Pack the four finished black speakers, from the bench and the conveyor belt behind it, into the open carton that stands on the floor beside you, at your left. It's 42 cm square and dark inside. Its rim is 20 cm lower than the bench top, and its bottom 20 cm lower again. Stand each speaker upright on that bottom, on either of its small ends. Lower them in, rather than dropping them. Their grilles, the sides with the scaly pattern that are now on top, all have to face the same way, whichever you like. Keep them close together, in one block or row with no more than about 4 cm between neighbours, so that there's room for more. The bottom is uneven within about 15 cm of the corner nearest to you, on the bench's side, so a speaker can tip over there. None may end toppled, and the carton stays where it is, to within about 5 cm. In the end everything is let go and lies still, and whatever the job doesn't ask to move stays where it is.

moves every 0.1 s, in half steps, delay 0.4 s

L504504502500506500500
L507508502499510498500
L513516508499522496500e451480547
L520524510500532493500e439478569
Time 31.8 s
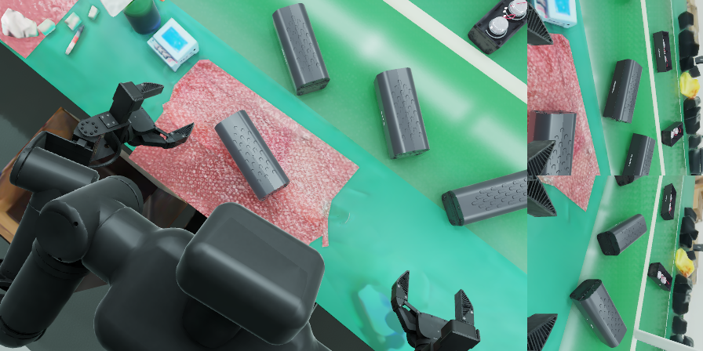C581 R587731236528557578594500467108e504689131 L454734329563559550563499422109e387696219

L518538511498542497500
L527540512496548495500
L529538518498550494500
L530538517498550491500
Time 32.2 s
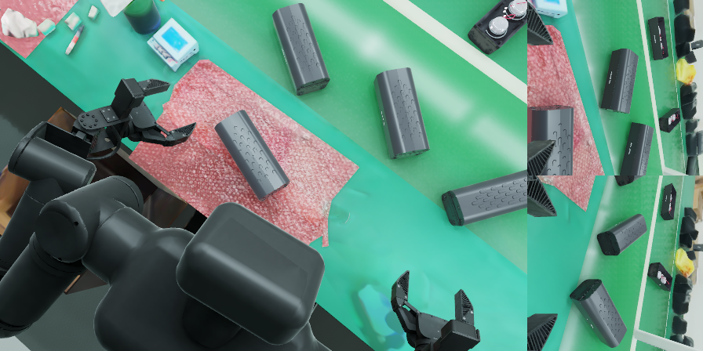C581 R587731236528557578594500467108e504689131 L457736330570557542553497415109e382695225

L529538515498550491500
L528538514498550494500
L526534515499550496500
L527530512501550494500
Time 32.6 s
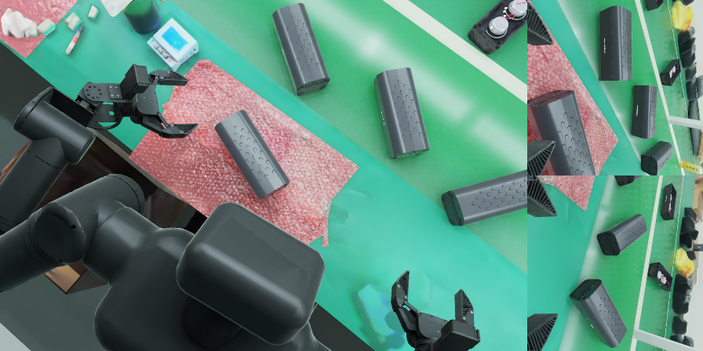C581 R587731236528557578594500467108e504689131 L463743332583554514520494402109e374695246

L524528509502550496500
L523526508503550498500
L521522504503550498500
L521520502506550498500
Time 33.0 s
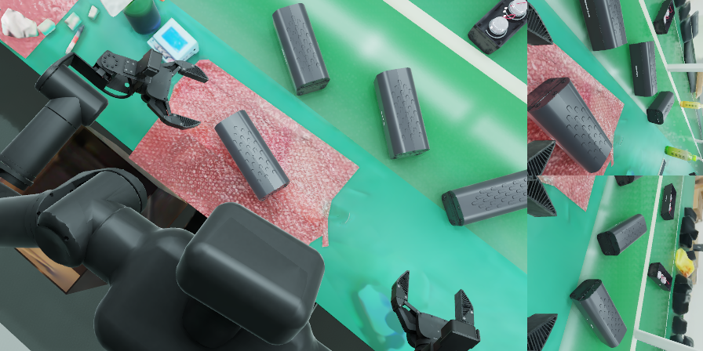C581 R587731236528557578594500467108e504689131 L468750333585550481482493402109e376698271

L520516500508550497500
L520512497506550495500
L518510497505542496500e572502566
L516508498503536498500e561492557
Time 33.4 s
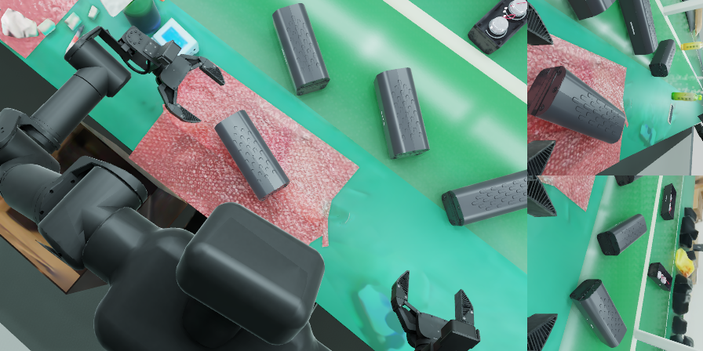C581 R587731236528557578594500467108e504689131 L472756332572549451447495416109e387702290

L504508499503526500500
L508504501502516499500
L503502500502508499500
hold
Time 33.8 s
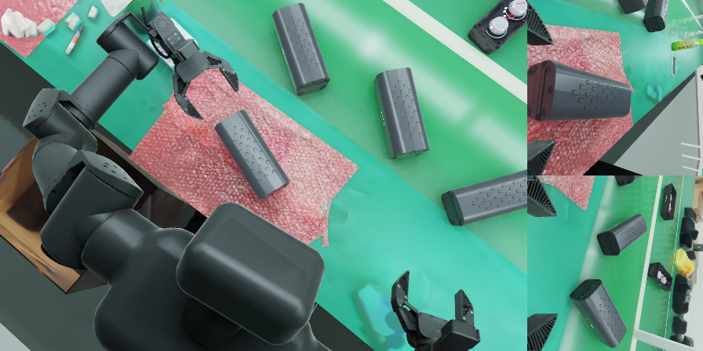C581 R587731236528557578594500467108e504689131 L474759330553549431421499438109e402706303

hold
hold
hold
L503502498
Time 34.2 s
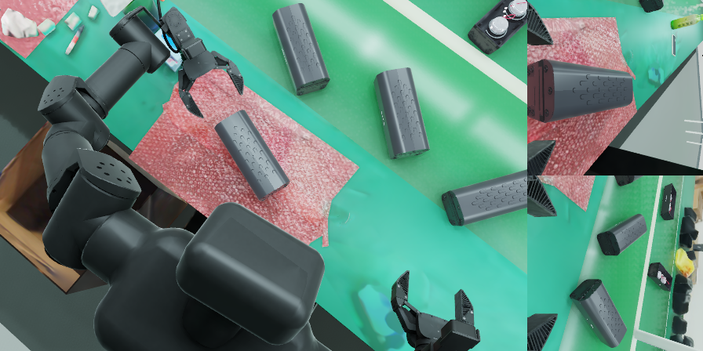C581 R587731236528557578594500467108e504689131 L475760330546550427415500447109e408704308

L507506492
L514514482
L519522473e492490506
L527534459e492492503
L523542455
L527542449
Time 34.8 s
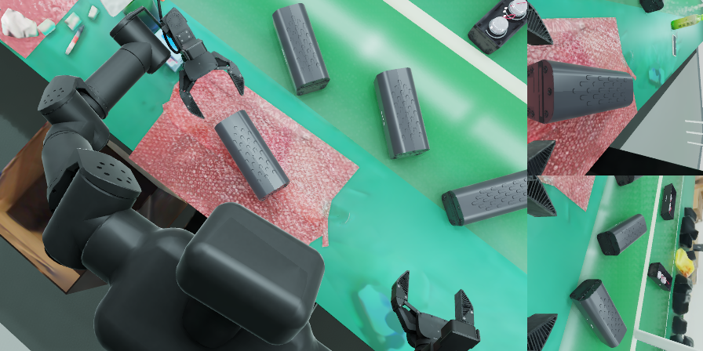C581 R587731236528557578594500467108e504689131 L476761329546550427415501447109e408704308

L528540451
L521532462
L517524470e503500500
L511514482e499494506
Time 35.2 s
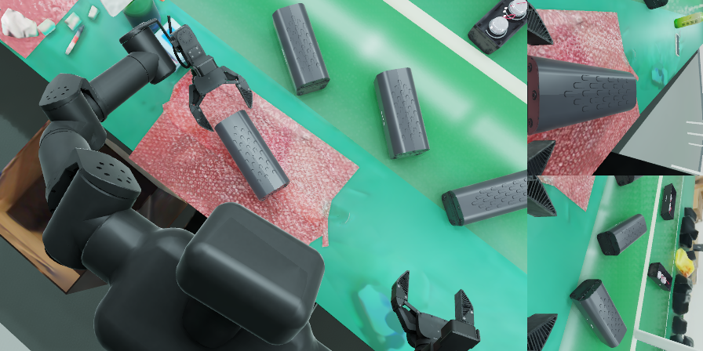C581 R587731236528557578594500467108e504689131 L482769321546550427416501446109e407705307

L502510489
L502504496500500500460
L502500499500500500460
L502500499500500500460
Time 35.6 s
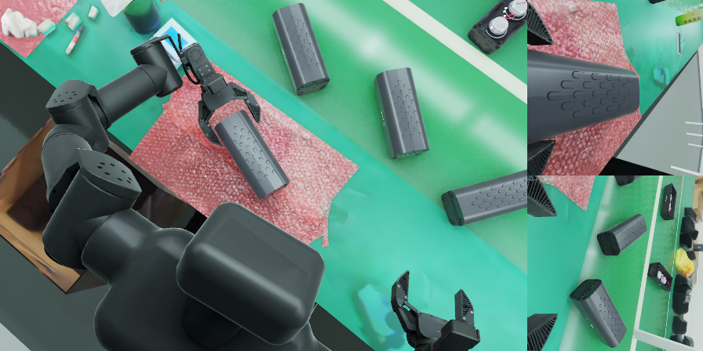C581 R587731236528557578594500467108e504689131 L486774314546550427415500447109e408706306

L502500499500500500460
L502500499500500500460
L502500499500500500460
hold
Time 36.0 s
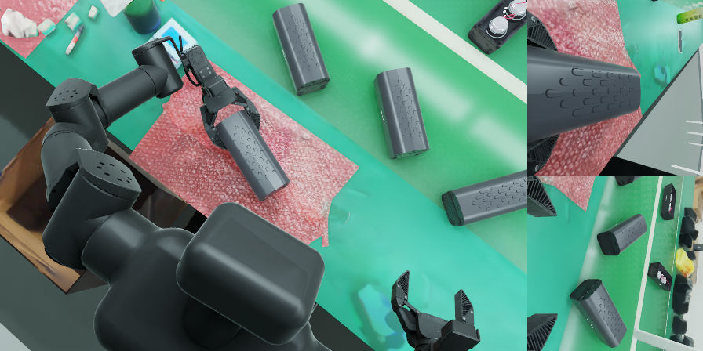C581 R587731236528557578594500467108e504689131 L486774314546550427415500447093e408706306

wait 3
L498492501
L498484504
L485464504501500502490
L474450502502500503490
L447440493508502507490
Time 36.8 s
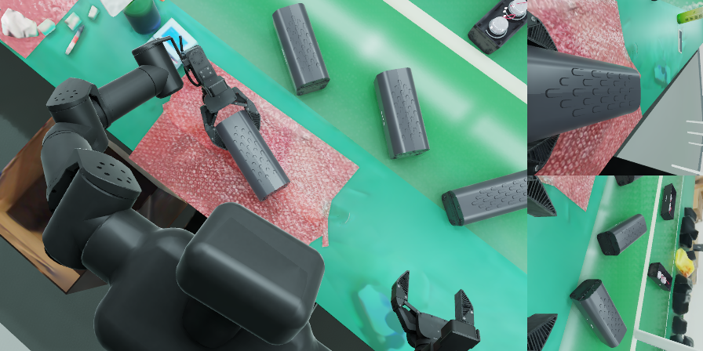C581 R587731236528557578594500467108e504689131 L486774314546550427415500447093e407706306

L428438481510502510490
L402444466512504516490
L388450454514504519490
L377458447514504522490
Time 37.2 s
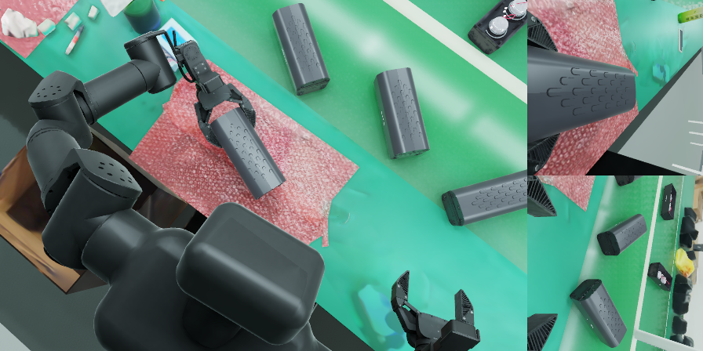C581 R587731236528557578594500467108e504689131 L482767314545553428416498446093e399699307

L375462447514504522490
L371468445514504525490
L368472445515504526490
L367482447516502528490
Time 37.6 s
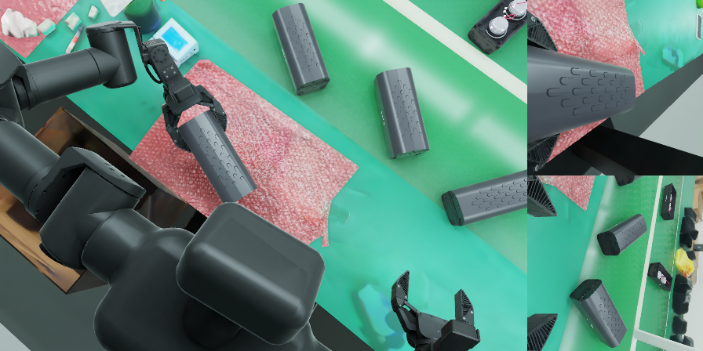C581 R587731236528557578594500467108e504689131 L462757308538565434416495446093e382673307

L367488450518500527490
L369502459523496528490e539392475
L371514465527494529490e538414477
L372526466529492531490
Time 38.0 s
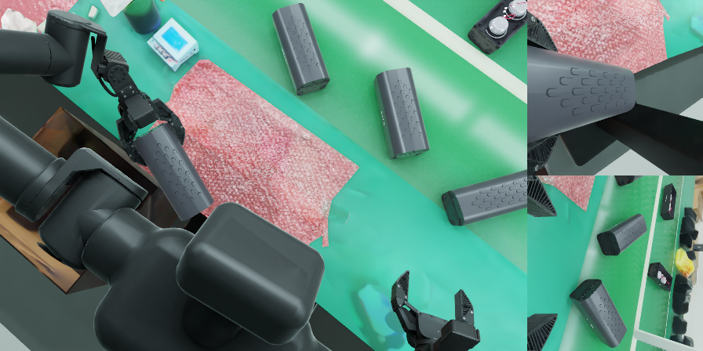C581 R587731236528557578594500467108e504689131 L436752299525578443417488446093e381635308

L374536470533490530490
L375544474535490529490
L377548473536490528490
L379554473537488529490
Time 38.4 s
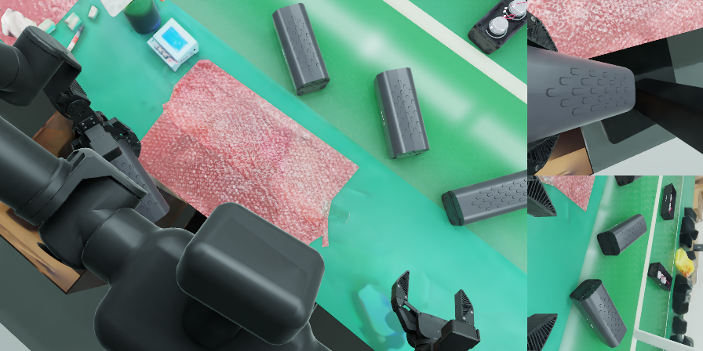C581 R587731236528557578594500467108e504689131 L409754293509592462422483440093e388615303

L381556472537488529490
L382556474538490527490e450608513
L381556475539492528490e444630502
L391550475532494529490
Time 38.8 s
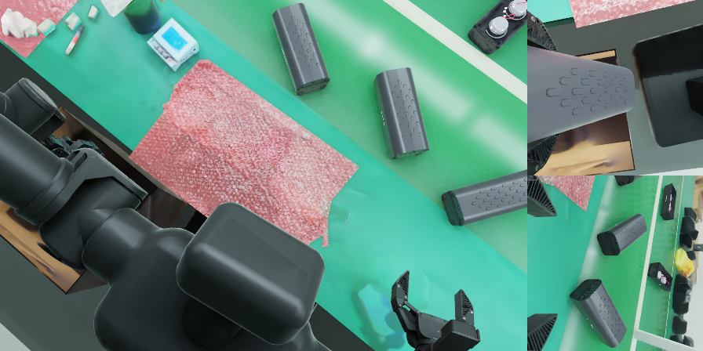C581 R587731236528557578594500467108e504689131 L380766292488599495430488429093e385619302

L407546480528494524490
L439532496521496514490
L459520499513498510490
L478508504508500507490
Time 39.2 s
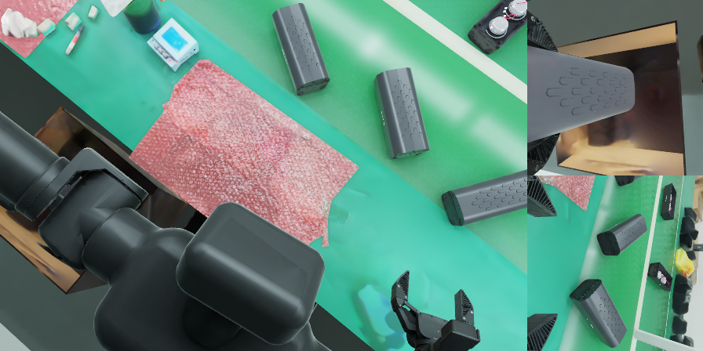C581 R587731236528557578594500467108e504689131 L360776289471594519436496424093e376637303

L488502501
L494498502
L494498502
L494498502
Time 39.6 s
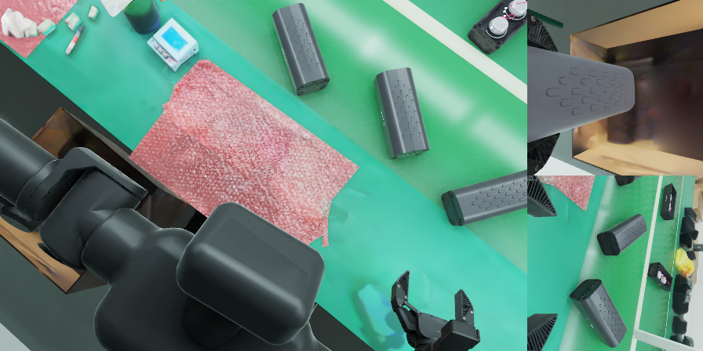C581 R587731236528557578594500467108e504689131 L349782287462587531438501422093e372653300

L494498502
L494498502
L496498501
L496498501
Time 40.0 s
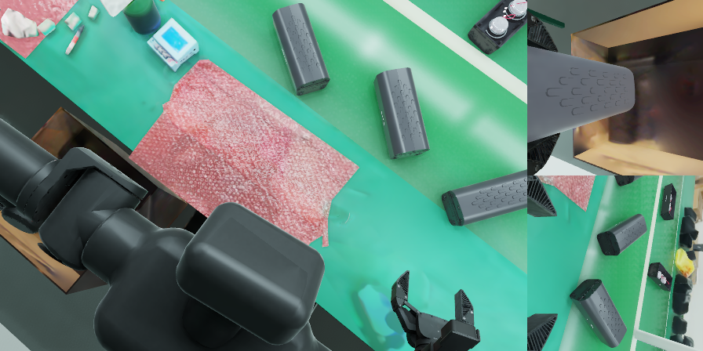C581 R587731236528557578594500467108e504689131 L348782287462587531438501422093e372654300

hold
hold
hold
hold
L504506499499502498490
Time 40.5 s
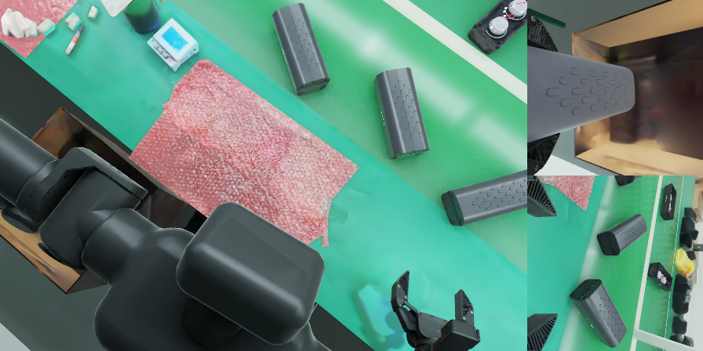C581 R587731236528557578594500467108e504689131 L348782287461587531438500422093e372654300

L508512501496502498490
L513530500495502496490
L515546504495504494490
L515572504495504494490
L510588503
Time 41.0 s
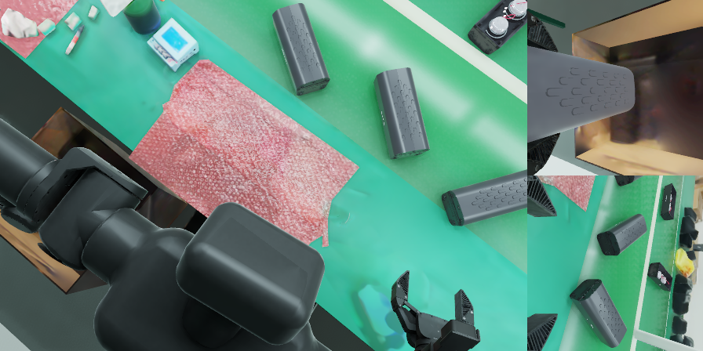C581 R587731236528557578594500467108e504689131 L348782288461587531437500422093e372655300

L508602501
L507610502
L504612502
L502610503
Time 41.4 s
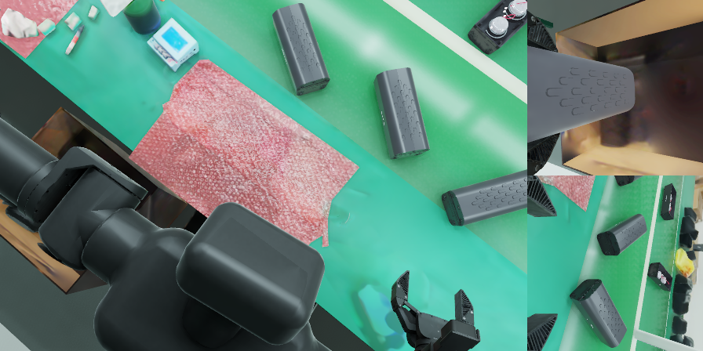C581 R587731236528557578594500467108e504689131 L350796288464589528436498423093e373665299

L502610503
L501608504e527586452
L501598502e527578449
L496586498
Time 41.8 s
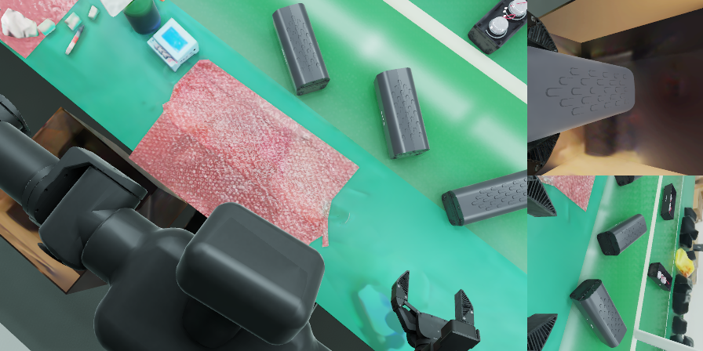C581 R587731236528557578594500467108e504689131 L351816287465589528436499423093e375681295

L497566500
L501548504
L501528504
L502516503
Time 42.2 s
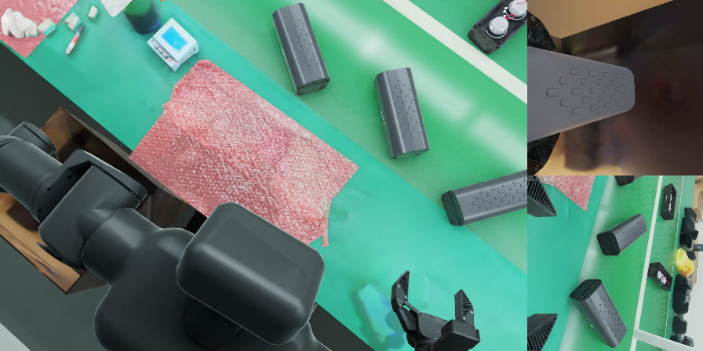C581 R587731236528557578594500467108e504689131 L351837288465589528436499423093e381698287

L502508503
L503504500
L503502500
L504502499
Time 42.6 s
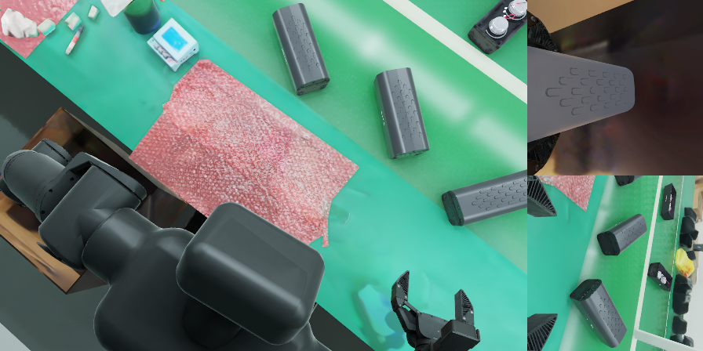C581 R587731236528557578594500467108e504689131 L350846288465589528436499423093e386706282

L504502499
L506502501
hold
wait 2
L502504499499502498490
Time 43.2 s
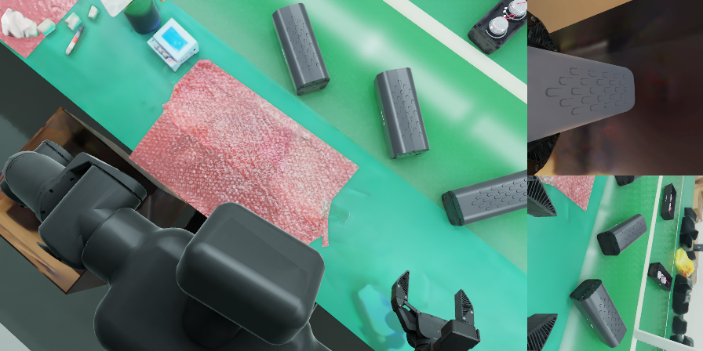C581 R587731236528557578594500467108e504689131 L350846288465589528436499423093e387707282

L500508500
L497508500
L497508500
L499508498
L499508498
L497508500
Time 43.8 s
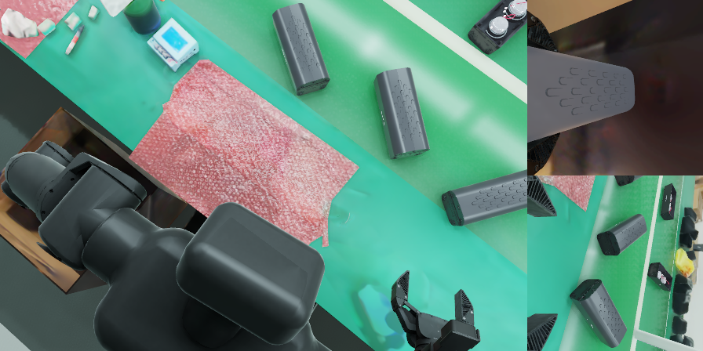C581 R587731236528557578594500467108e504689131 L351847288466590528435499424093e387708281

L500500500
L500500500
hold
L498498501
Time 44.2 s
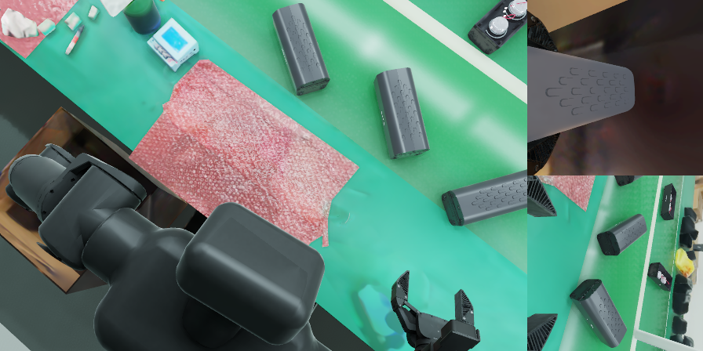C581 R587731236528557578594500467108e504689131 L351849288466589529435499424093e388709280

L500496500
hold
L498498501501500502516
L497498502501500502516
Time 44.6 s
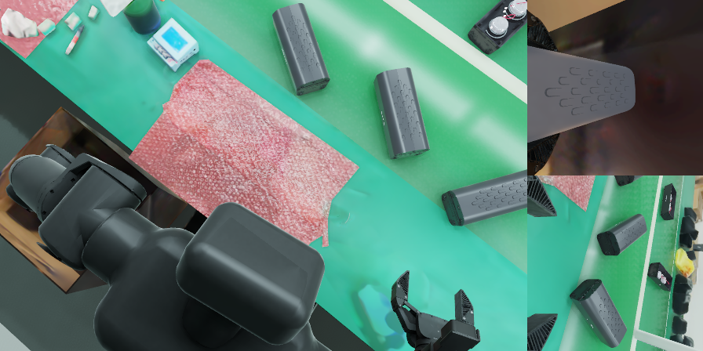C581 R587731236528557578594500467108e504689131 L351849288466590528435499424093e388709280

L500500500500500500514
L502502499500500500508
hold
hold
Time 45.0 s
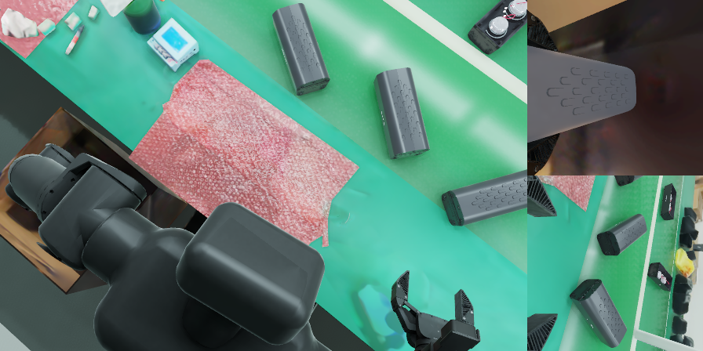C581 R587731236528557578594500467108e504689131 L351848288465589529435499424097e388709280

hold
hold
hold
hold
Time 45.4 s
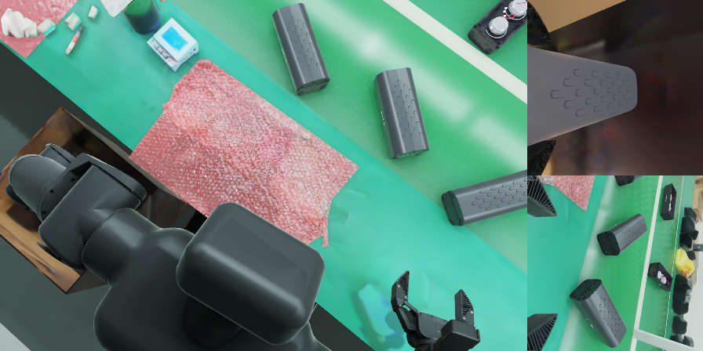C581 R587731236528557578594500467108e504689131 L351848288465589529435499424109e388709280

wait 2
L502490499
L503482498
L506462495
L511446492
L516430488500498497500
L522420486
L536410491501490492500
L548406494503480488500
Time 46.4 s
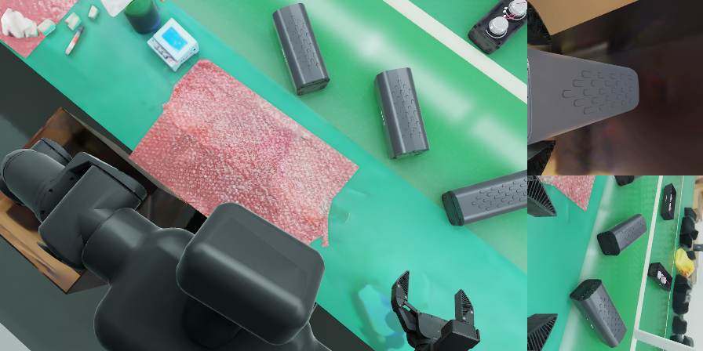C581 R587731236528557578594500467108e504689131 L352843288465589529435499424109e385704283

L562402506505470484500
L577400512507464480500
L588400524512460479500
L592402526513458478500
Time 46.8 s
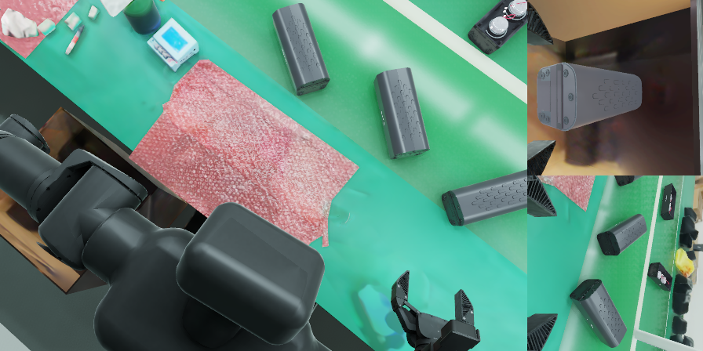C581 R587731236528557578594500467108e504689131 L356826286466590528439502421109e378690291

L601408531512456476500
L602410536512456476500
L611420547513458478500
L611426547513458478500
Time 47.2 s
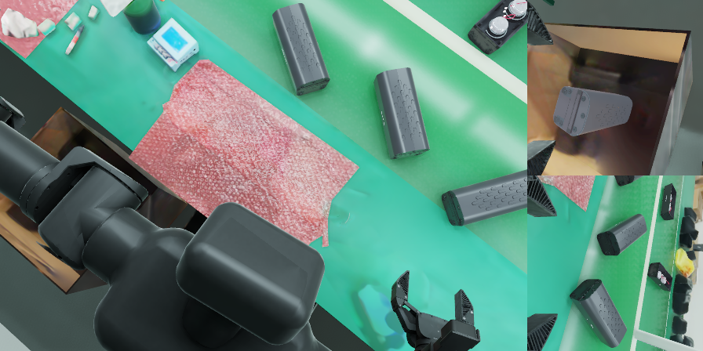C581 R587731236528557578594500467108e504689131 L371805288470592525465513407109e374672298

L619436558513460478500
L616442560512460479500e512464516
L625450569512460476500e512480516
L618456564509460478500
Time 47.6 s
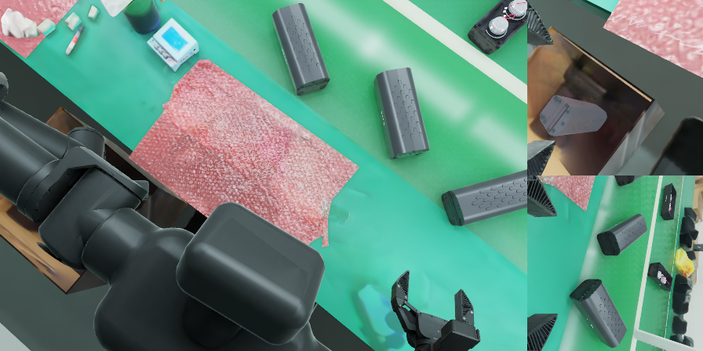C581 R587731236528557578594500467108e504689131 L391788293476594523500523403109e375657304

L620462570509460478500
L624466574510462477500
L622470576509462478500
L621472574507462480500
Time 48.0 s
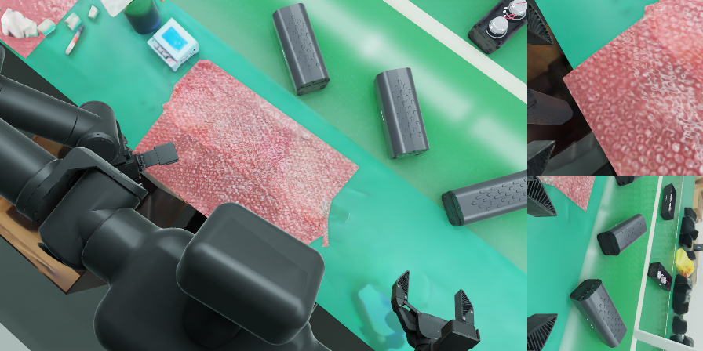C581 R587731236528557578594500467108e504689131 L414777304483596522534526410109e377652306

L621472577507462480500
L619472575507462480500
L619474575506462481500
L620476572504460482500
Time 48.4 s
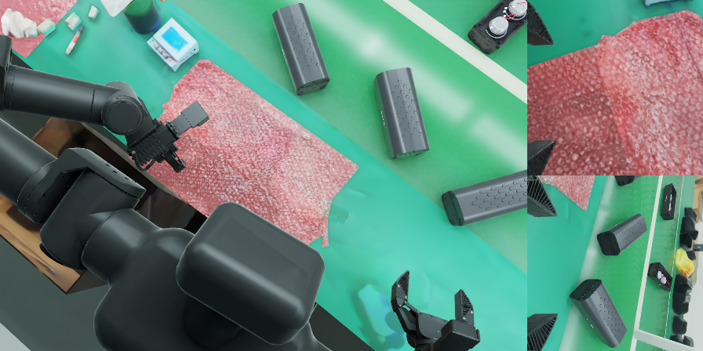C581 R587731236528557578594500467108e504689131 L438770316490597522562523425109e378661308

L618474574505460484500
L619474571504462485500
L619476571504460485500
L619476571505460486500
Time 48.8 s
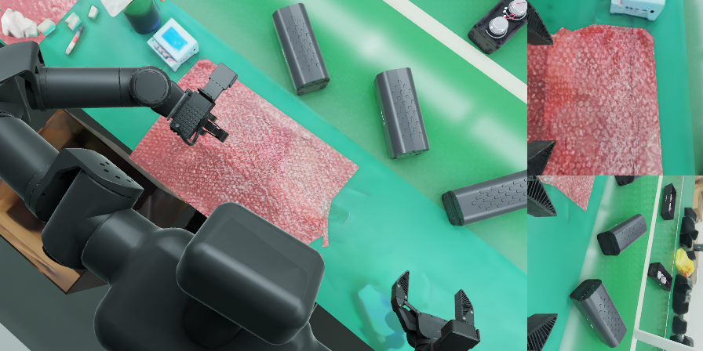C581 R587731236528557578594500467108e504689131 L462765330496597523583516446109e386680310

L616476570507460490500e603480563
L614474572508458491500
L613478573508458494500
L611480571509456496500
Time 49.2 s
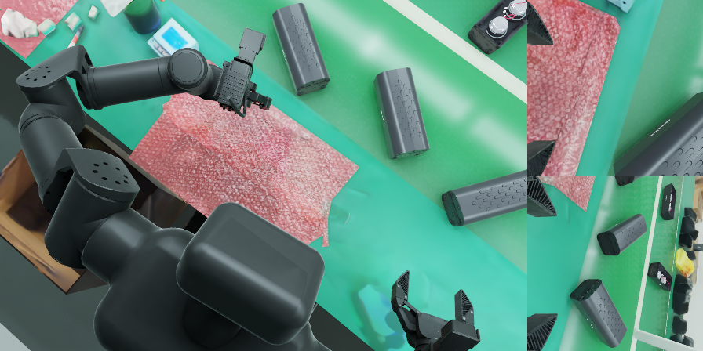C581 R587731236528557578594500467108e504689131 L486761344500597525596507473109e404693315

L595484566510458497500
L581488554509464498500
L551494537506474501500e581476504
L532496523504482502500e555476503
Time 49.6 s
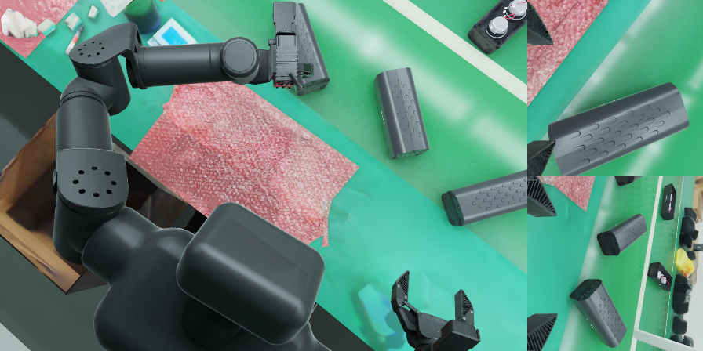C581 R587731236528557578594500467108e504689131 L509758359497596529600502505109e427690324

L513496518504492502500
L505498506
hold
hold
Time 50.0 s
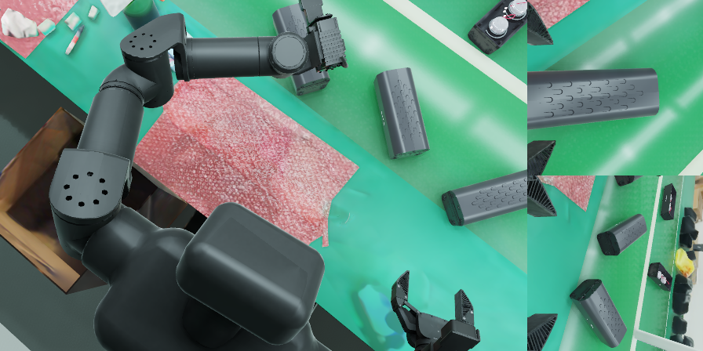C581 R587731236528557578594500467108e504689131 L524756368491594532596500527109e446686326

hold
L498506504
L498512507
L496528511
L495542516e508492501
L491558524e513496500
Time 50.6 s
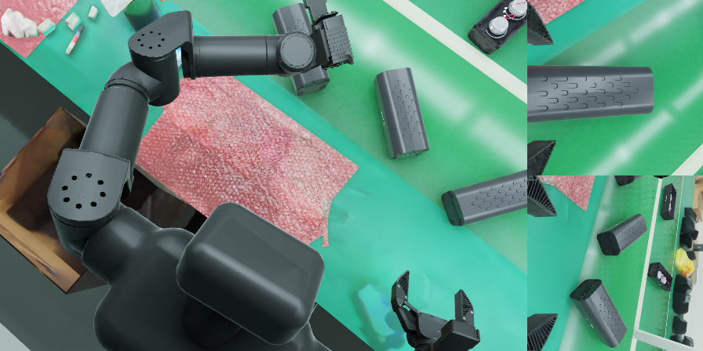C581 R587731236528557578594500467108e504689131 L525756369490594533596500529109e450685326

L488560537
L487566535
L486568531
L488554524
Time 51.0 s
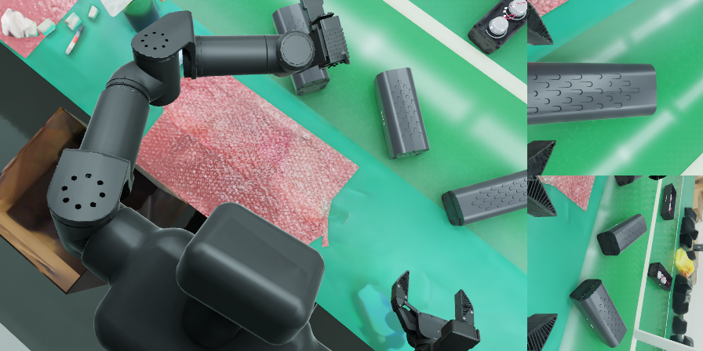C581 R587731236528557578594500467108e504689131 L524764373491594533596499529109e451685326

L490542517
L496524511
L496514505
L498508501500500500460
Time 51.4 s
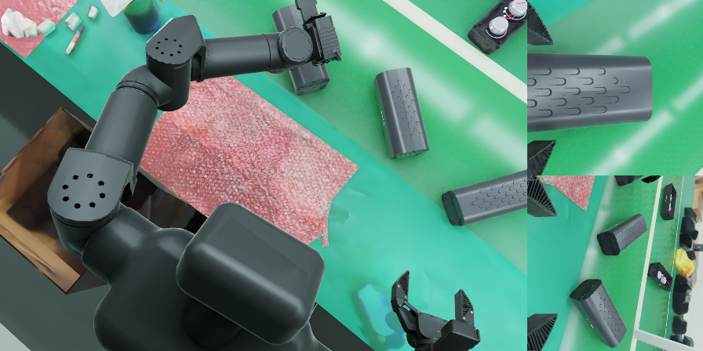C581 R587731236528557578594500467108e504689131 L523775380491594533596499529109e455687324

L500504497500500500460
L500502497500500500460
L499502498500500500460
L500502497500500500460
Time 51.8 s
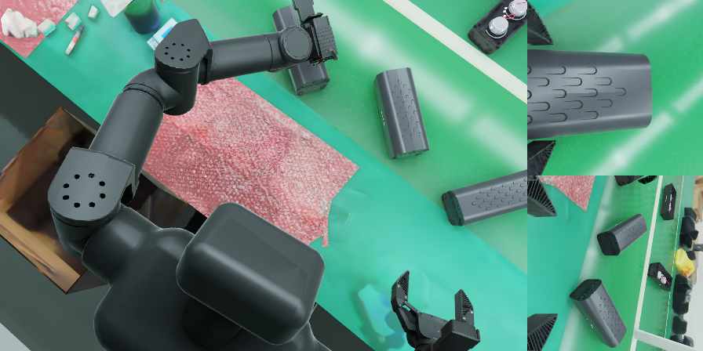C581 R587731236528557578594500467108e504689131 L522779382490594533596500529107e458688323

L500502497500500500460
hold
hold
hold
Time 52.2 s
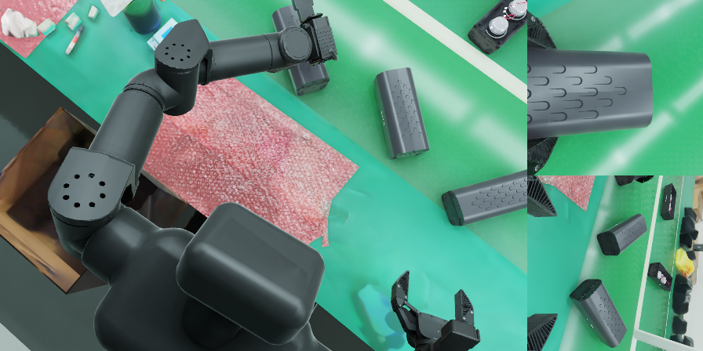C581 R587731236528557578594500467108e504689131 L522779382490594533596499529093e457688323

hold
L499492498
L498484497
L496468488500508500490
L494454485502516499490
L487450467500528497490
L481454449500538497490
L471466429502548499490
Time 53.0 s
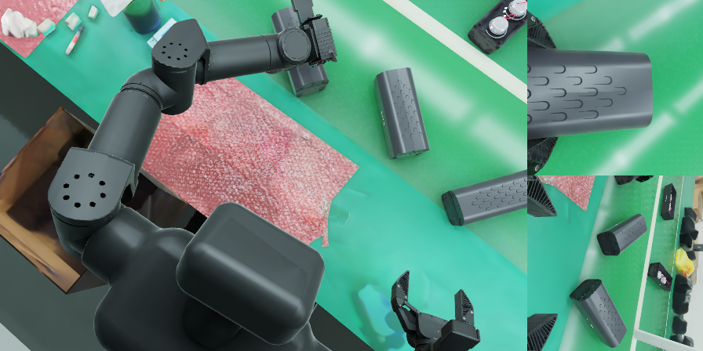C581 R587731236528557578594500467108e504689131 L521778380490594532596500528093e455688324

L466476415502554499490
L463484405502554499490
L460488400502554499490
L460490397499554498490
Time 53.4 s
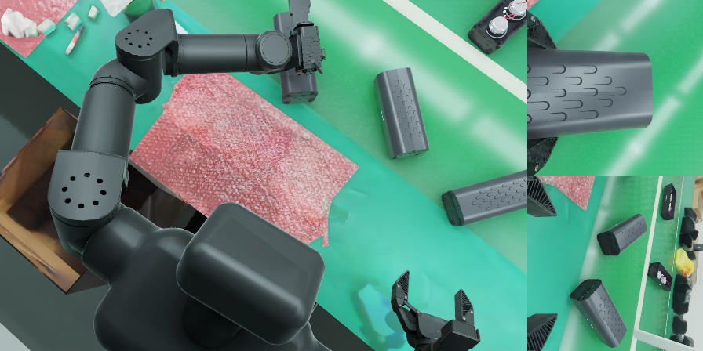C581 R587731236528557578594500467108e504689131 L517771371498594533600500506093e439685328

L459492396500554500490
L458492399502552499490e430494480
L459494396500552497490e433498478
L459498396500552497490
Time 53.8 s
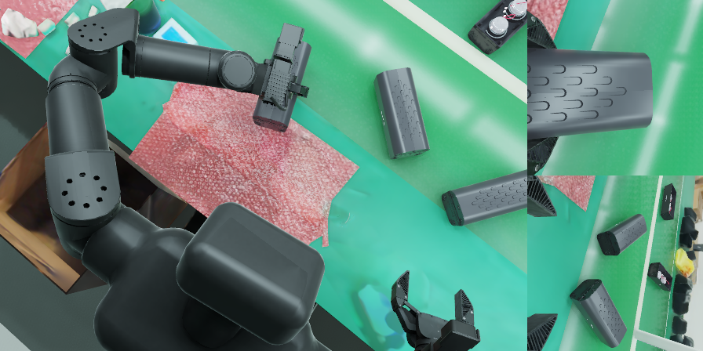C581 R587731236528557578594500467108e504689131 L509769350511594531594500467093e421681328

L461498399502554499490
L462508411500548500490
L468516424500542500490
L477524447500532500490
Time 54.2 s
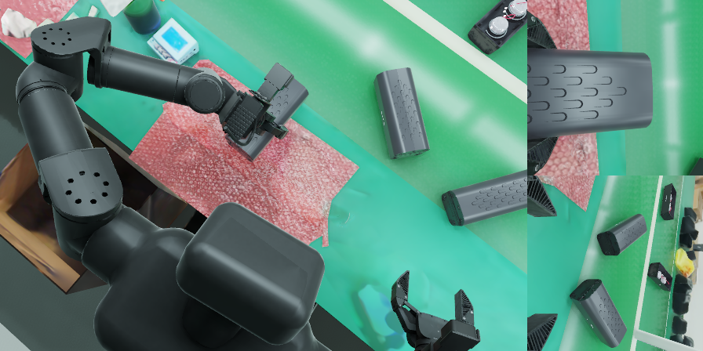C581 R587731236528557578594500467108e504689131 L499769328523594525574500433093e407679325

L485530464500522500490e490516487
L494528485502510499490e496520491
L499524496
L505512504
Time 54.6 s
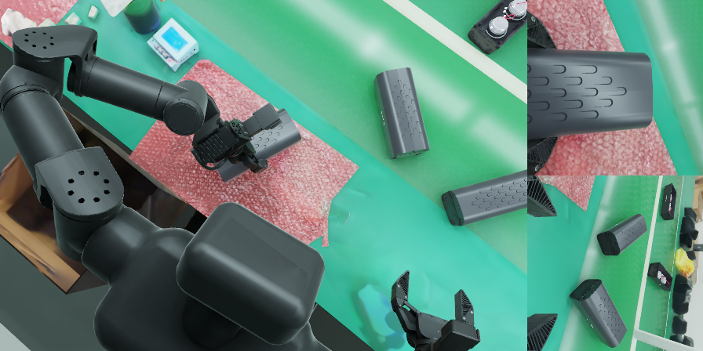C581 R587731236528557578594500467108e504689131 L492771311530594516548500412093e401677322

L505506504
L506500505502500499516
L506498505502500499516
L506498505502500499514
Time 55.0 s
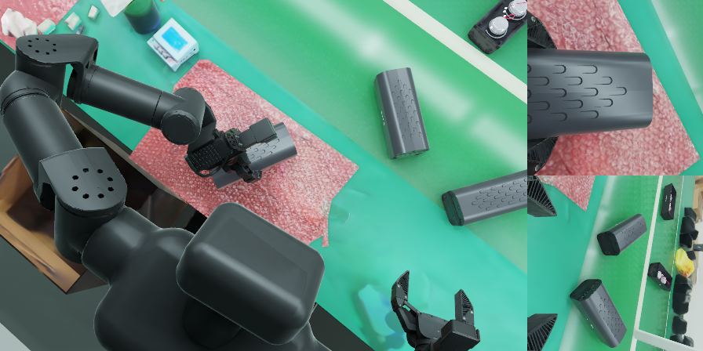C581 R587731236528557578594500467108e504689131 L490777307531594514541500409093e400680320

L504498505502500499508
L502498506
L501498504
hold
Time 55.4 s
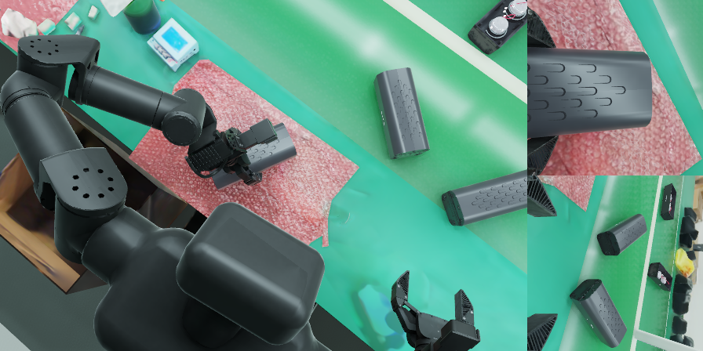C581 R587731236528557578594500467108e504689131 L491778307531594514541500409103e400680320

hold
hold
hold
hold
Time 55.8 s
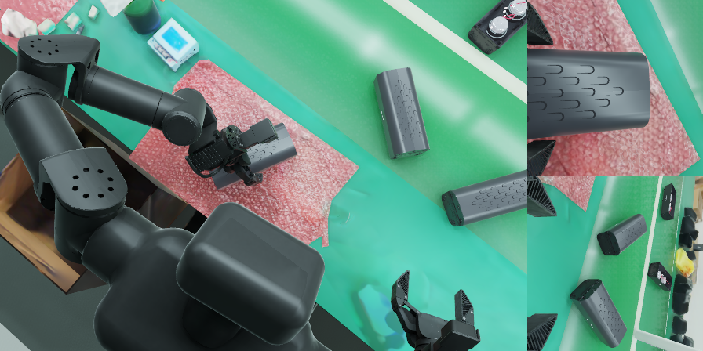C581 R587731236528557578594500467108e504689131 L491777307532594514541500409109e400680320

hold
L496498498502500496500
L492494496504500489500
L479488486507500480500
L469484479511500472500
L458484471513500465500
L453484468516500458500
L455498467516498458500
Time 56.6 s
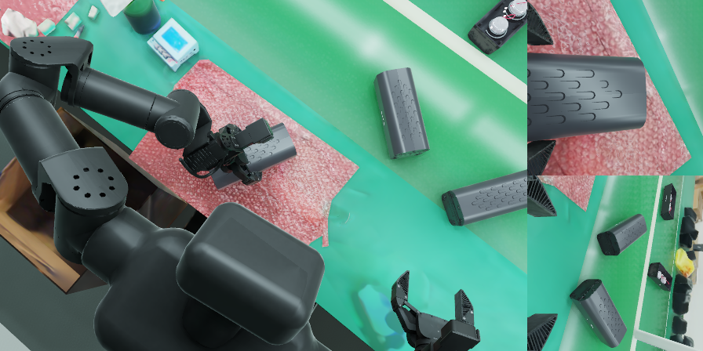C581 R587731236528557578594500467108e504689131 L491776308538591518541501409109e395678318

L458514471514498459500
L468526477513500465500
L477532482513500470500
L487524490507500480500
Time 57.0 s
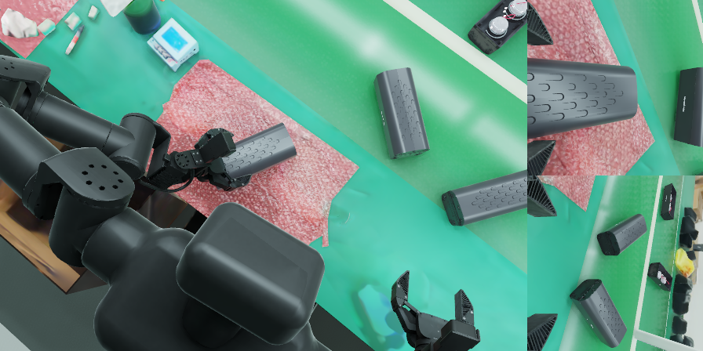C581 R587731236528557578594500467108e504689131 L486769307564571530541501409109e382673308

L490520493504500489500
L495510496504500495460
L496506495500500500460
L497502500500498500460
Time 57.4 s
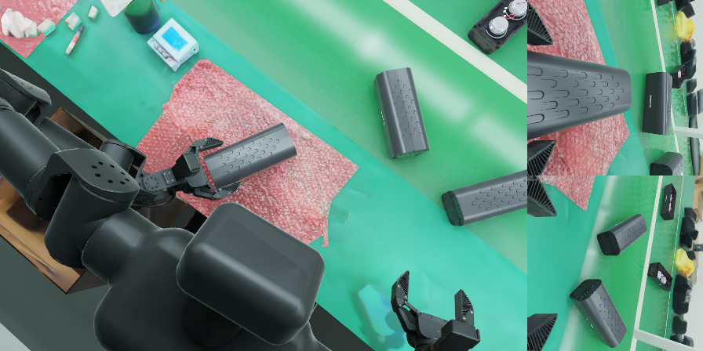C581 R587731236528557578594500467108e504689131 L483771304580547536541500409109e381680305

L497502500500498500460
L497502500500500500460
L499502498500500500460
hold
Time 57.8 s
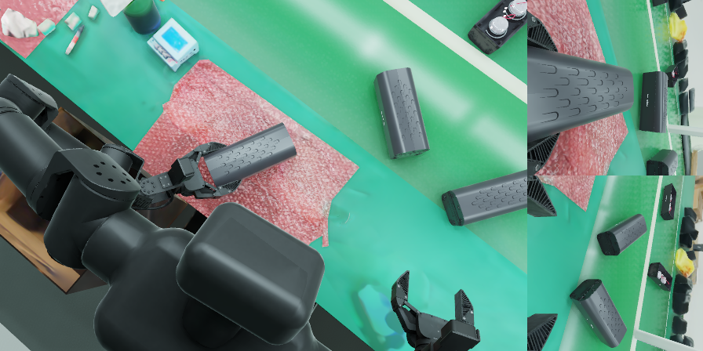C581 R587731236528557578594500467108e504689131 L482773303582544537541500409093e383683305

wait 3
L496492498
L493482498
Re519472478 L481462492500502503490
Re527464472 L472442486502506503490
R498506494 L446432475504510509490
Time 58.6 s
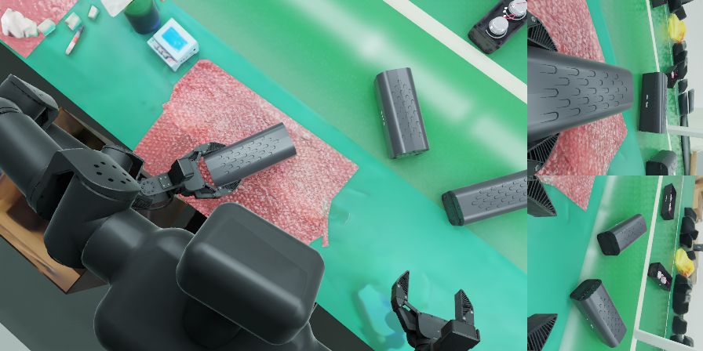C581 R587731236528557578594500467108e504689131 L482773303582543537541500409093e382683304

L424430469508514517490
Re529462475 L400438460510518523490
Re537452469 L391444455509520526490
R498504497 L381454452507520530490
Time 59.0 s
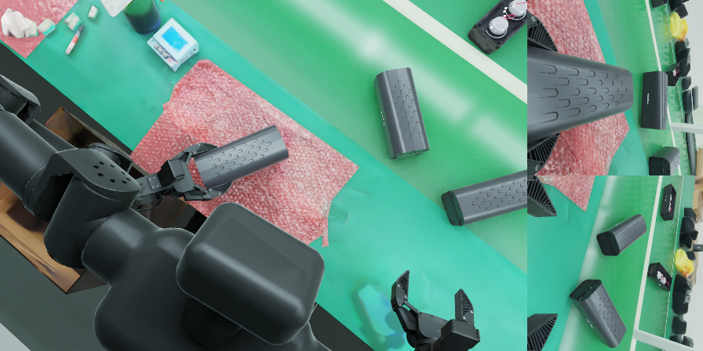C581 R587731236527557578594500467108e507685128 L475766300581547535539503408093e377672303

L379458453507520530490e513374480
R504504515500498500500e550474480 L377466453506520531490e528388491
R505510526500494500500e573480480 L377470453504522532490
R505524549497486502500 L373478455505522534490
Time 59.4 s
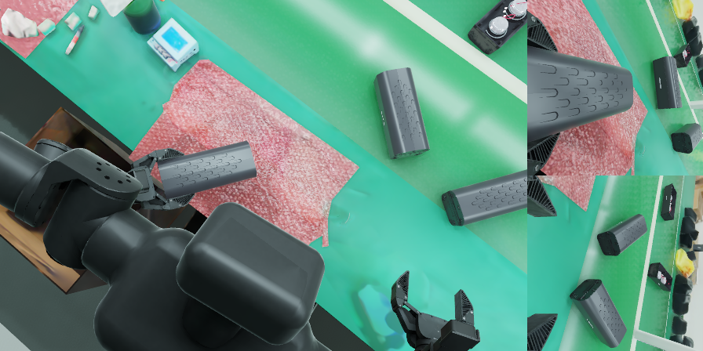C581 R587731236527557578594500467108e511681125 L453755291575559528524515404093e370646296

R510528573495484504500 L370488458505522536490
R514530605494480502500 L368504465506520541490
R514532622494476502500 L369516469505520544490e526474515
R510530633492474499500 L373530471505520544490e516498525
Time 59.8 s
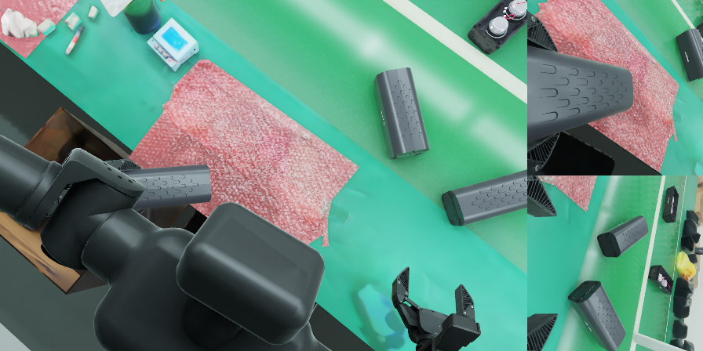C581 R588733239525558578595500470108e520680124 L426749282563575520503523403093e375624292

R510530633489478498500 L374540470505522544490
R506526634486478498500 L378550472505520544490
R507524632483478498500 L379556473507518545490
R507522632483480498500 L382560474507518545490
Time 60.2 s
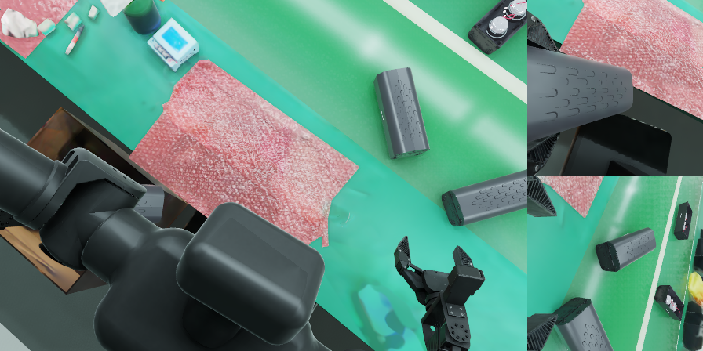C581 R590741259512563577599501484108e549692134 L398752274540590515481525405093e379616292

R510520633485482496500 L385562474505518544490e469590516
R506522634482482496500 L386564476508518544490e469610516
R503524630479484496500 L384564472507518545490
R501520614482488496500 L399558473506516541490
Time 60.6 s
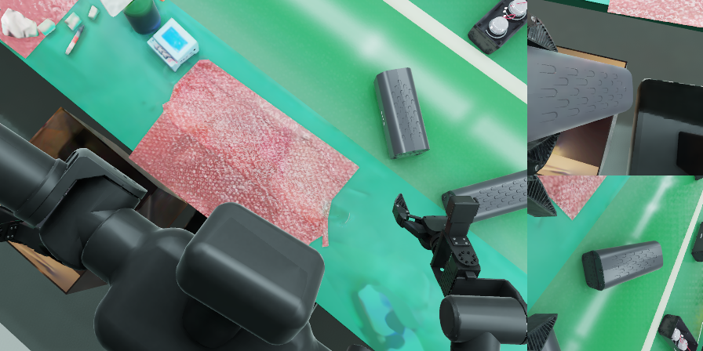C581 R590749285500572569600501499108e577698161 L371762269510598516459519411093e377623295

R501518594482490496500 L412552484507516535490
R506518561486494498500 L442540489505512524490
R507512540490498497500 L464526495504508515490
R512512513 L483512498500504507490
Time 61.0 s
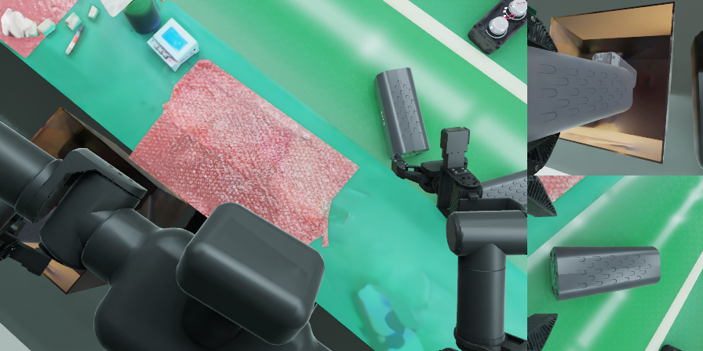C581 R590755310493582557599500512108e586699195 L345775264479595522444507418093e371645297

R507510500 L493502500
R511512492
R510512490 L496498501
R510510490 L496498501
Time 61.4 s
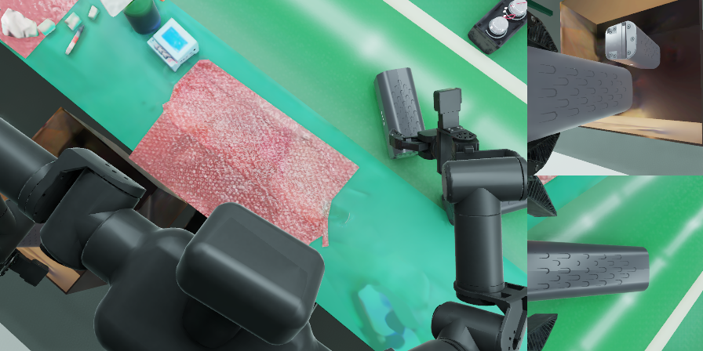C581 R589757323491586549598500518108e586695214 L334782262467590527437501422093e370663296

R508510491 L496498501
R505508494
R505506496
R503502498
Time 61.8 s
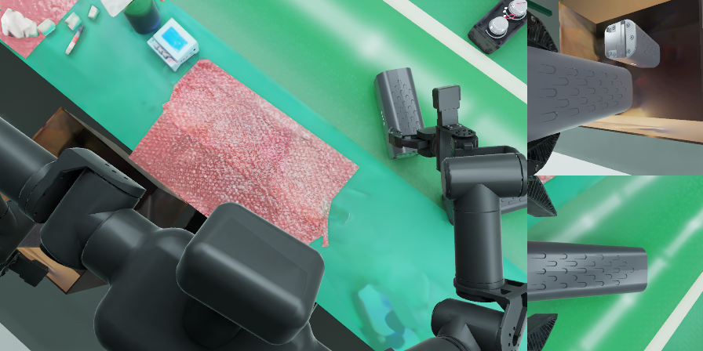C581 R589757323491587549598500518108e586695215 L334782262467590527437500422093e370663296

hold
hold
hold
hold
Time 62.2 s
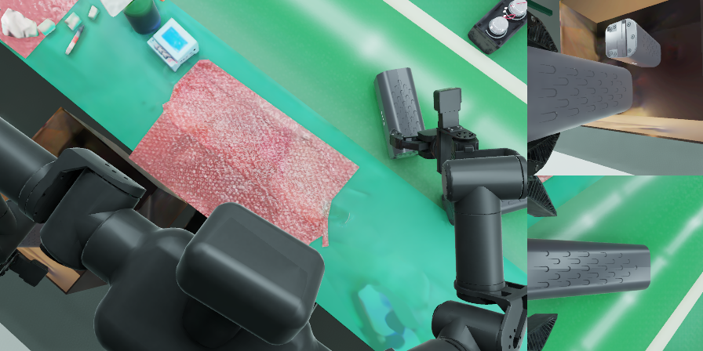C581 R590758322492587549599500517108e586695214 L334782262466590527437500422093e370663296

R500506503 L502506499
R499512508 L502512499
R494526519 L509532498
R491536527 L512546499
R489550538 L514570499
R491558547 L510586500
R486560548 L510600503
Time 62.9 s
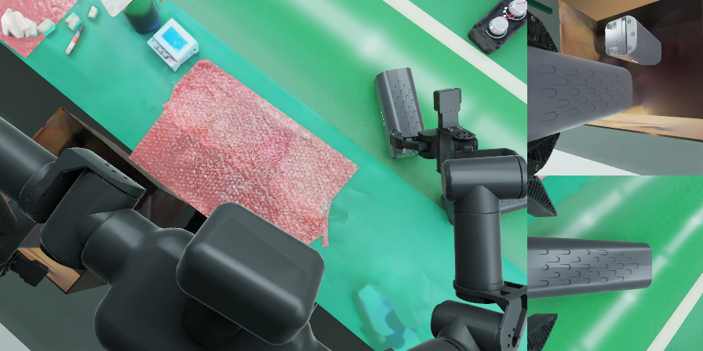C581 R590760323492587549599500516108e586695215 L333783261465590527437499422093e371666296

R488556547 L506608501
R491544537 L504610499
R493534530 L504610499
R497520520 L503610500e526576445
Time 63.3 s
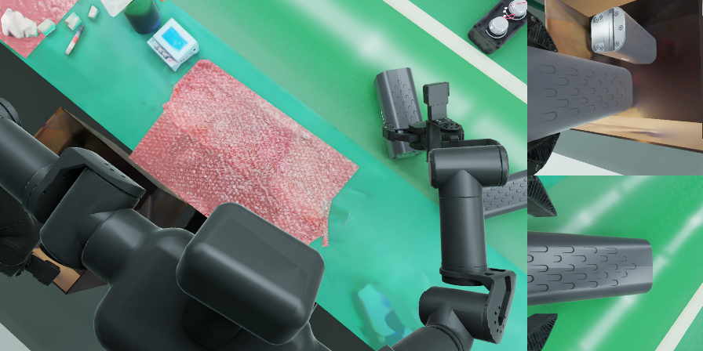C581 R589770331492587549599500516108e581697222 L334798261465590527437499422093e374679295

R497510512 L503610500e529572433
R500502507502500499460 L500600497
R498498504502500499460 L500594497
R497498502500500500460 L503576500
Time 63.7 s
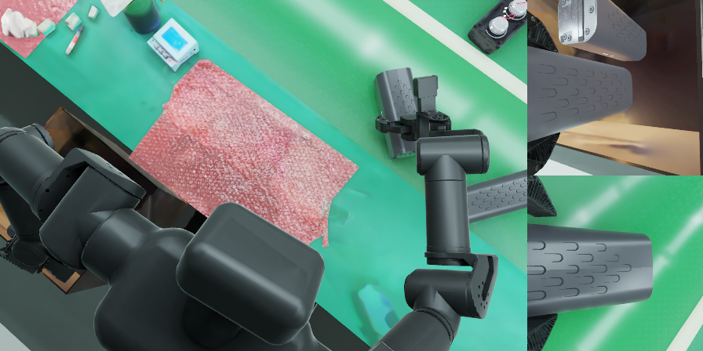C581 R587779338492587549599500516108e576698230 L335821261466590527437499422093e381697288

R498500501500500500460 L503558500
R498500501500500500460 L498536501
R500500503500500500460 L500522500
L499512498
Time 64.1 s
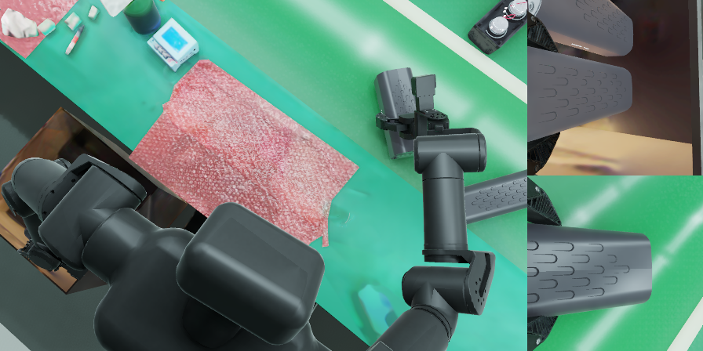C581 R587780339492587549599500516092e575698231 L335841261466590527437499422093e388710275

L503510498
L502506496
L505502496
L504500495
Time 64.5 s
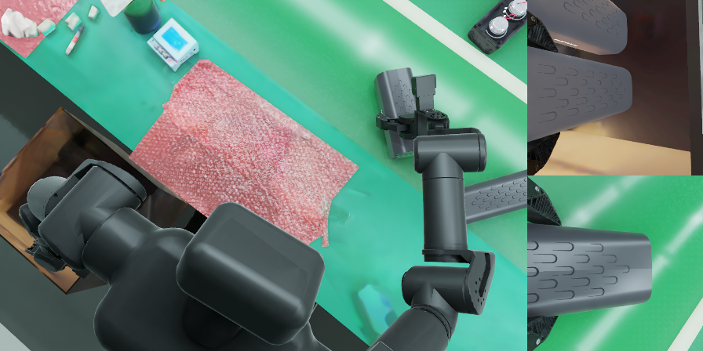C581 R587780339492587549599500516093e575698231 L334848261466590527437500422093e393716265

L503502498
hold
L503502498
L502500496
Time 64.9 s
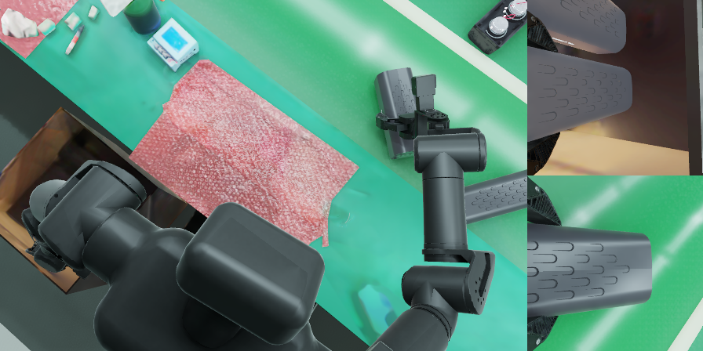C581 R587780339492587549599500516093e575698231 L334849261466590527437499422093e394717264

L503500498
hold
L499500506
hold
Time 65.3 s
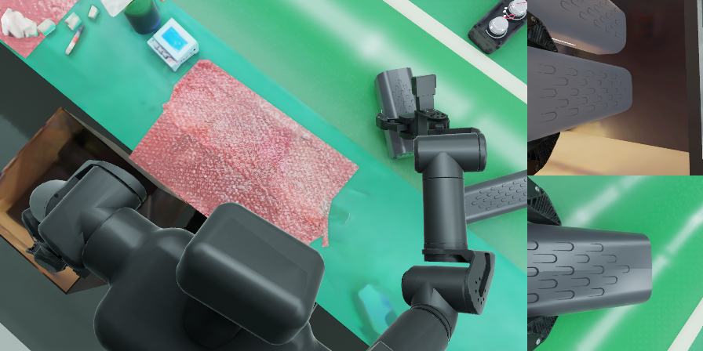C581 R587780339492587549599500516093e575698231 L335849261466590527437500422093e394717263

hold
hold
hold
R498490501 L502500499500500500516
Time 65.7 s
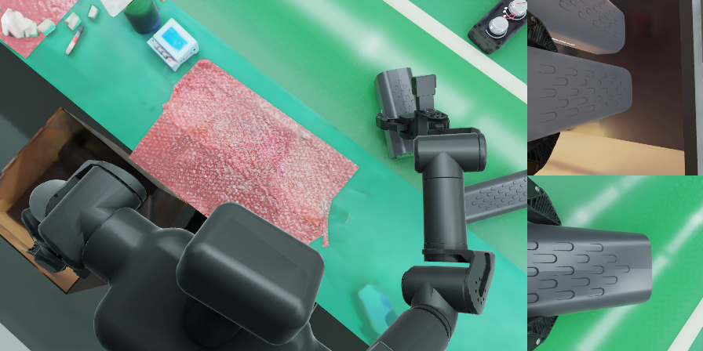C581 R587780339492587549599500516093e575698231 L335849261466590527437500422093e394717264

R498480501 L500500497500500500516
R488458501503494500490 L500500500500500500514
R480438503506490501490 L500500500500500500508
R447428500507482502490 L503492498
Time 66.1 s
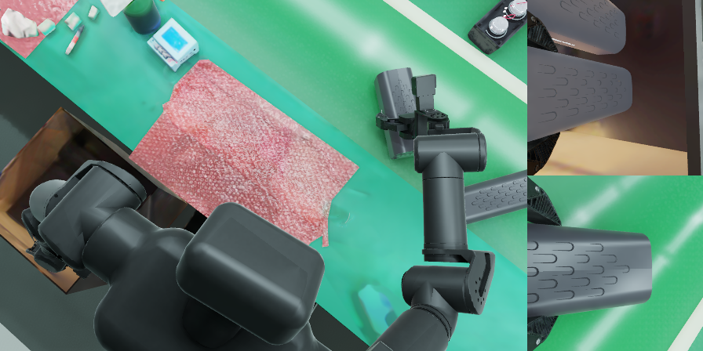C581 R587780338492587549599500516093e575698230 L335849261466590527437500422093e394717264

R424428495505476504490 L505484496
R393442488505468504490 L508464494
R379454479507462502490 L511448492
R368462475508460504490 L517432490
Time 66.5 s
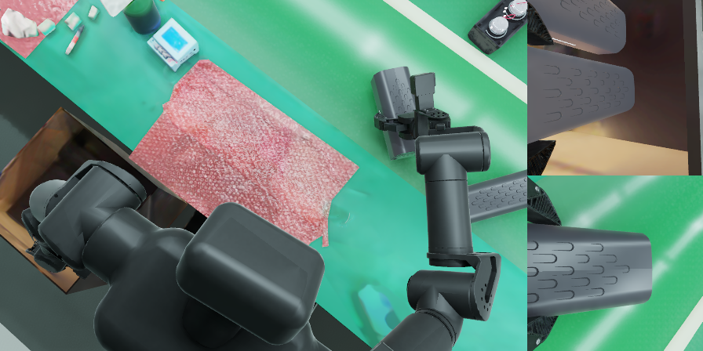C581 R583773337489587548598501521093e577698228 L335848261466590527437500422109e393716265

R368470472505462504490 L524422489498498497500
R368470475505464504490 L538416497494496489500
R368470475506464505490 L548412507492494486500
R365470474508464504490 L565410526490492480500
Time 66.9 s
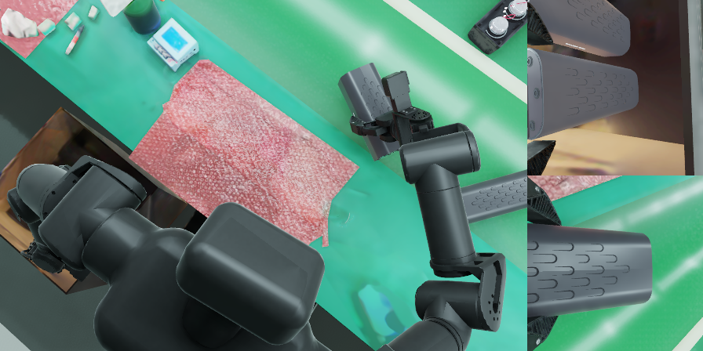C581 R561762333475585547590502543093e580697224 L336839260465590528436500423109e388710275

R362470474508464504490 L582414536488490474500e455366559
R359470473506462505490 L588414546487488472500e458354544
R364468475508462504490 L591414551487488472500
R366466476508464504490 L595416556487490472500
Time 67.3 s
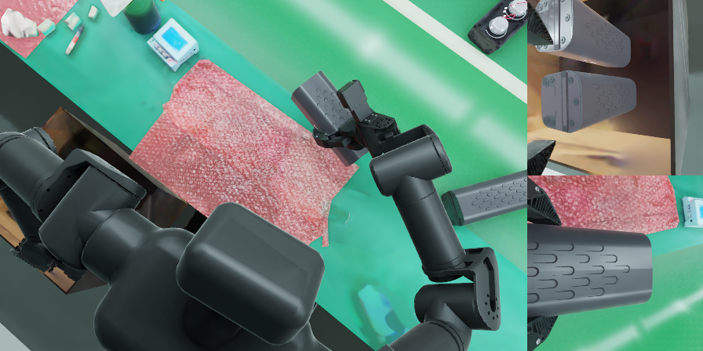C581 R534757327461582541576503565093e580698224 L344822261472593523439501421109e379693289

R364468473508464504490 L596418558487490472500
R379470476508468504490 L596418560489492473500
R393472478506472505490 L596418560491492474500
R428480487505480504490 L595420559489494476500
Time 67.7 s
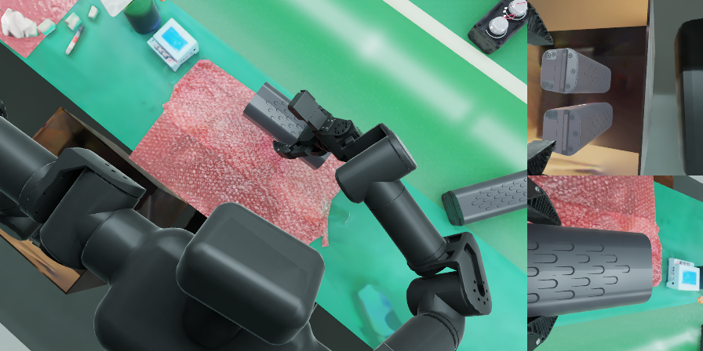C581 R507753321449580533557503582093e576699228 L361804269489599511445503417109e372665298

R451484492504486502490 L597420562489496476500
R480490500503494500490 L595420563489496476500
R491490504 L597420562489496476500e524434495
R496492505 L594418562489496476500e525444496
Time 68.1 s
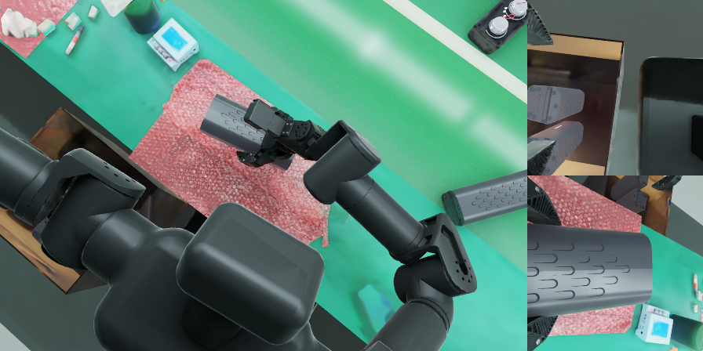C581 R484749315441577524539501592093e571699235 L381788279508600501451504413109e372640297

R498492504 L592418556489498476500
R498492504 L592420558489498476500
R498492504 L593420560489496476500
R498494504 L593418560491496474500
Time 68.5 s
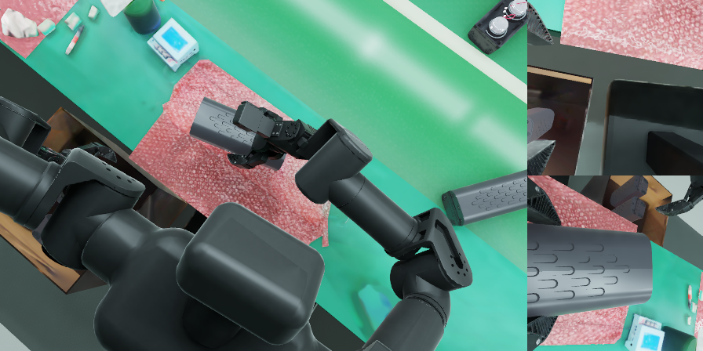C581 R480748314440577522535501594093e569699237 L404769292528596490456504410109e375624293

R497496502 L593420557491498474500
R498496501 L593420557489498473500e507496510
Re507490502 L595420556488498471500e506502515
Re507490502 L596428550487498472500
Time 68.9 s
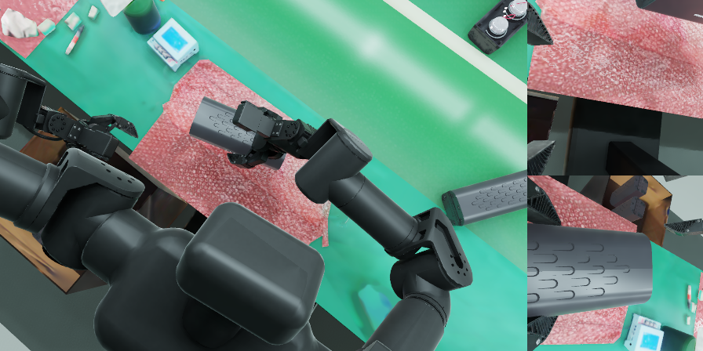C581 R480748315440577522535501594093e569699237 L421754301543589484460503409109e377618292

R503504500 L599430548487498472500
R504506499 L590438542489498473500
R500504497 L581448537491500474500
L555468523492500483500
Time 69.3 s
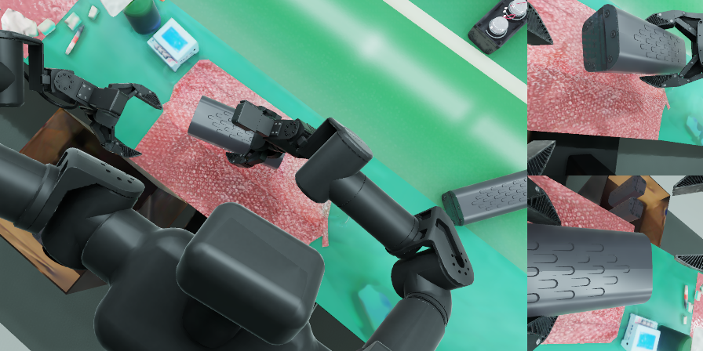C581 R480747315439576522535500594093e570698237 L441737313561576477463502407109e378618293

L538480517496500488500
L518492507
L506498501
hold
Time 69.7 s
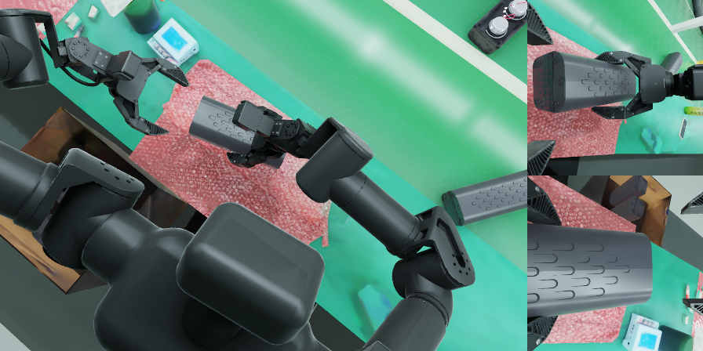C581 R480747315440577522535500594093e570698237 L458726320574562473465500406109e377623296

hold
L504502499
L509508498
L518520494
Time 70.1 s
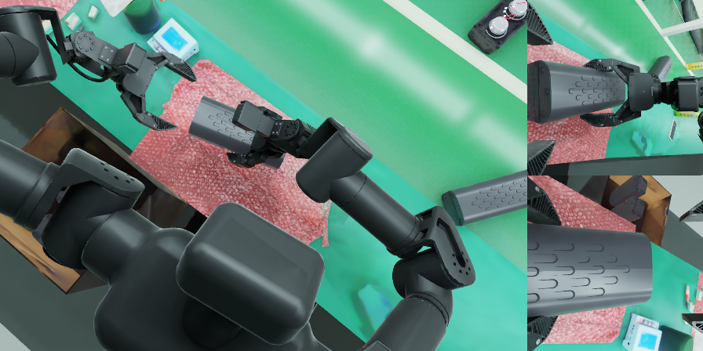C581 R480747315440577522535500594093e570698237 L461724322576559472465500406109e377626298

L526528491500498503500
L536540485
L544546482
L544548479
L541546481
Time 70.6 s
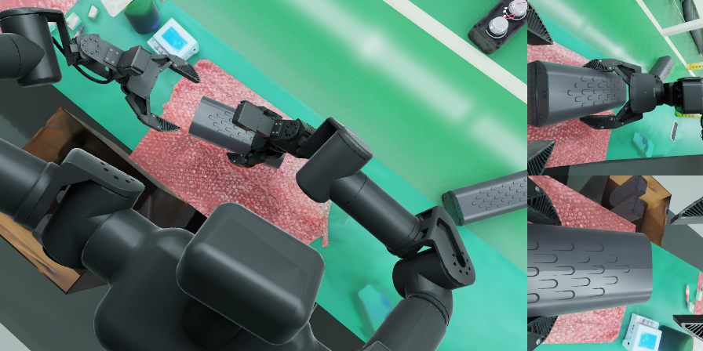C581 R480747315440577522535500594093e570698237 L464727322576559472465500406109e376629299

L534538485
L526528488
L515518494
L509510496
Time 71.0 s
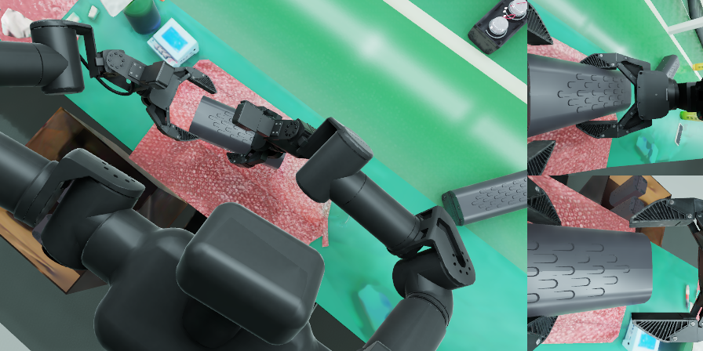C581 R480747315440577522535500594093e570698237 L473738318575560473466500406109e376638303

L502504499500500500460
L500502500500500500460
L500502500500500500460
L500502500500500500460
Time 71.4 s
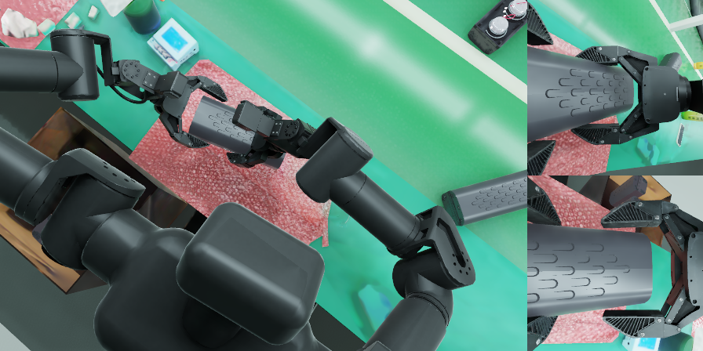C581 R480747315440577522535500594093e570698237 L477741317575559472466500406109e376644305

L500502500500500500460
L500500500500500500460
hold
hold
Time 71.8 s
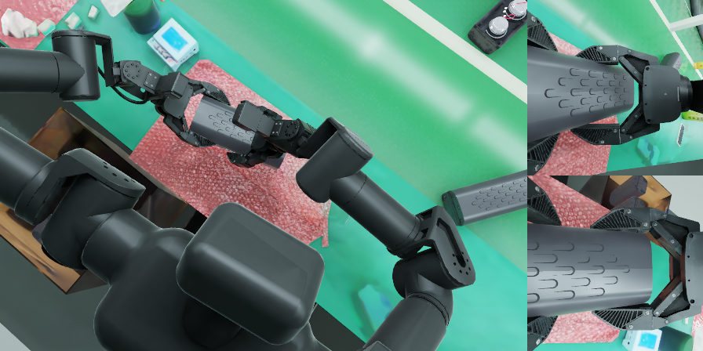C581 R480747315440577522535500594093e570698237 L477742316575559472465500406093e376644305

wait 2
R500498500500500500516
R500498500500500500516
R500500500500500500515
R503506498499500498508 L503496500
R503506498 L503496500
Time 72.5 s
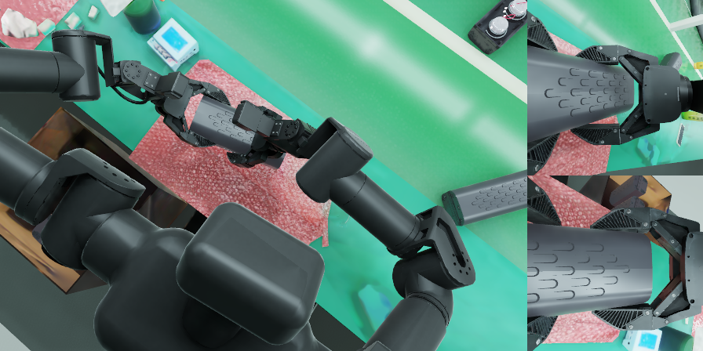C581 R480747315440577522535500594093e570698237 L477742316575559472465500406093e376644305

R502506499 L503496500
R502504499
hold
R509494498
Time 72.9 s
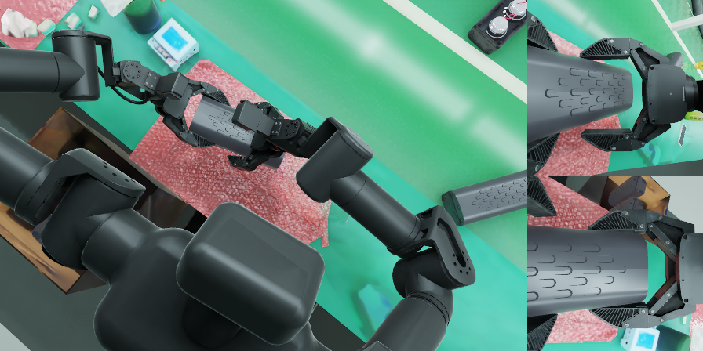C581 R480746315439576522535500594108e570697237 L476742317575560472466500406093e376644305

R515486496
R528464491
R539448485
R559444485504510502500 L495498496498504504490
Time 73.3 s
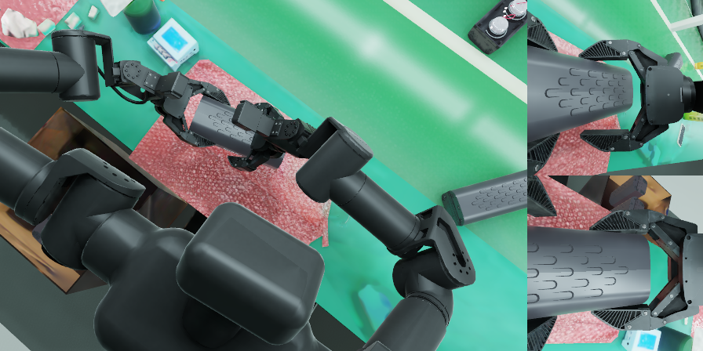C581 R480747315440577522535500594108e570697237 L476742317575560472466500406093e376644305

R574446482504516502500 L488498494497508510490
R590468477504530505500 L473498491496514518490
R603484480506540508500 L464494485494520525490
R611506471503548510500 L453492481493526533490
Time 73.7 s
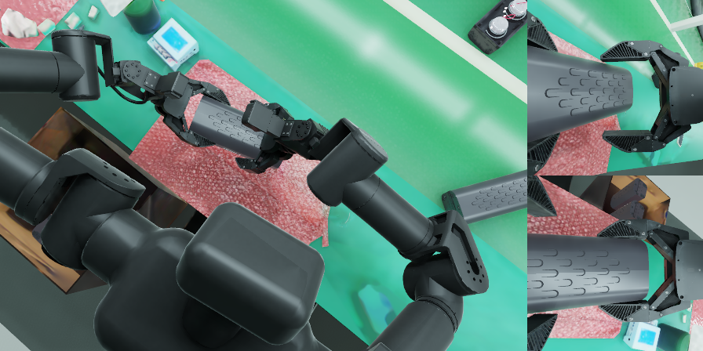C581 R486740312440577523536500593108e575695234 L476742316575560471465499406093e376644305

R617516472503556508500 L448488477492530539490
R619524468502558509500 L445488474493532540490
R615526466502556509500 L443490471492532539490
R617530466500556507500 L439492463490530540490
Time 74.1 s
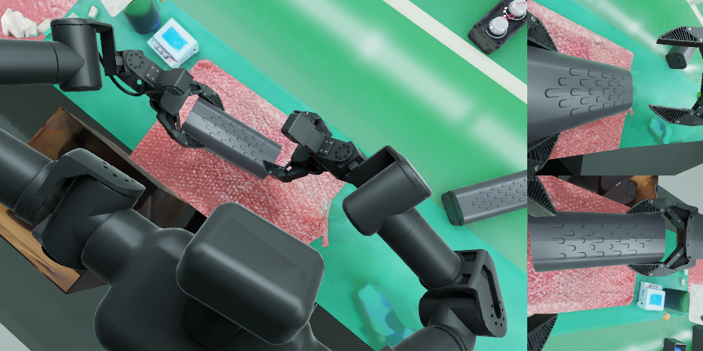C581 R506734309445573539557498582108e581699218 L470741313561568460454488412093e377641305

R613528464499556506500 L439494459491530542490
R613528464496558505500e449530423 L435498454493530543490
R610526467498558507500e446528438 L431502449494528542490
R616528468498558504500 L425518444499526541490e507544512
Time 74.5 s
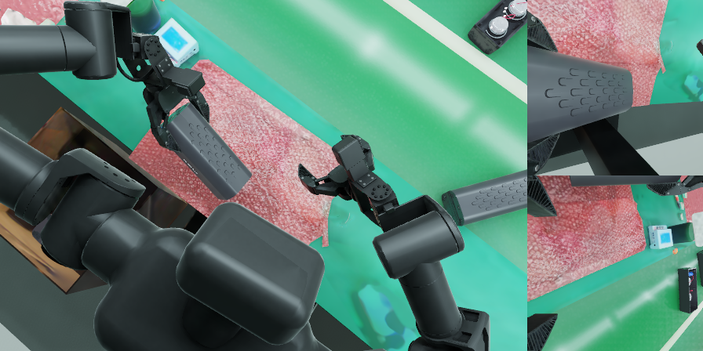C581 R531737304463570561585499553108e577709195 L457739307527578444442467426093e378641306

R612528466496558505500 L419532439504526542490
R606526465498556507500 L412552434511522537490
R607524466498556507500e434530505 L416566428515518529490
R607524466496558505500e440526523 L407576437522514523490
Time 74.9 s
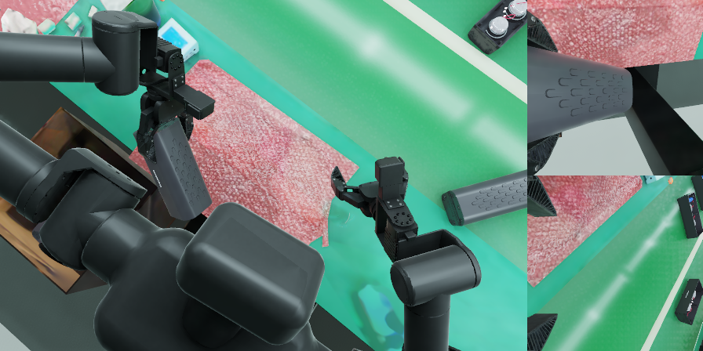C581 R555742298489569571599501514108e567716181 L442739298489579440441446440093e379649309

R607522469496558505500 L405582431525510516490
R601522468495556506500 L392580446531508511490
R604518472495556506500 L389578443530506507490
R602516476496556505500e470508570 L377566453535506506490
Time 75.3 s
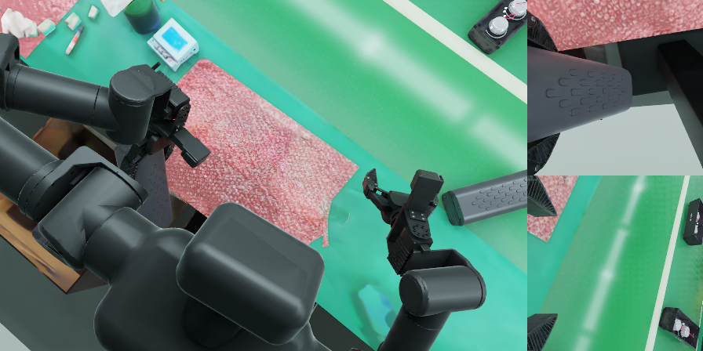C581 R578747292517571568596504472108e552723181 L425751289462581456445441441093e378660308

R599516475496556505500 L372564444536502501490
R595516476495556506500 L366548449539504498490
R594516479493556508500 L363540451542504496490
R582516483493548508500 L373526455538502497490
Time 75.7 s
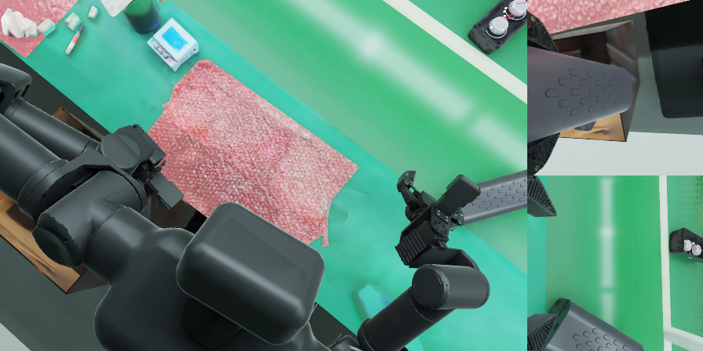C581 R600752284541575553576504435108e541727193 L407769283457589483442458430093e376662305

R570514487495542506500 L382520466539504495490e460496427
R546508495498528504500 L402508474530502497490e464486429
R529506498498518504500 L418500477521502502490e470480437
R514502499498508501500e519496496 L452494486508502504490
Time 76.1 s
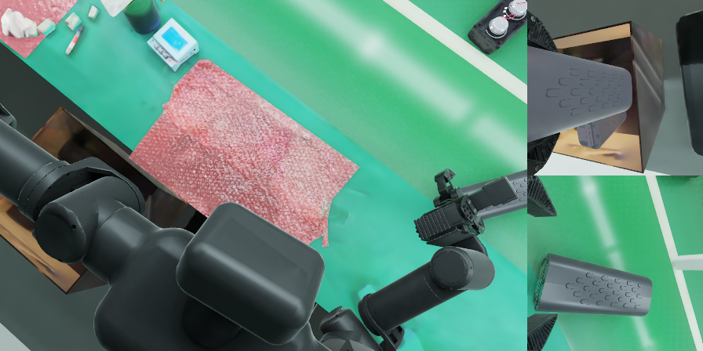C581 R620756278555579528544501410108e541727205 L386779276463592510439483423093e371665297

R504498502e516498488 L482496496
R502500496 L492496503
L492496503
L492496503
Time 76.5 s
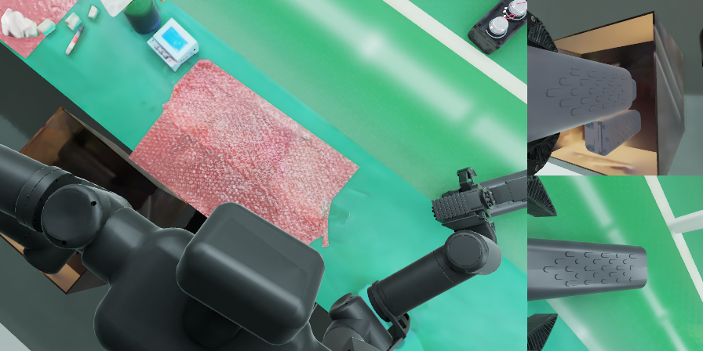C581 R629758277557581516527500404108e545725211 L372782272466590526437499422093e366664286

L492496503
L492496503
L496498501
hold
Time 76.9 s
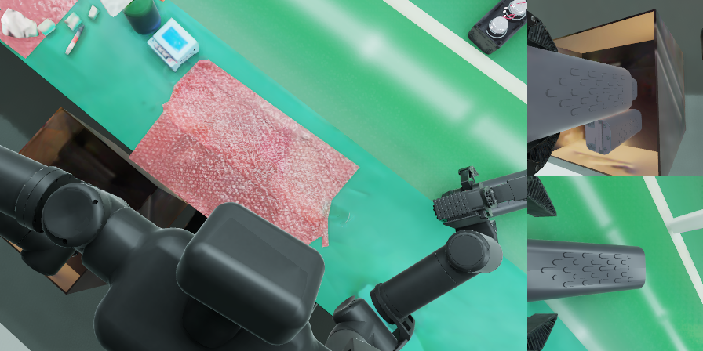C581 R629757277557581516526500404108e546724210 L371782272467590527437500422093e365663285

hold
hold
hold
hold
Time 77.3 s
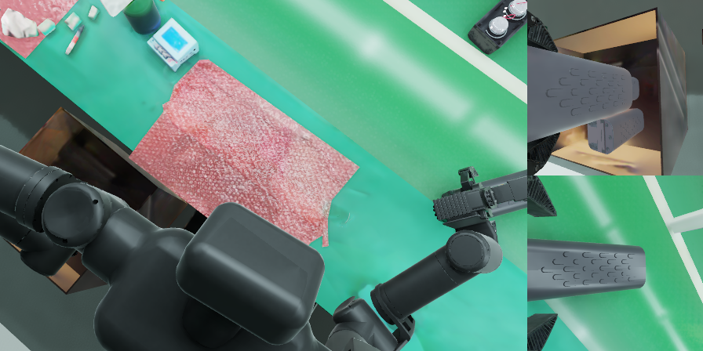C581 R629757276557581516526500404108e547725209 L370782272466590527437500423093e365663285

hold
R506506501 L500506500
R510510503 L502512499
R521524504 L503530498499498498490
R532532509e545490471 L505546496
R544544512e557484469 L504568499
R553556510 L506586498498500497490
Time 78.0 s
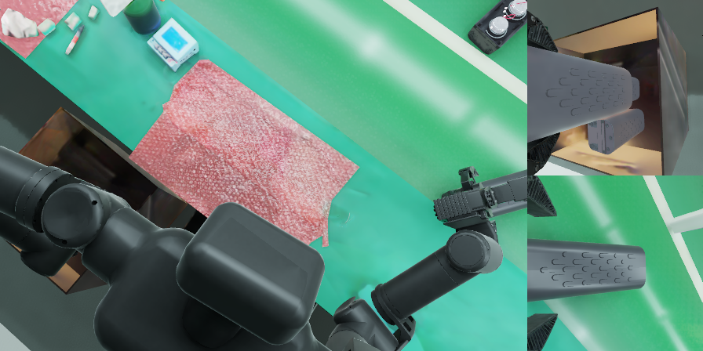C581 R630758277557581516526500404108e548724209 L370782272466590528437500423093e365664284

R552556513 L504600502
R551550514 L502604506e507566437
R541538511e541478504 L502608506e513572435
R533528510e537480502 L498608501
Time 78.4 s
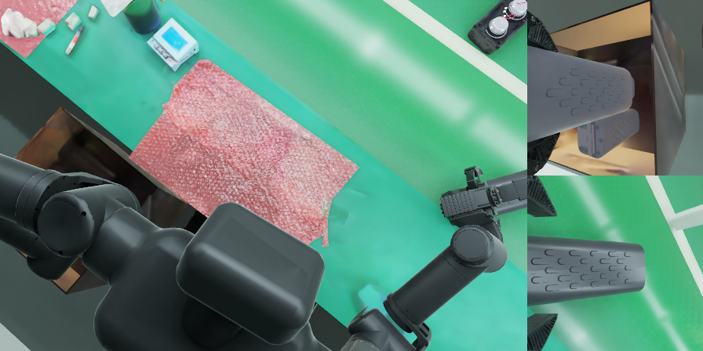C581 R637766279557581516526501403108e555722205 L370793271466590526437499422093e365671279

R522516506 L500608507
R512508506 L503610508
R506502505500500500460 L500602507
R504498502500500500460 L502594509
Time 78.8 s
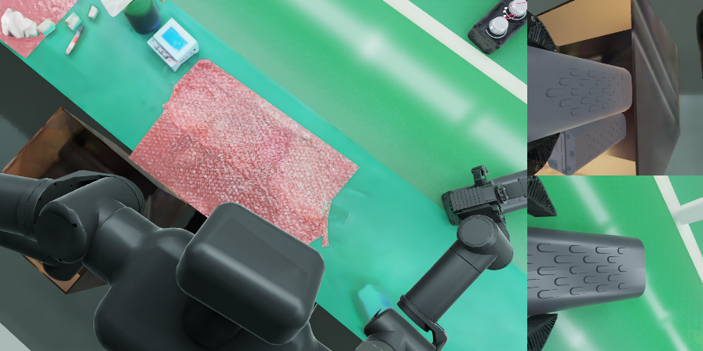C581 R647777281557581516526500403108e562719206 L370818270467591525437499422093e368686267

R502496503502500499460 L500574507
R501496502502500499460e511496492 L500558507
R501496502500500500460e513494490 L499536506
R503496500499498498460 L501522504
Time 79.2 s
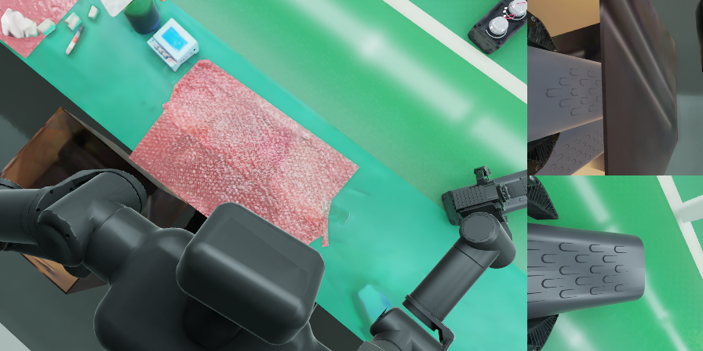C581 R648778281557581515526500403092e565717206 L371839270467591525437499422093e375700259

R504496502 L501514504
R501496502 L501510502
L501504502
hold
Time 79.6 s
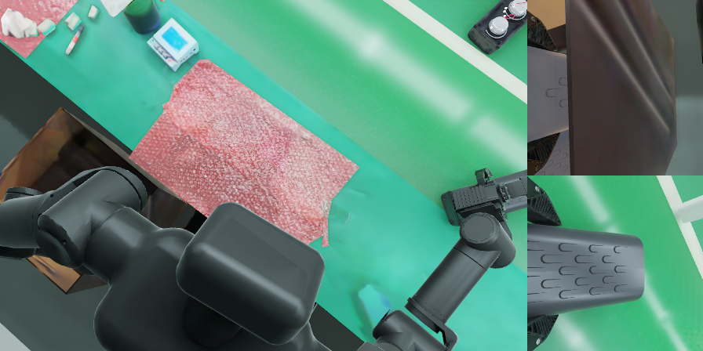C581 R648778281557581515526500404093e566717205 L371847271467591526437499422093e381707257

hold
hold
hold
hold
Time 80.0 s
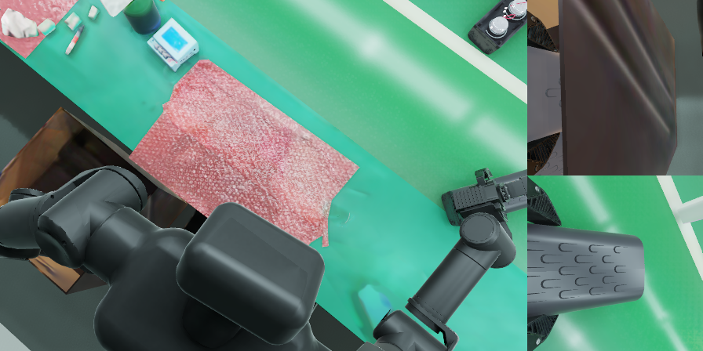C581 R648778281557581516527500404093e566717205 L371848271467591526437499422093e383708257

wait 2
R500492500 L500500500500500500516
R500482500 L500500500500500500516
R492464503501496502490 L500500500500500500514
R485450506503490500490 L500500500500500500508
R464446512503478498490 L502492499
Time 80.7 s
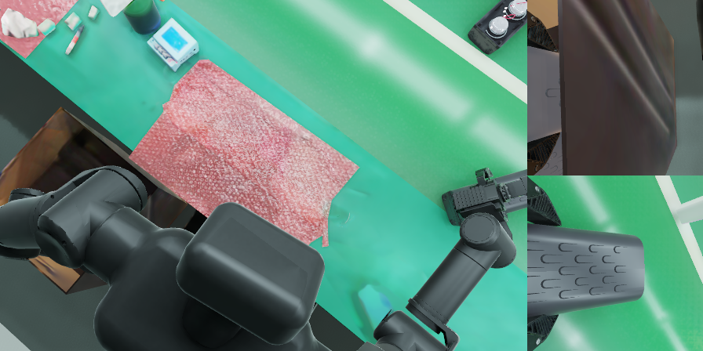C581 R648778282557581516527500404093e566717205 L371848271467591526437499422093e383708257

R442450513503468498490 L503482498
R416462521503456498490 L507462492
R402470524503450498490 L509446488
R386480526504446499490 L514430485
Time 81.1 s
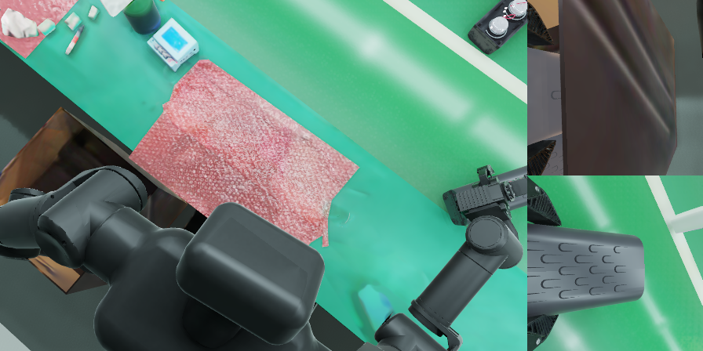C581 R645770283556581520532501405093e566717202 L371848271467591526437500422109e382707257

R381482525504446499490 L518418484498498497500
R375486524502446499490 L530408490493500488500
R372486526502446499490 L538402497488500481500
R372486526503446498490 L550396510484500475500
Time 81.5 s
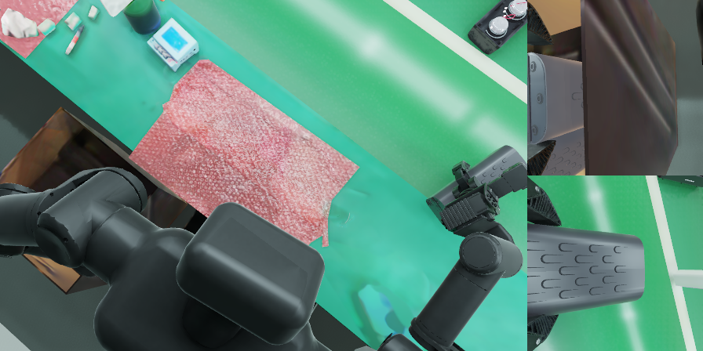C581 R627762288547579539561504421093e566717193 L372839271467591527437500422109e377701259

R372488526503446498490 L563392517481502469500
R368490525503446500490 L573390527482502466500
R369486526503446500490 L557416519482504473500
R428488517502470499490 L550436517486504481500
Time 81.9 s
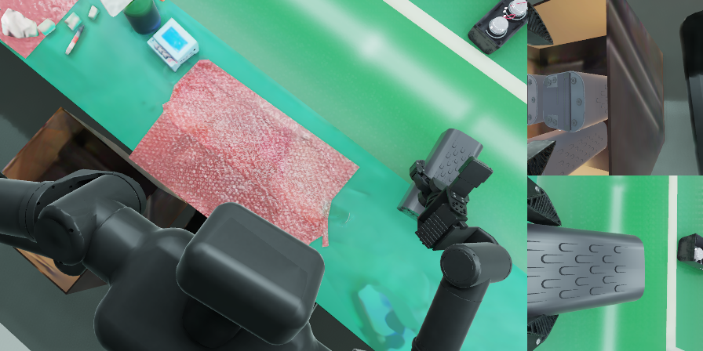C581 R601758295528577557587505451093e569715184 L379820270476595521438501422109e369685270

R425488517503470498490 L556422521484500479500
R394488522504456499490 L573402537484500472500
R362482529504446502490 L569398555485498474500
R372480529504448499490 L569400558484494475500
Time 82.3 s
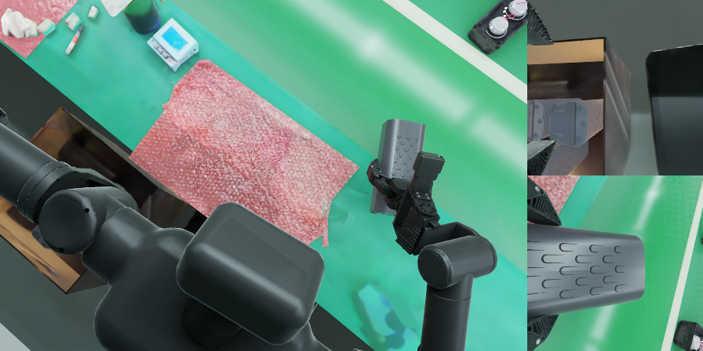C581 R576756299505576565599506485093e574711182 L390801275496599510439505421109e375663301

R371480528507448500490 L571404561485492474500
R368480527507446500490 L569406565486492475500
R366480526506446498490 L572408569485492476500
R367478530507448500490 L576410571486492475500
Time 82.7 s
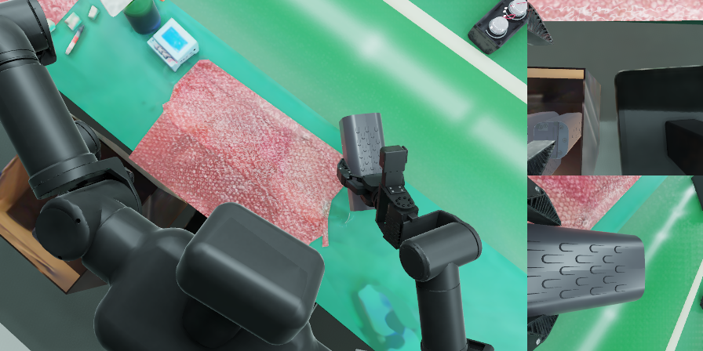C581 R553754303484575565598506516093e578708186 L406782282516599497442506419109e401644325

R368480527506448501490 L577412572486492475500
R369480526506448501490 L577412569485492474500
R368478527507448500490e479488598 L579414571487492472500
R369480526507448500490e469486601 L579414568484490472500
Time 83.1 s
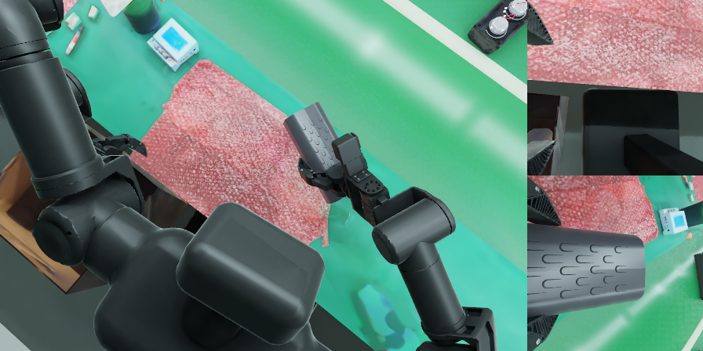C581 R522751308458572555582505557093e581705201 L424760295537592485450506414109e414623324

R381482522507454500490 L582416566483490470500
R400484520506460498490 L584420564484492469500
R434490515503472498490 L575432553485494471500
R457490513502482499490 L567444542486494475500
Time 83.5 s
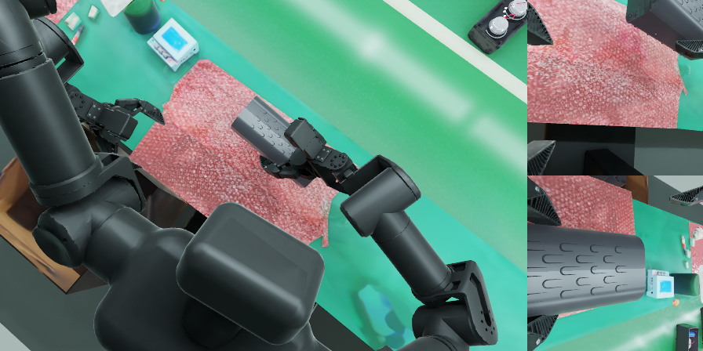C581 R499748312441570540559503581093e579702217 L439744307553582478457504410109e416615321

R483496510502494499490 L546464525490496483500
R493496508 L530480513492498489500
R498496504 L515492506495500494500e486504498
R497496502 Le482498493
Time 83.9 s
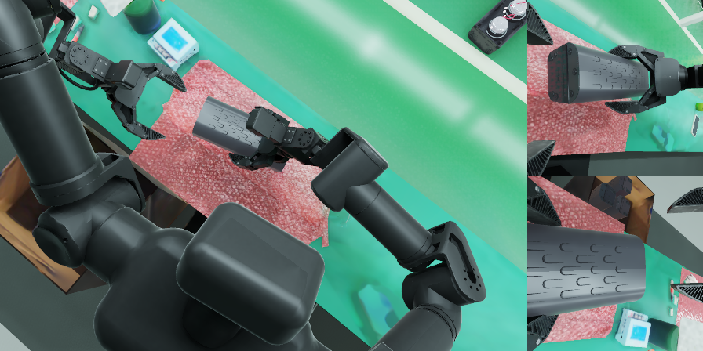C581 R481745314433569526537501593093e574699231 L456728319571565474464502407109e417615321

R497496502 L503496500
L502498499
hold
hold
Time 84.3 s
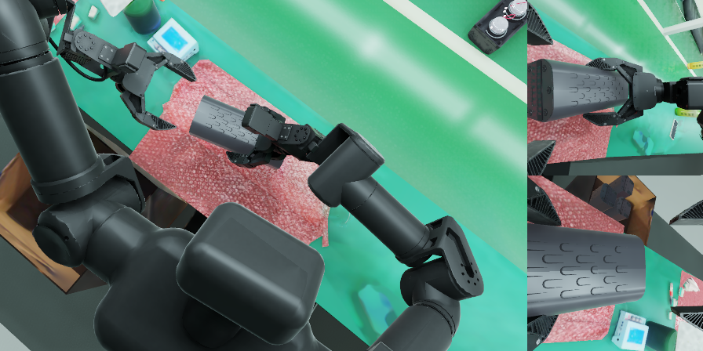C581 R480745315433570526536500593093e573698233 L461724322575559472465500406109e417618323

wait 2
L504504499
L508508497
L518518494
L527526489e487512502
L539536485e485522506
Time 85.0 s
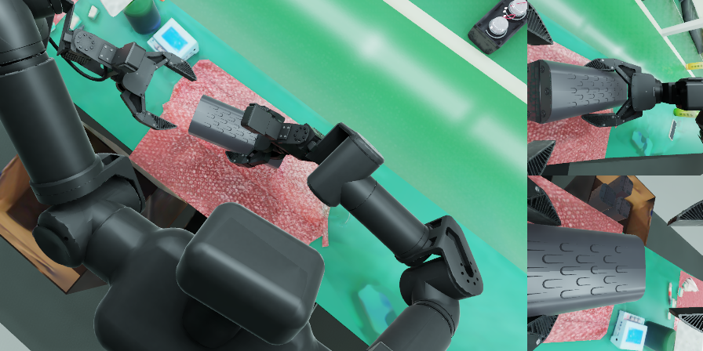C581 R479745316433569526535500593093e573698233 L462724322576559472465500406109e416618322

L548540484
L547544482
L543546480
L534536485
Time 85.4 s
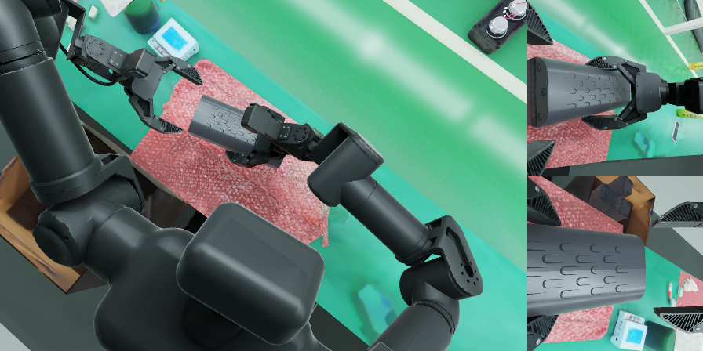C581 R479745316433569526536500593093e573698233 L465729321575559472465500406109e415620323

L525526486
L516516491
L511510494e491512502
L506504498499500498460e490508500
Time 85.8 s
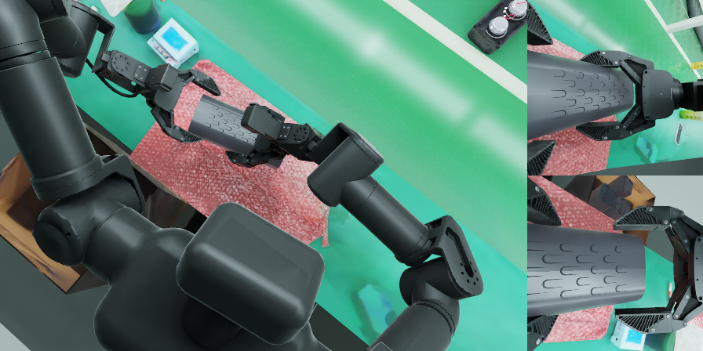C581 R479745316433569526536500593093e573698233 L474738318576559472465500406109e415626326

L502498499499500498460
L500498500499500498460
L500498500499500498460
L500498500500500500460
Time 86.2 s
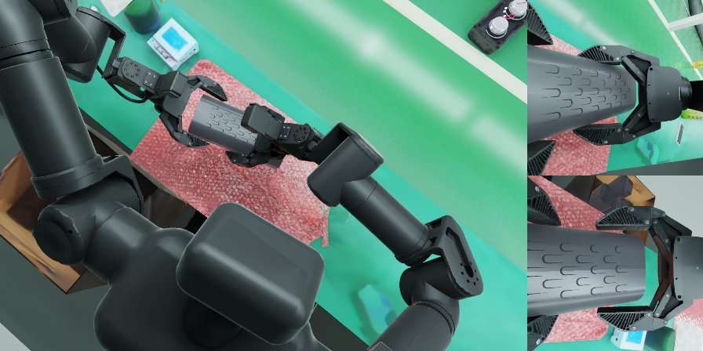C581 R479745316433569526536500593093e573698233 L477741317576559472465500406106e415629327

L500500500500500500460
hold
hold
hold
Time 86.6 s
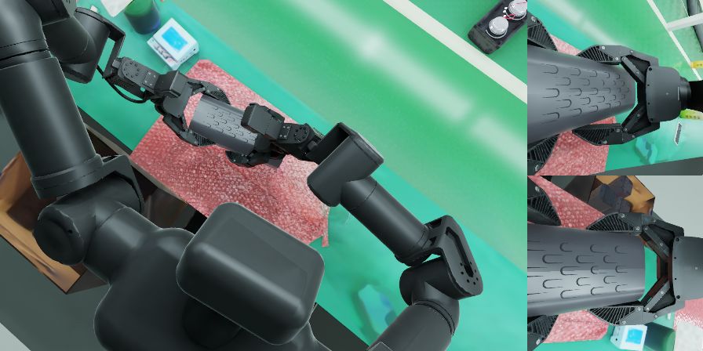C581 R479745316433569526536500593093e573698233 L477741317576558471465500406093e414629327

hold
R502502499500500500516
R502502499500500500516
R502502499500500500515
R502504499497500500508 L503496500
L503496500
L503496500
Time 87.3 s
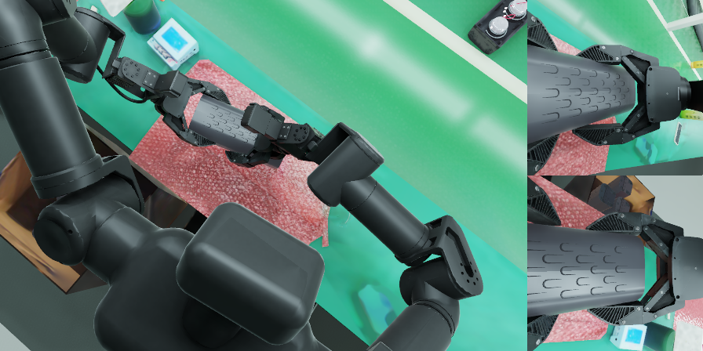C581 R479744316433569526535499593097e573698233 L477741317576558471465500406093e414629327

hold
hold
R506494495
R512486493
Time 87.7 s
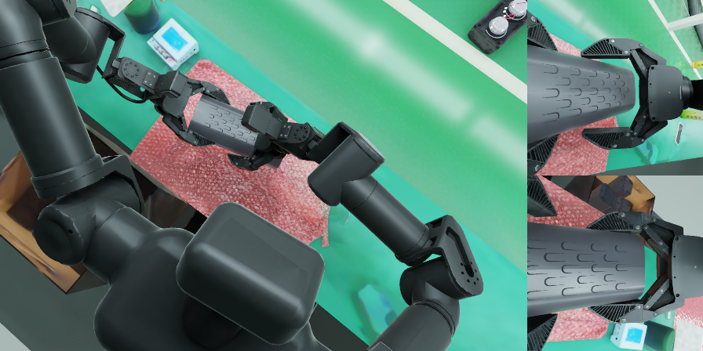C581 R479745316433569526536500593108e574698233 L477741317576558471465500406093e414629327

R533468490
R546454485
R565446476 L487500492502500503490
R576444465 L475500486504502505490
R591454448 L446502475507504512490
R600462437 L425502467510504517490
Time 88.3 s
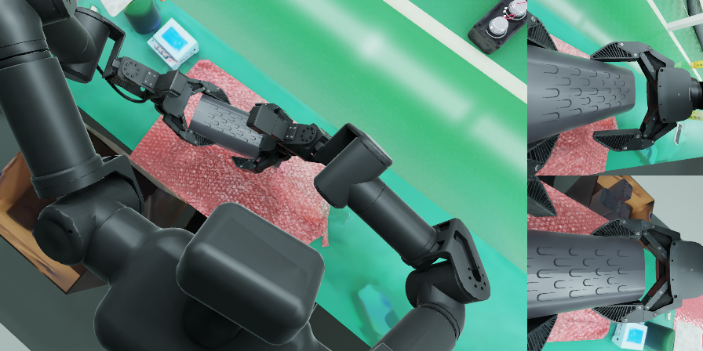C581 R483741313432569525535501594108e577696231 L477741317576558471465500406093e414629327

R596474435 L401500449512506523490
R587482436e538478394 L388500442514506525490
R561490451e521488422 L383502435514506525490e484444462
R538494471 L385504434515504526490e484450462
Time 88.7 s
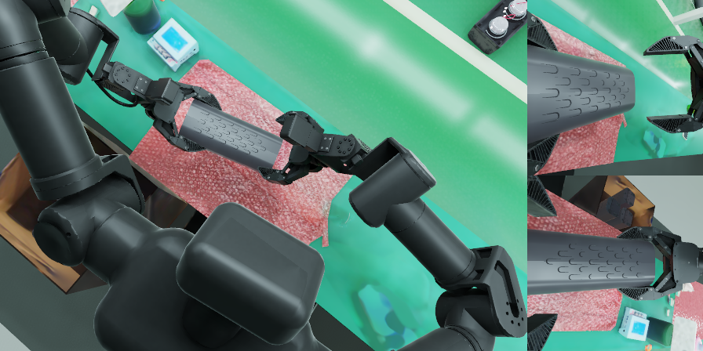C581 R501730302432569525535501594108e588689217 L467741311571565472462501408093e414623324

R516496485 L388504432515504526490
R506500495 L390506430515506526490
L387514430515506526490
L389520429513504528490
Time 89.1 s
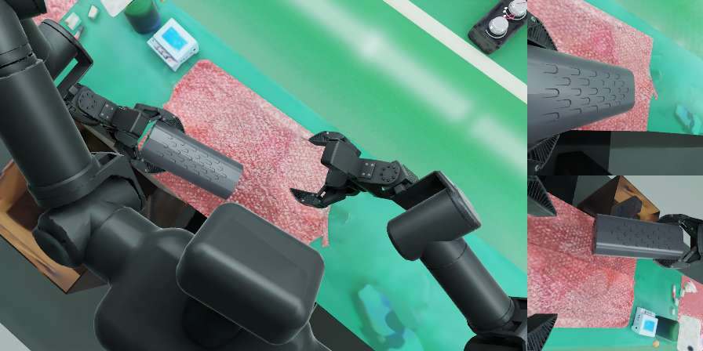C581 R514727293433570525535500594108e595685203 L446741299558577475457503410093e413614319

L387530430516504531490
L389538429516504531490
L391546429516504531490
L393550431517504532490
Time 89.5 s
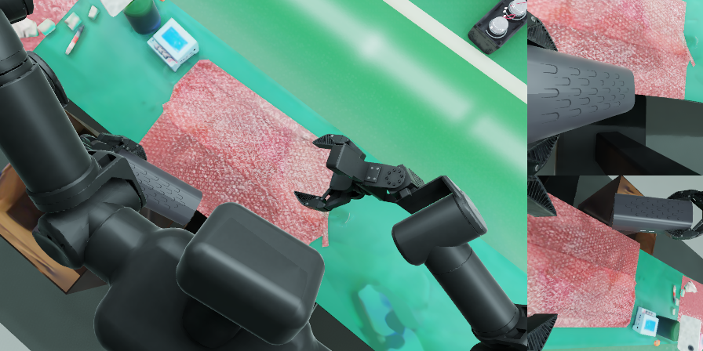C581 R515727292433570525536500593108e595684200 L423744285541589482451505413093e412609315

L395554431517502532490
L397558430517502532490
L398562432520504533490
L398562432520504533490
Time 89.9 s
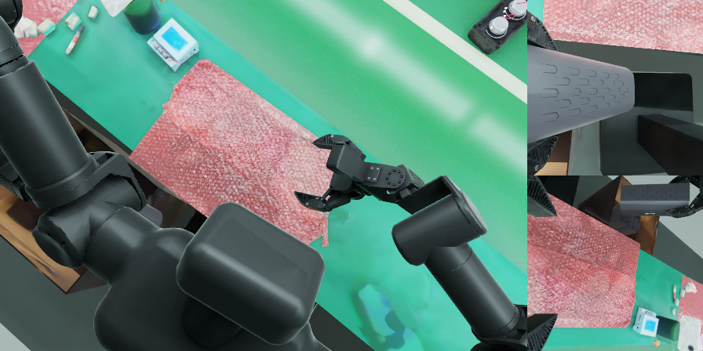C581 R515727292433569525535500593108e595684200 L400753273520598494446505416093e404617316

L399564433519506536490
L397566437521508537490
L416560446519508531490
L426552455516508528490
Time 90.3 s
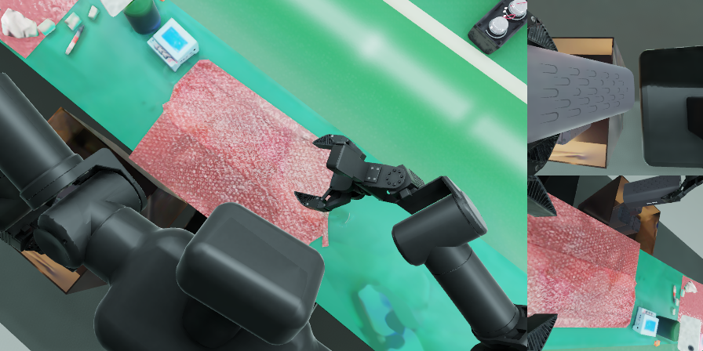C581 R515727292433570525535500593108e595684200 L376767259493599510443505418093e381643308

L448538471510506520490
L464524482505506514490
L478508494503504508490
L488498497
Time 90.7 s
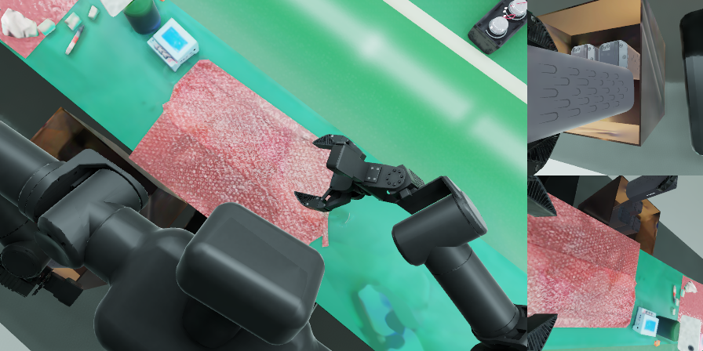C581 R515727292433570525535500593108e595684200 L360777248473593523440502420093e370667294

L493496500
L492496499
L492496499
L492496499
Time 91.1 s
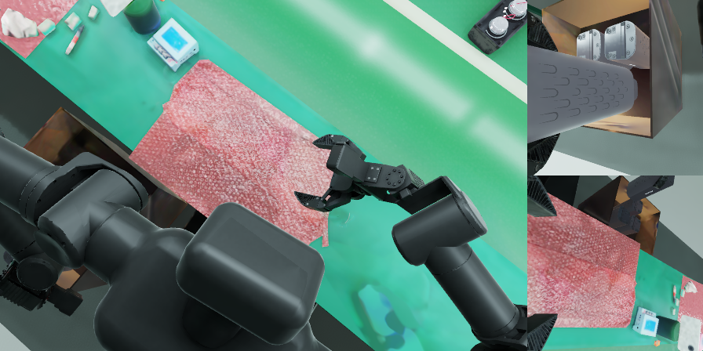C581 R515727292433570525535500593108e595684200 L355782245466590527438501421093e369676287

L494496499
L496496498
hold
hold
hold
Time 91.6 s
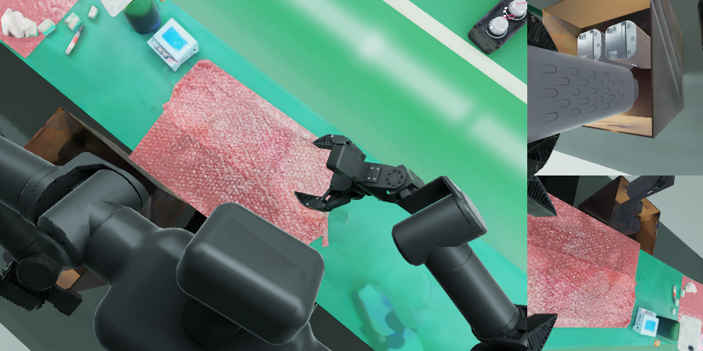C581 R515727292433570525535500593108e595684200 L354782245466590527438501422093e369676287

hold
L500506500
L500512500
L502532499
L503546500500502500490
L504568499
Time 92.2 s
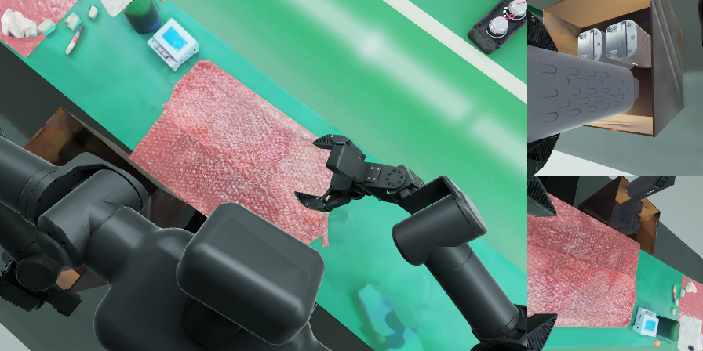C581 R515727292433570525535500593108e595684200 L353782245466590527438500422093e369676287

L503584500
L504598502
L504606505
L504612505
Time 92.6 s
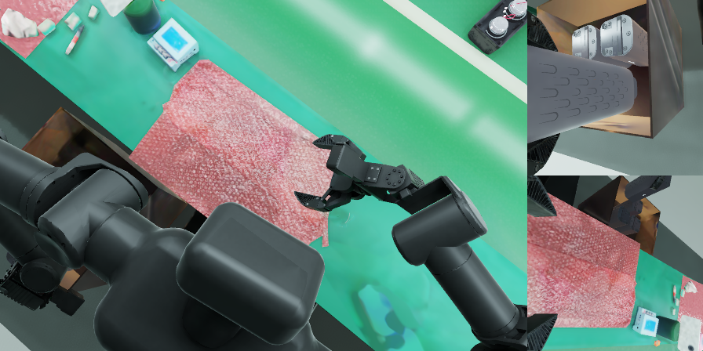C581 R515727292433570525535500593108e595684200 L353789245466590527437500423093e370681284

L504612505
L504610505
L502610506
L502602506
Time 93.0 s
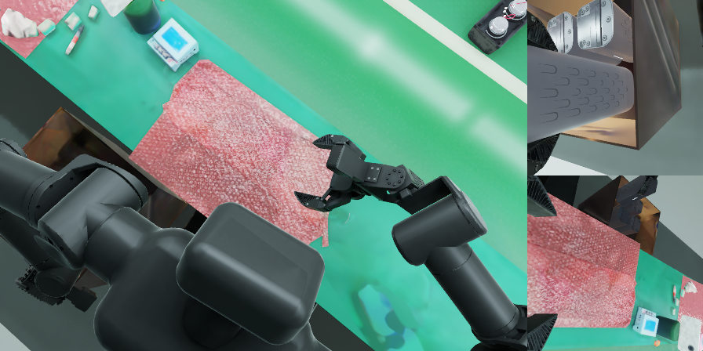C581 R515727292433570525535500593108e595684200 L353809244466590527437499422093e374692278

L502594509
L500576507
L500560507
L501540504
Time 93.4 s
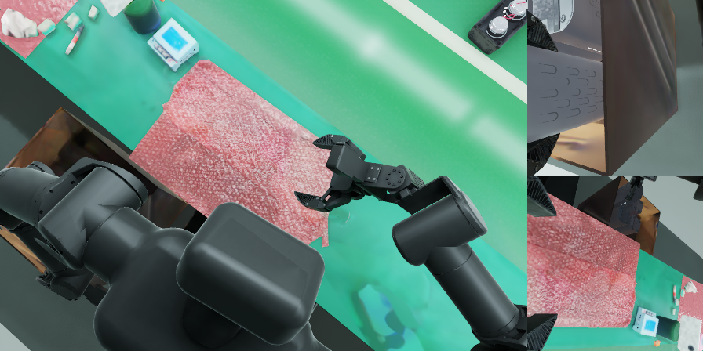C581 R515727292433570525535500593108e595684200 L353832244466590527437500422093e382706270

L501524504
L501514504
L501510502
L503506500
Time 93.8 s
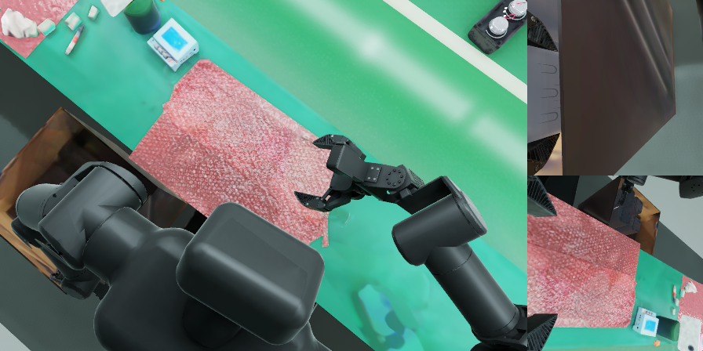C581 R515727292433570525535500593108e595684200 L354846245466590527437500422093e390715262

L503504500
hold
hold
hold
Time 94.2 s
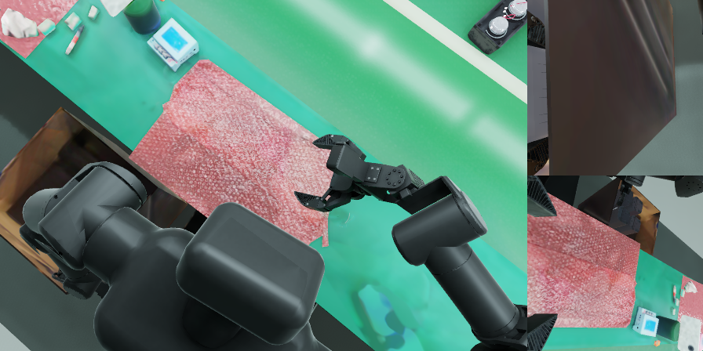C581 R515727292433570525535500593108e595684200 L353849245466590528437500423093e393717259

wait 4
L500500500501500502516
L500500500501500502516
L500500500500500500514
L502500499500500500508
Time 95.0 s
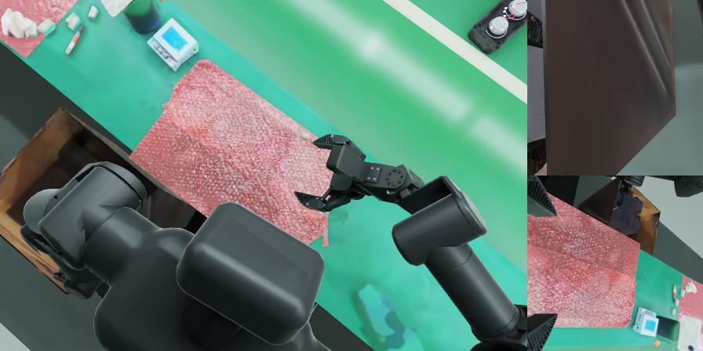C581 R515727292433570525535500593108e595684200 L354849245466590528437500423093e393717259

hold
hold
hold
hold
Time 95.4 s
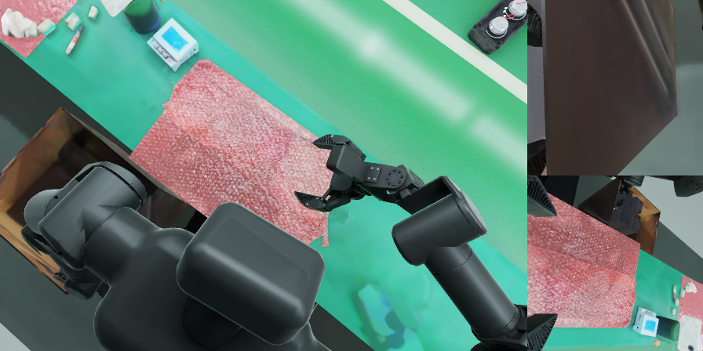C581 R515727292433570525535500593108e595684200 L353849245465590528437500423108e394717259

L502490499
L503482498
L506460495
L511444492
L513426490
L516416491
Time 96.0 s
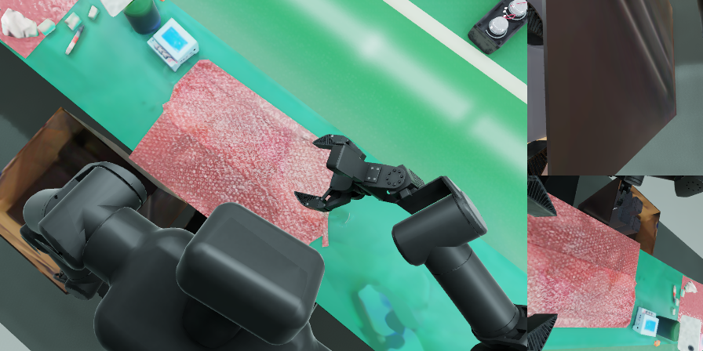C581 R515727292433570525535500593108e595684200 L354848245465589528437500423109e392716260

L512404503
L510398513
L501388532
L499380541
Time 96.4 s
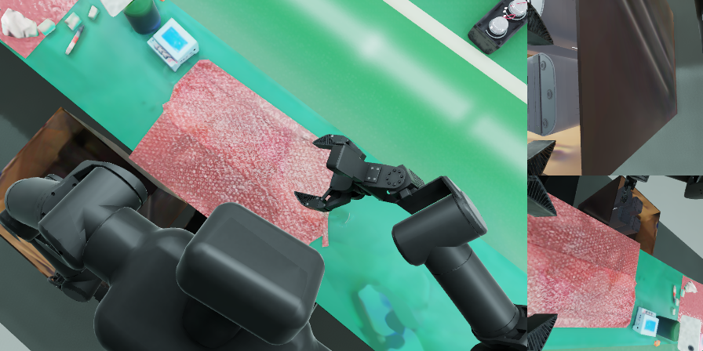C581 R515727292433570525535500593108e595684200 L356835244465589529436500423109e385709267

L498390544
L500406540
L501434527
L499458518
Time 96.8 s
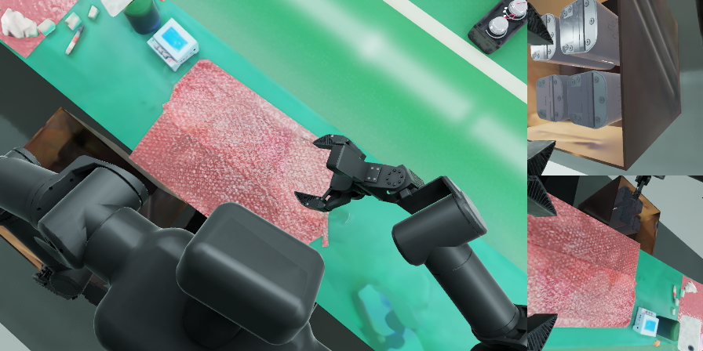C581 R515727292433570525535500593108e595684200 L357813248465589528436500423109e375695277

L500480507
L499494506
hold
hold
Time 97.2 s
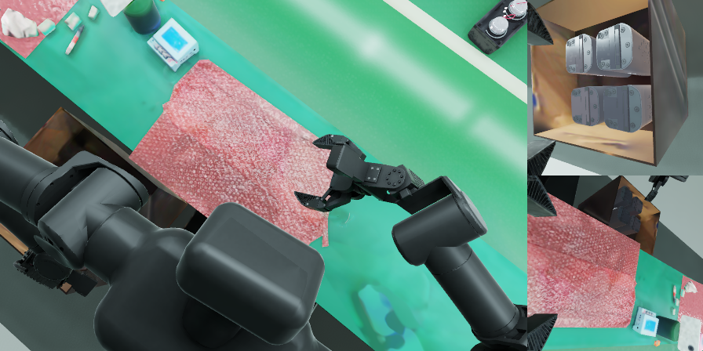C581 R515727292433570525535500593108e595684200 L356796255465589528437500423109e371682287

hold
hold
hold
hold
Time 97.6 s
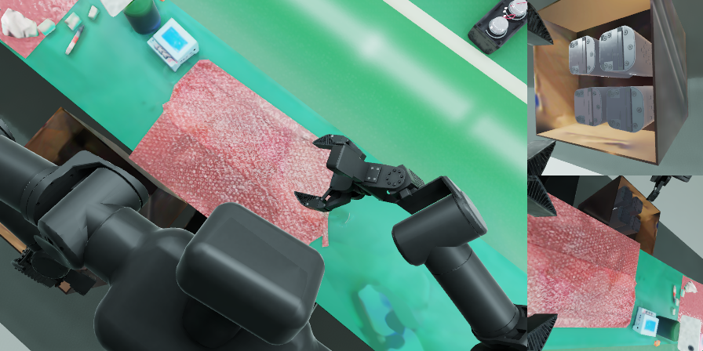C581 R515727292433570525535500593108e595684200 L356795256465590528437500423109e371680288

hold
hold
hold
hold
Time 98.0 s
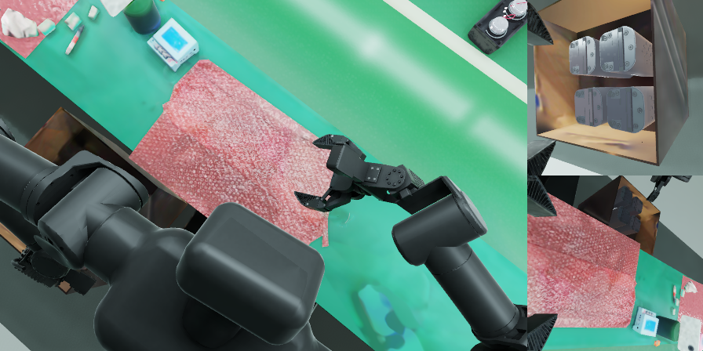C581 R515727292433570525535500593108e595684200 L356795256465589528437500423109e371680288

hold
hold
hold
hold
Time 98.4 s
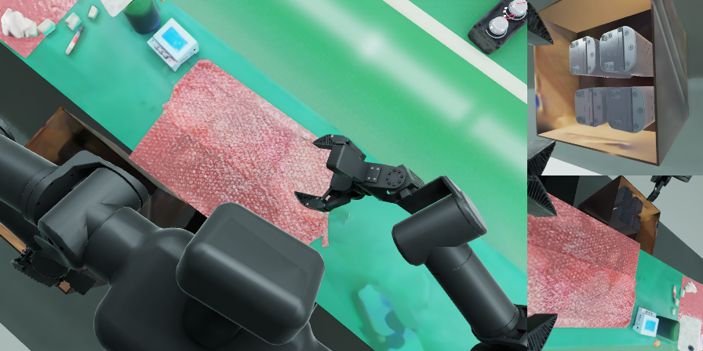C581 R515727292433570525535500593108e595684200 L356795256465589528437500423109e371680288

done
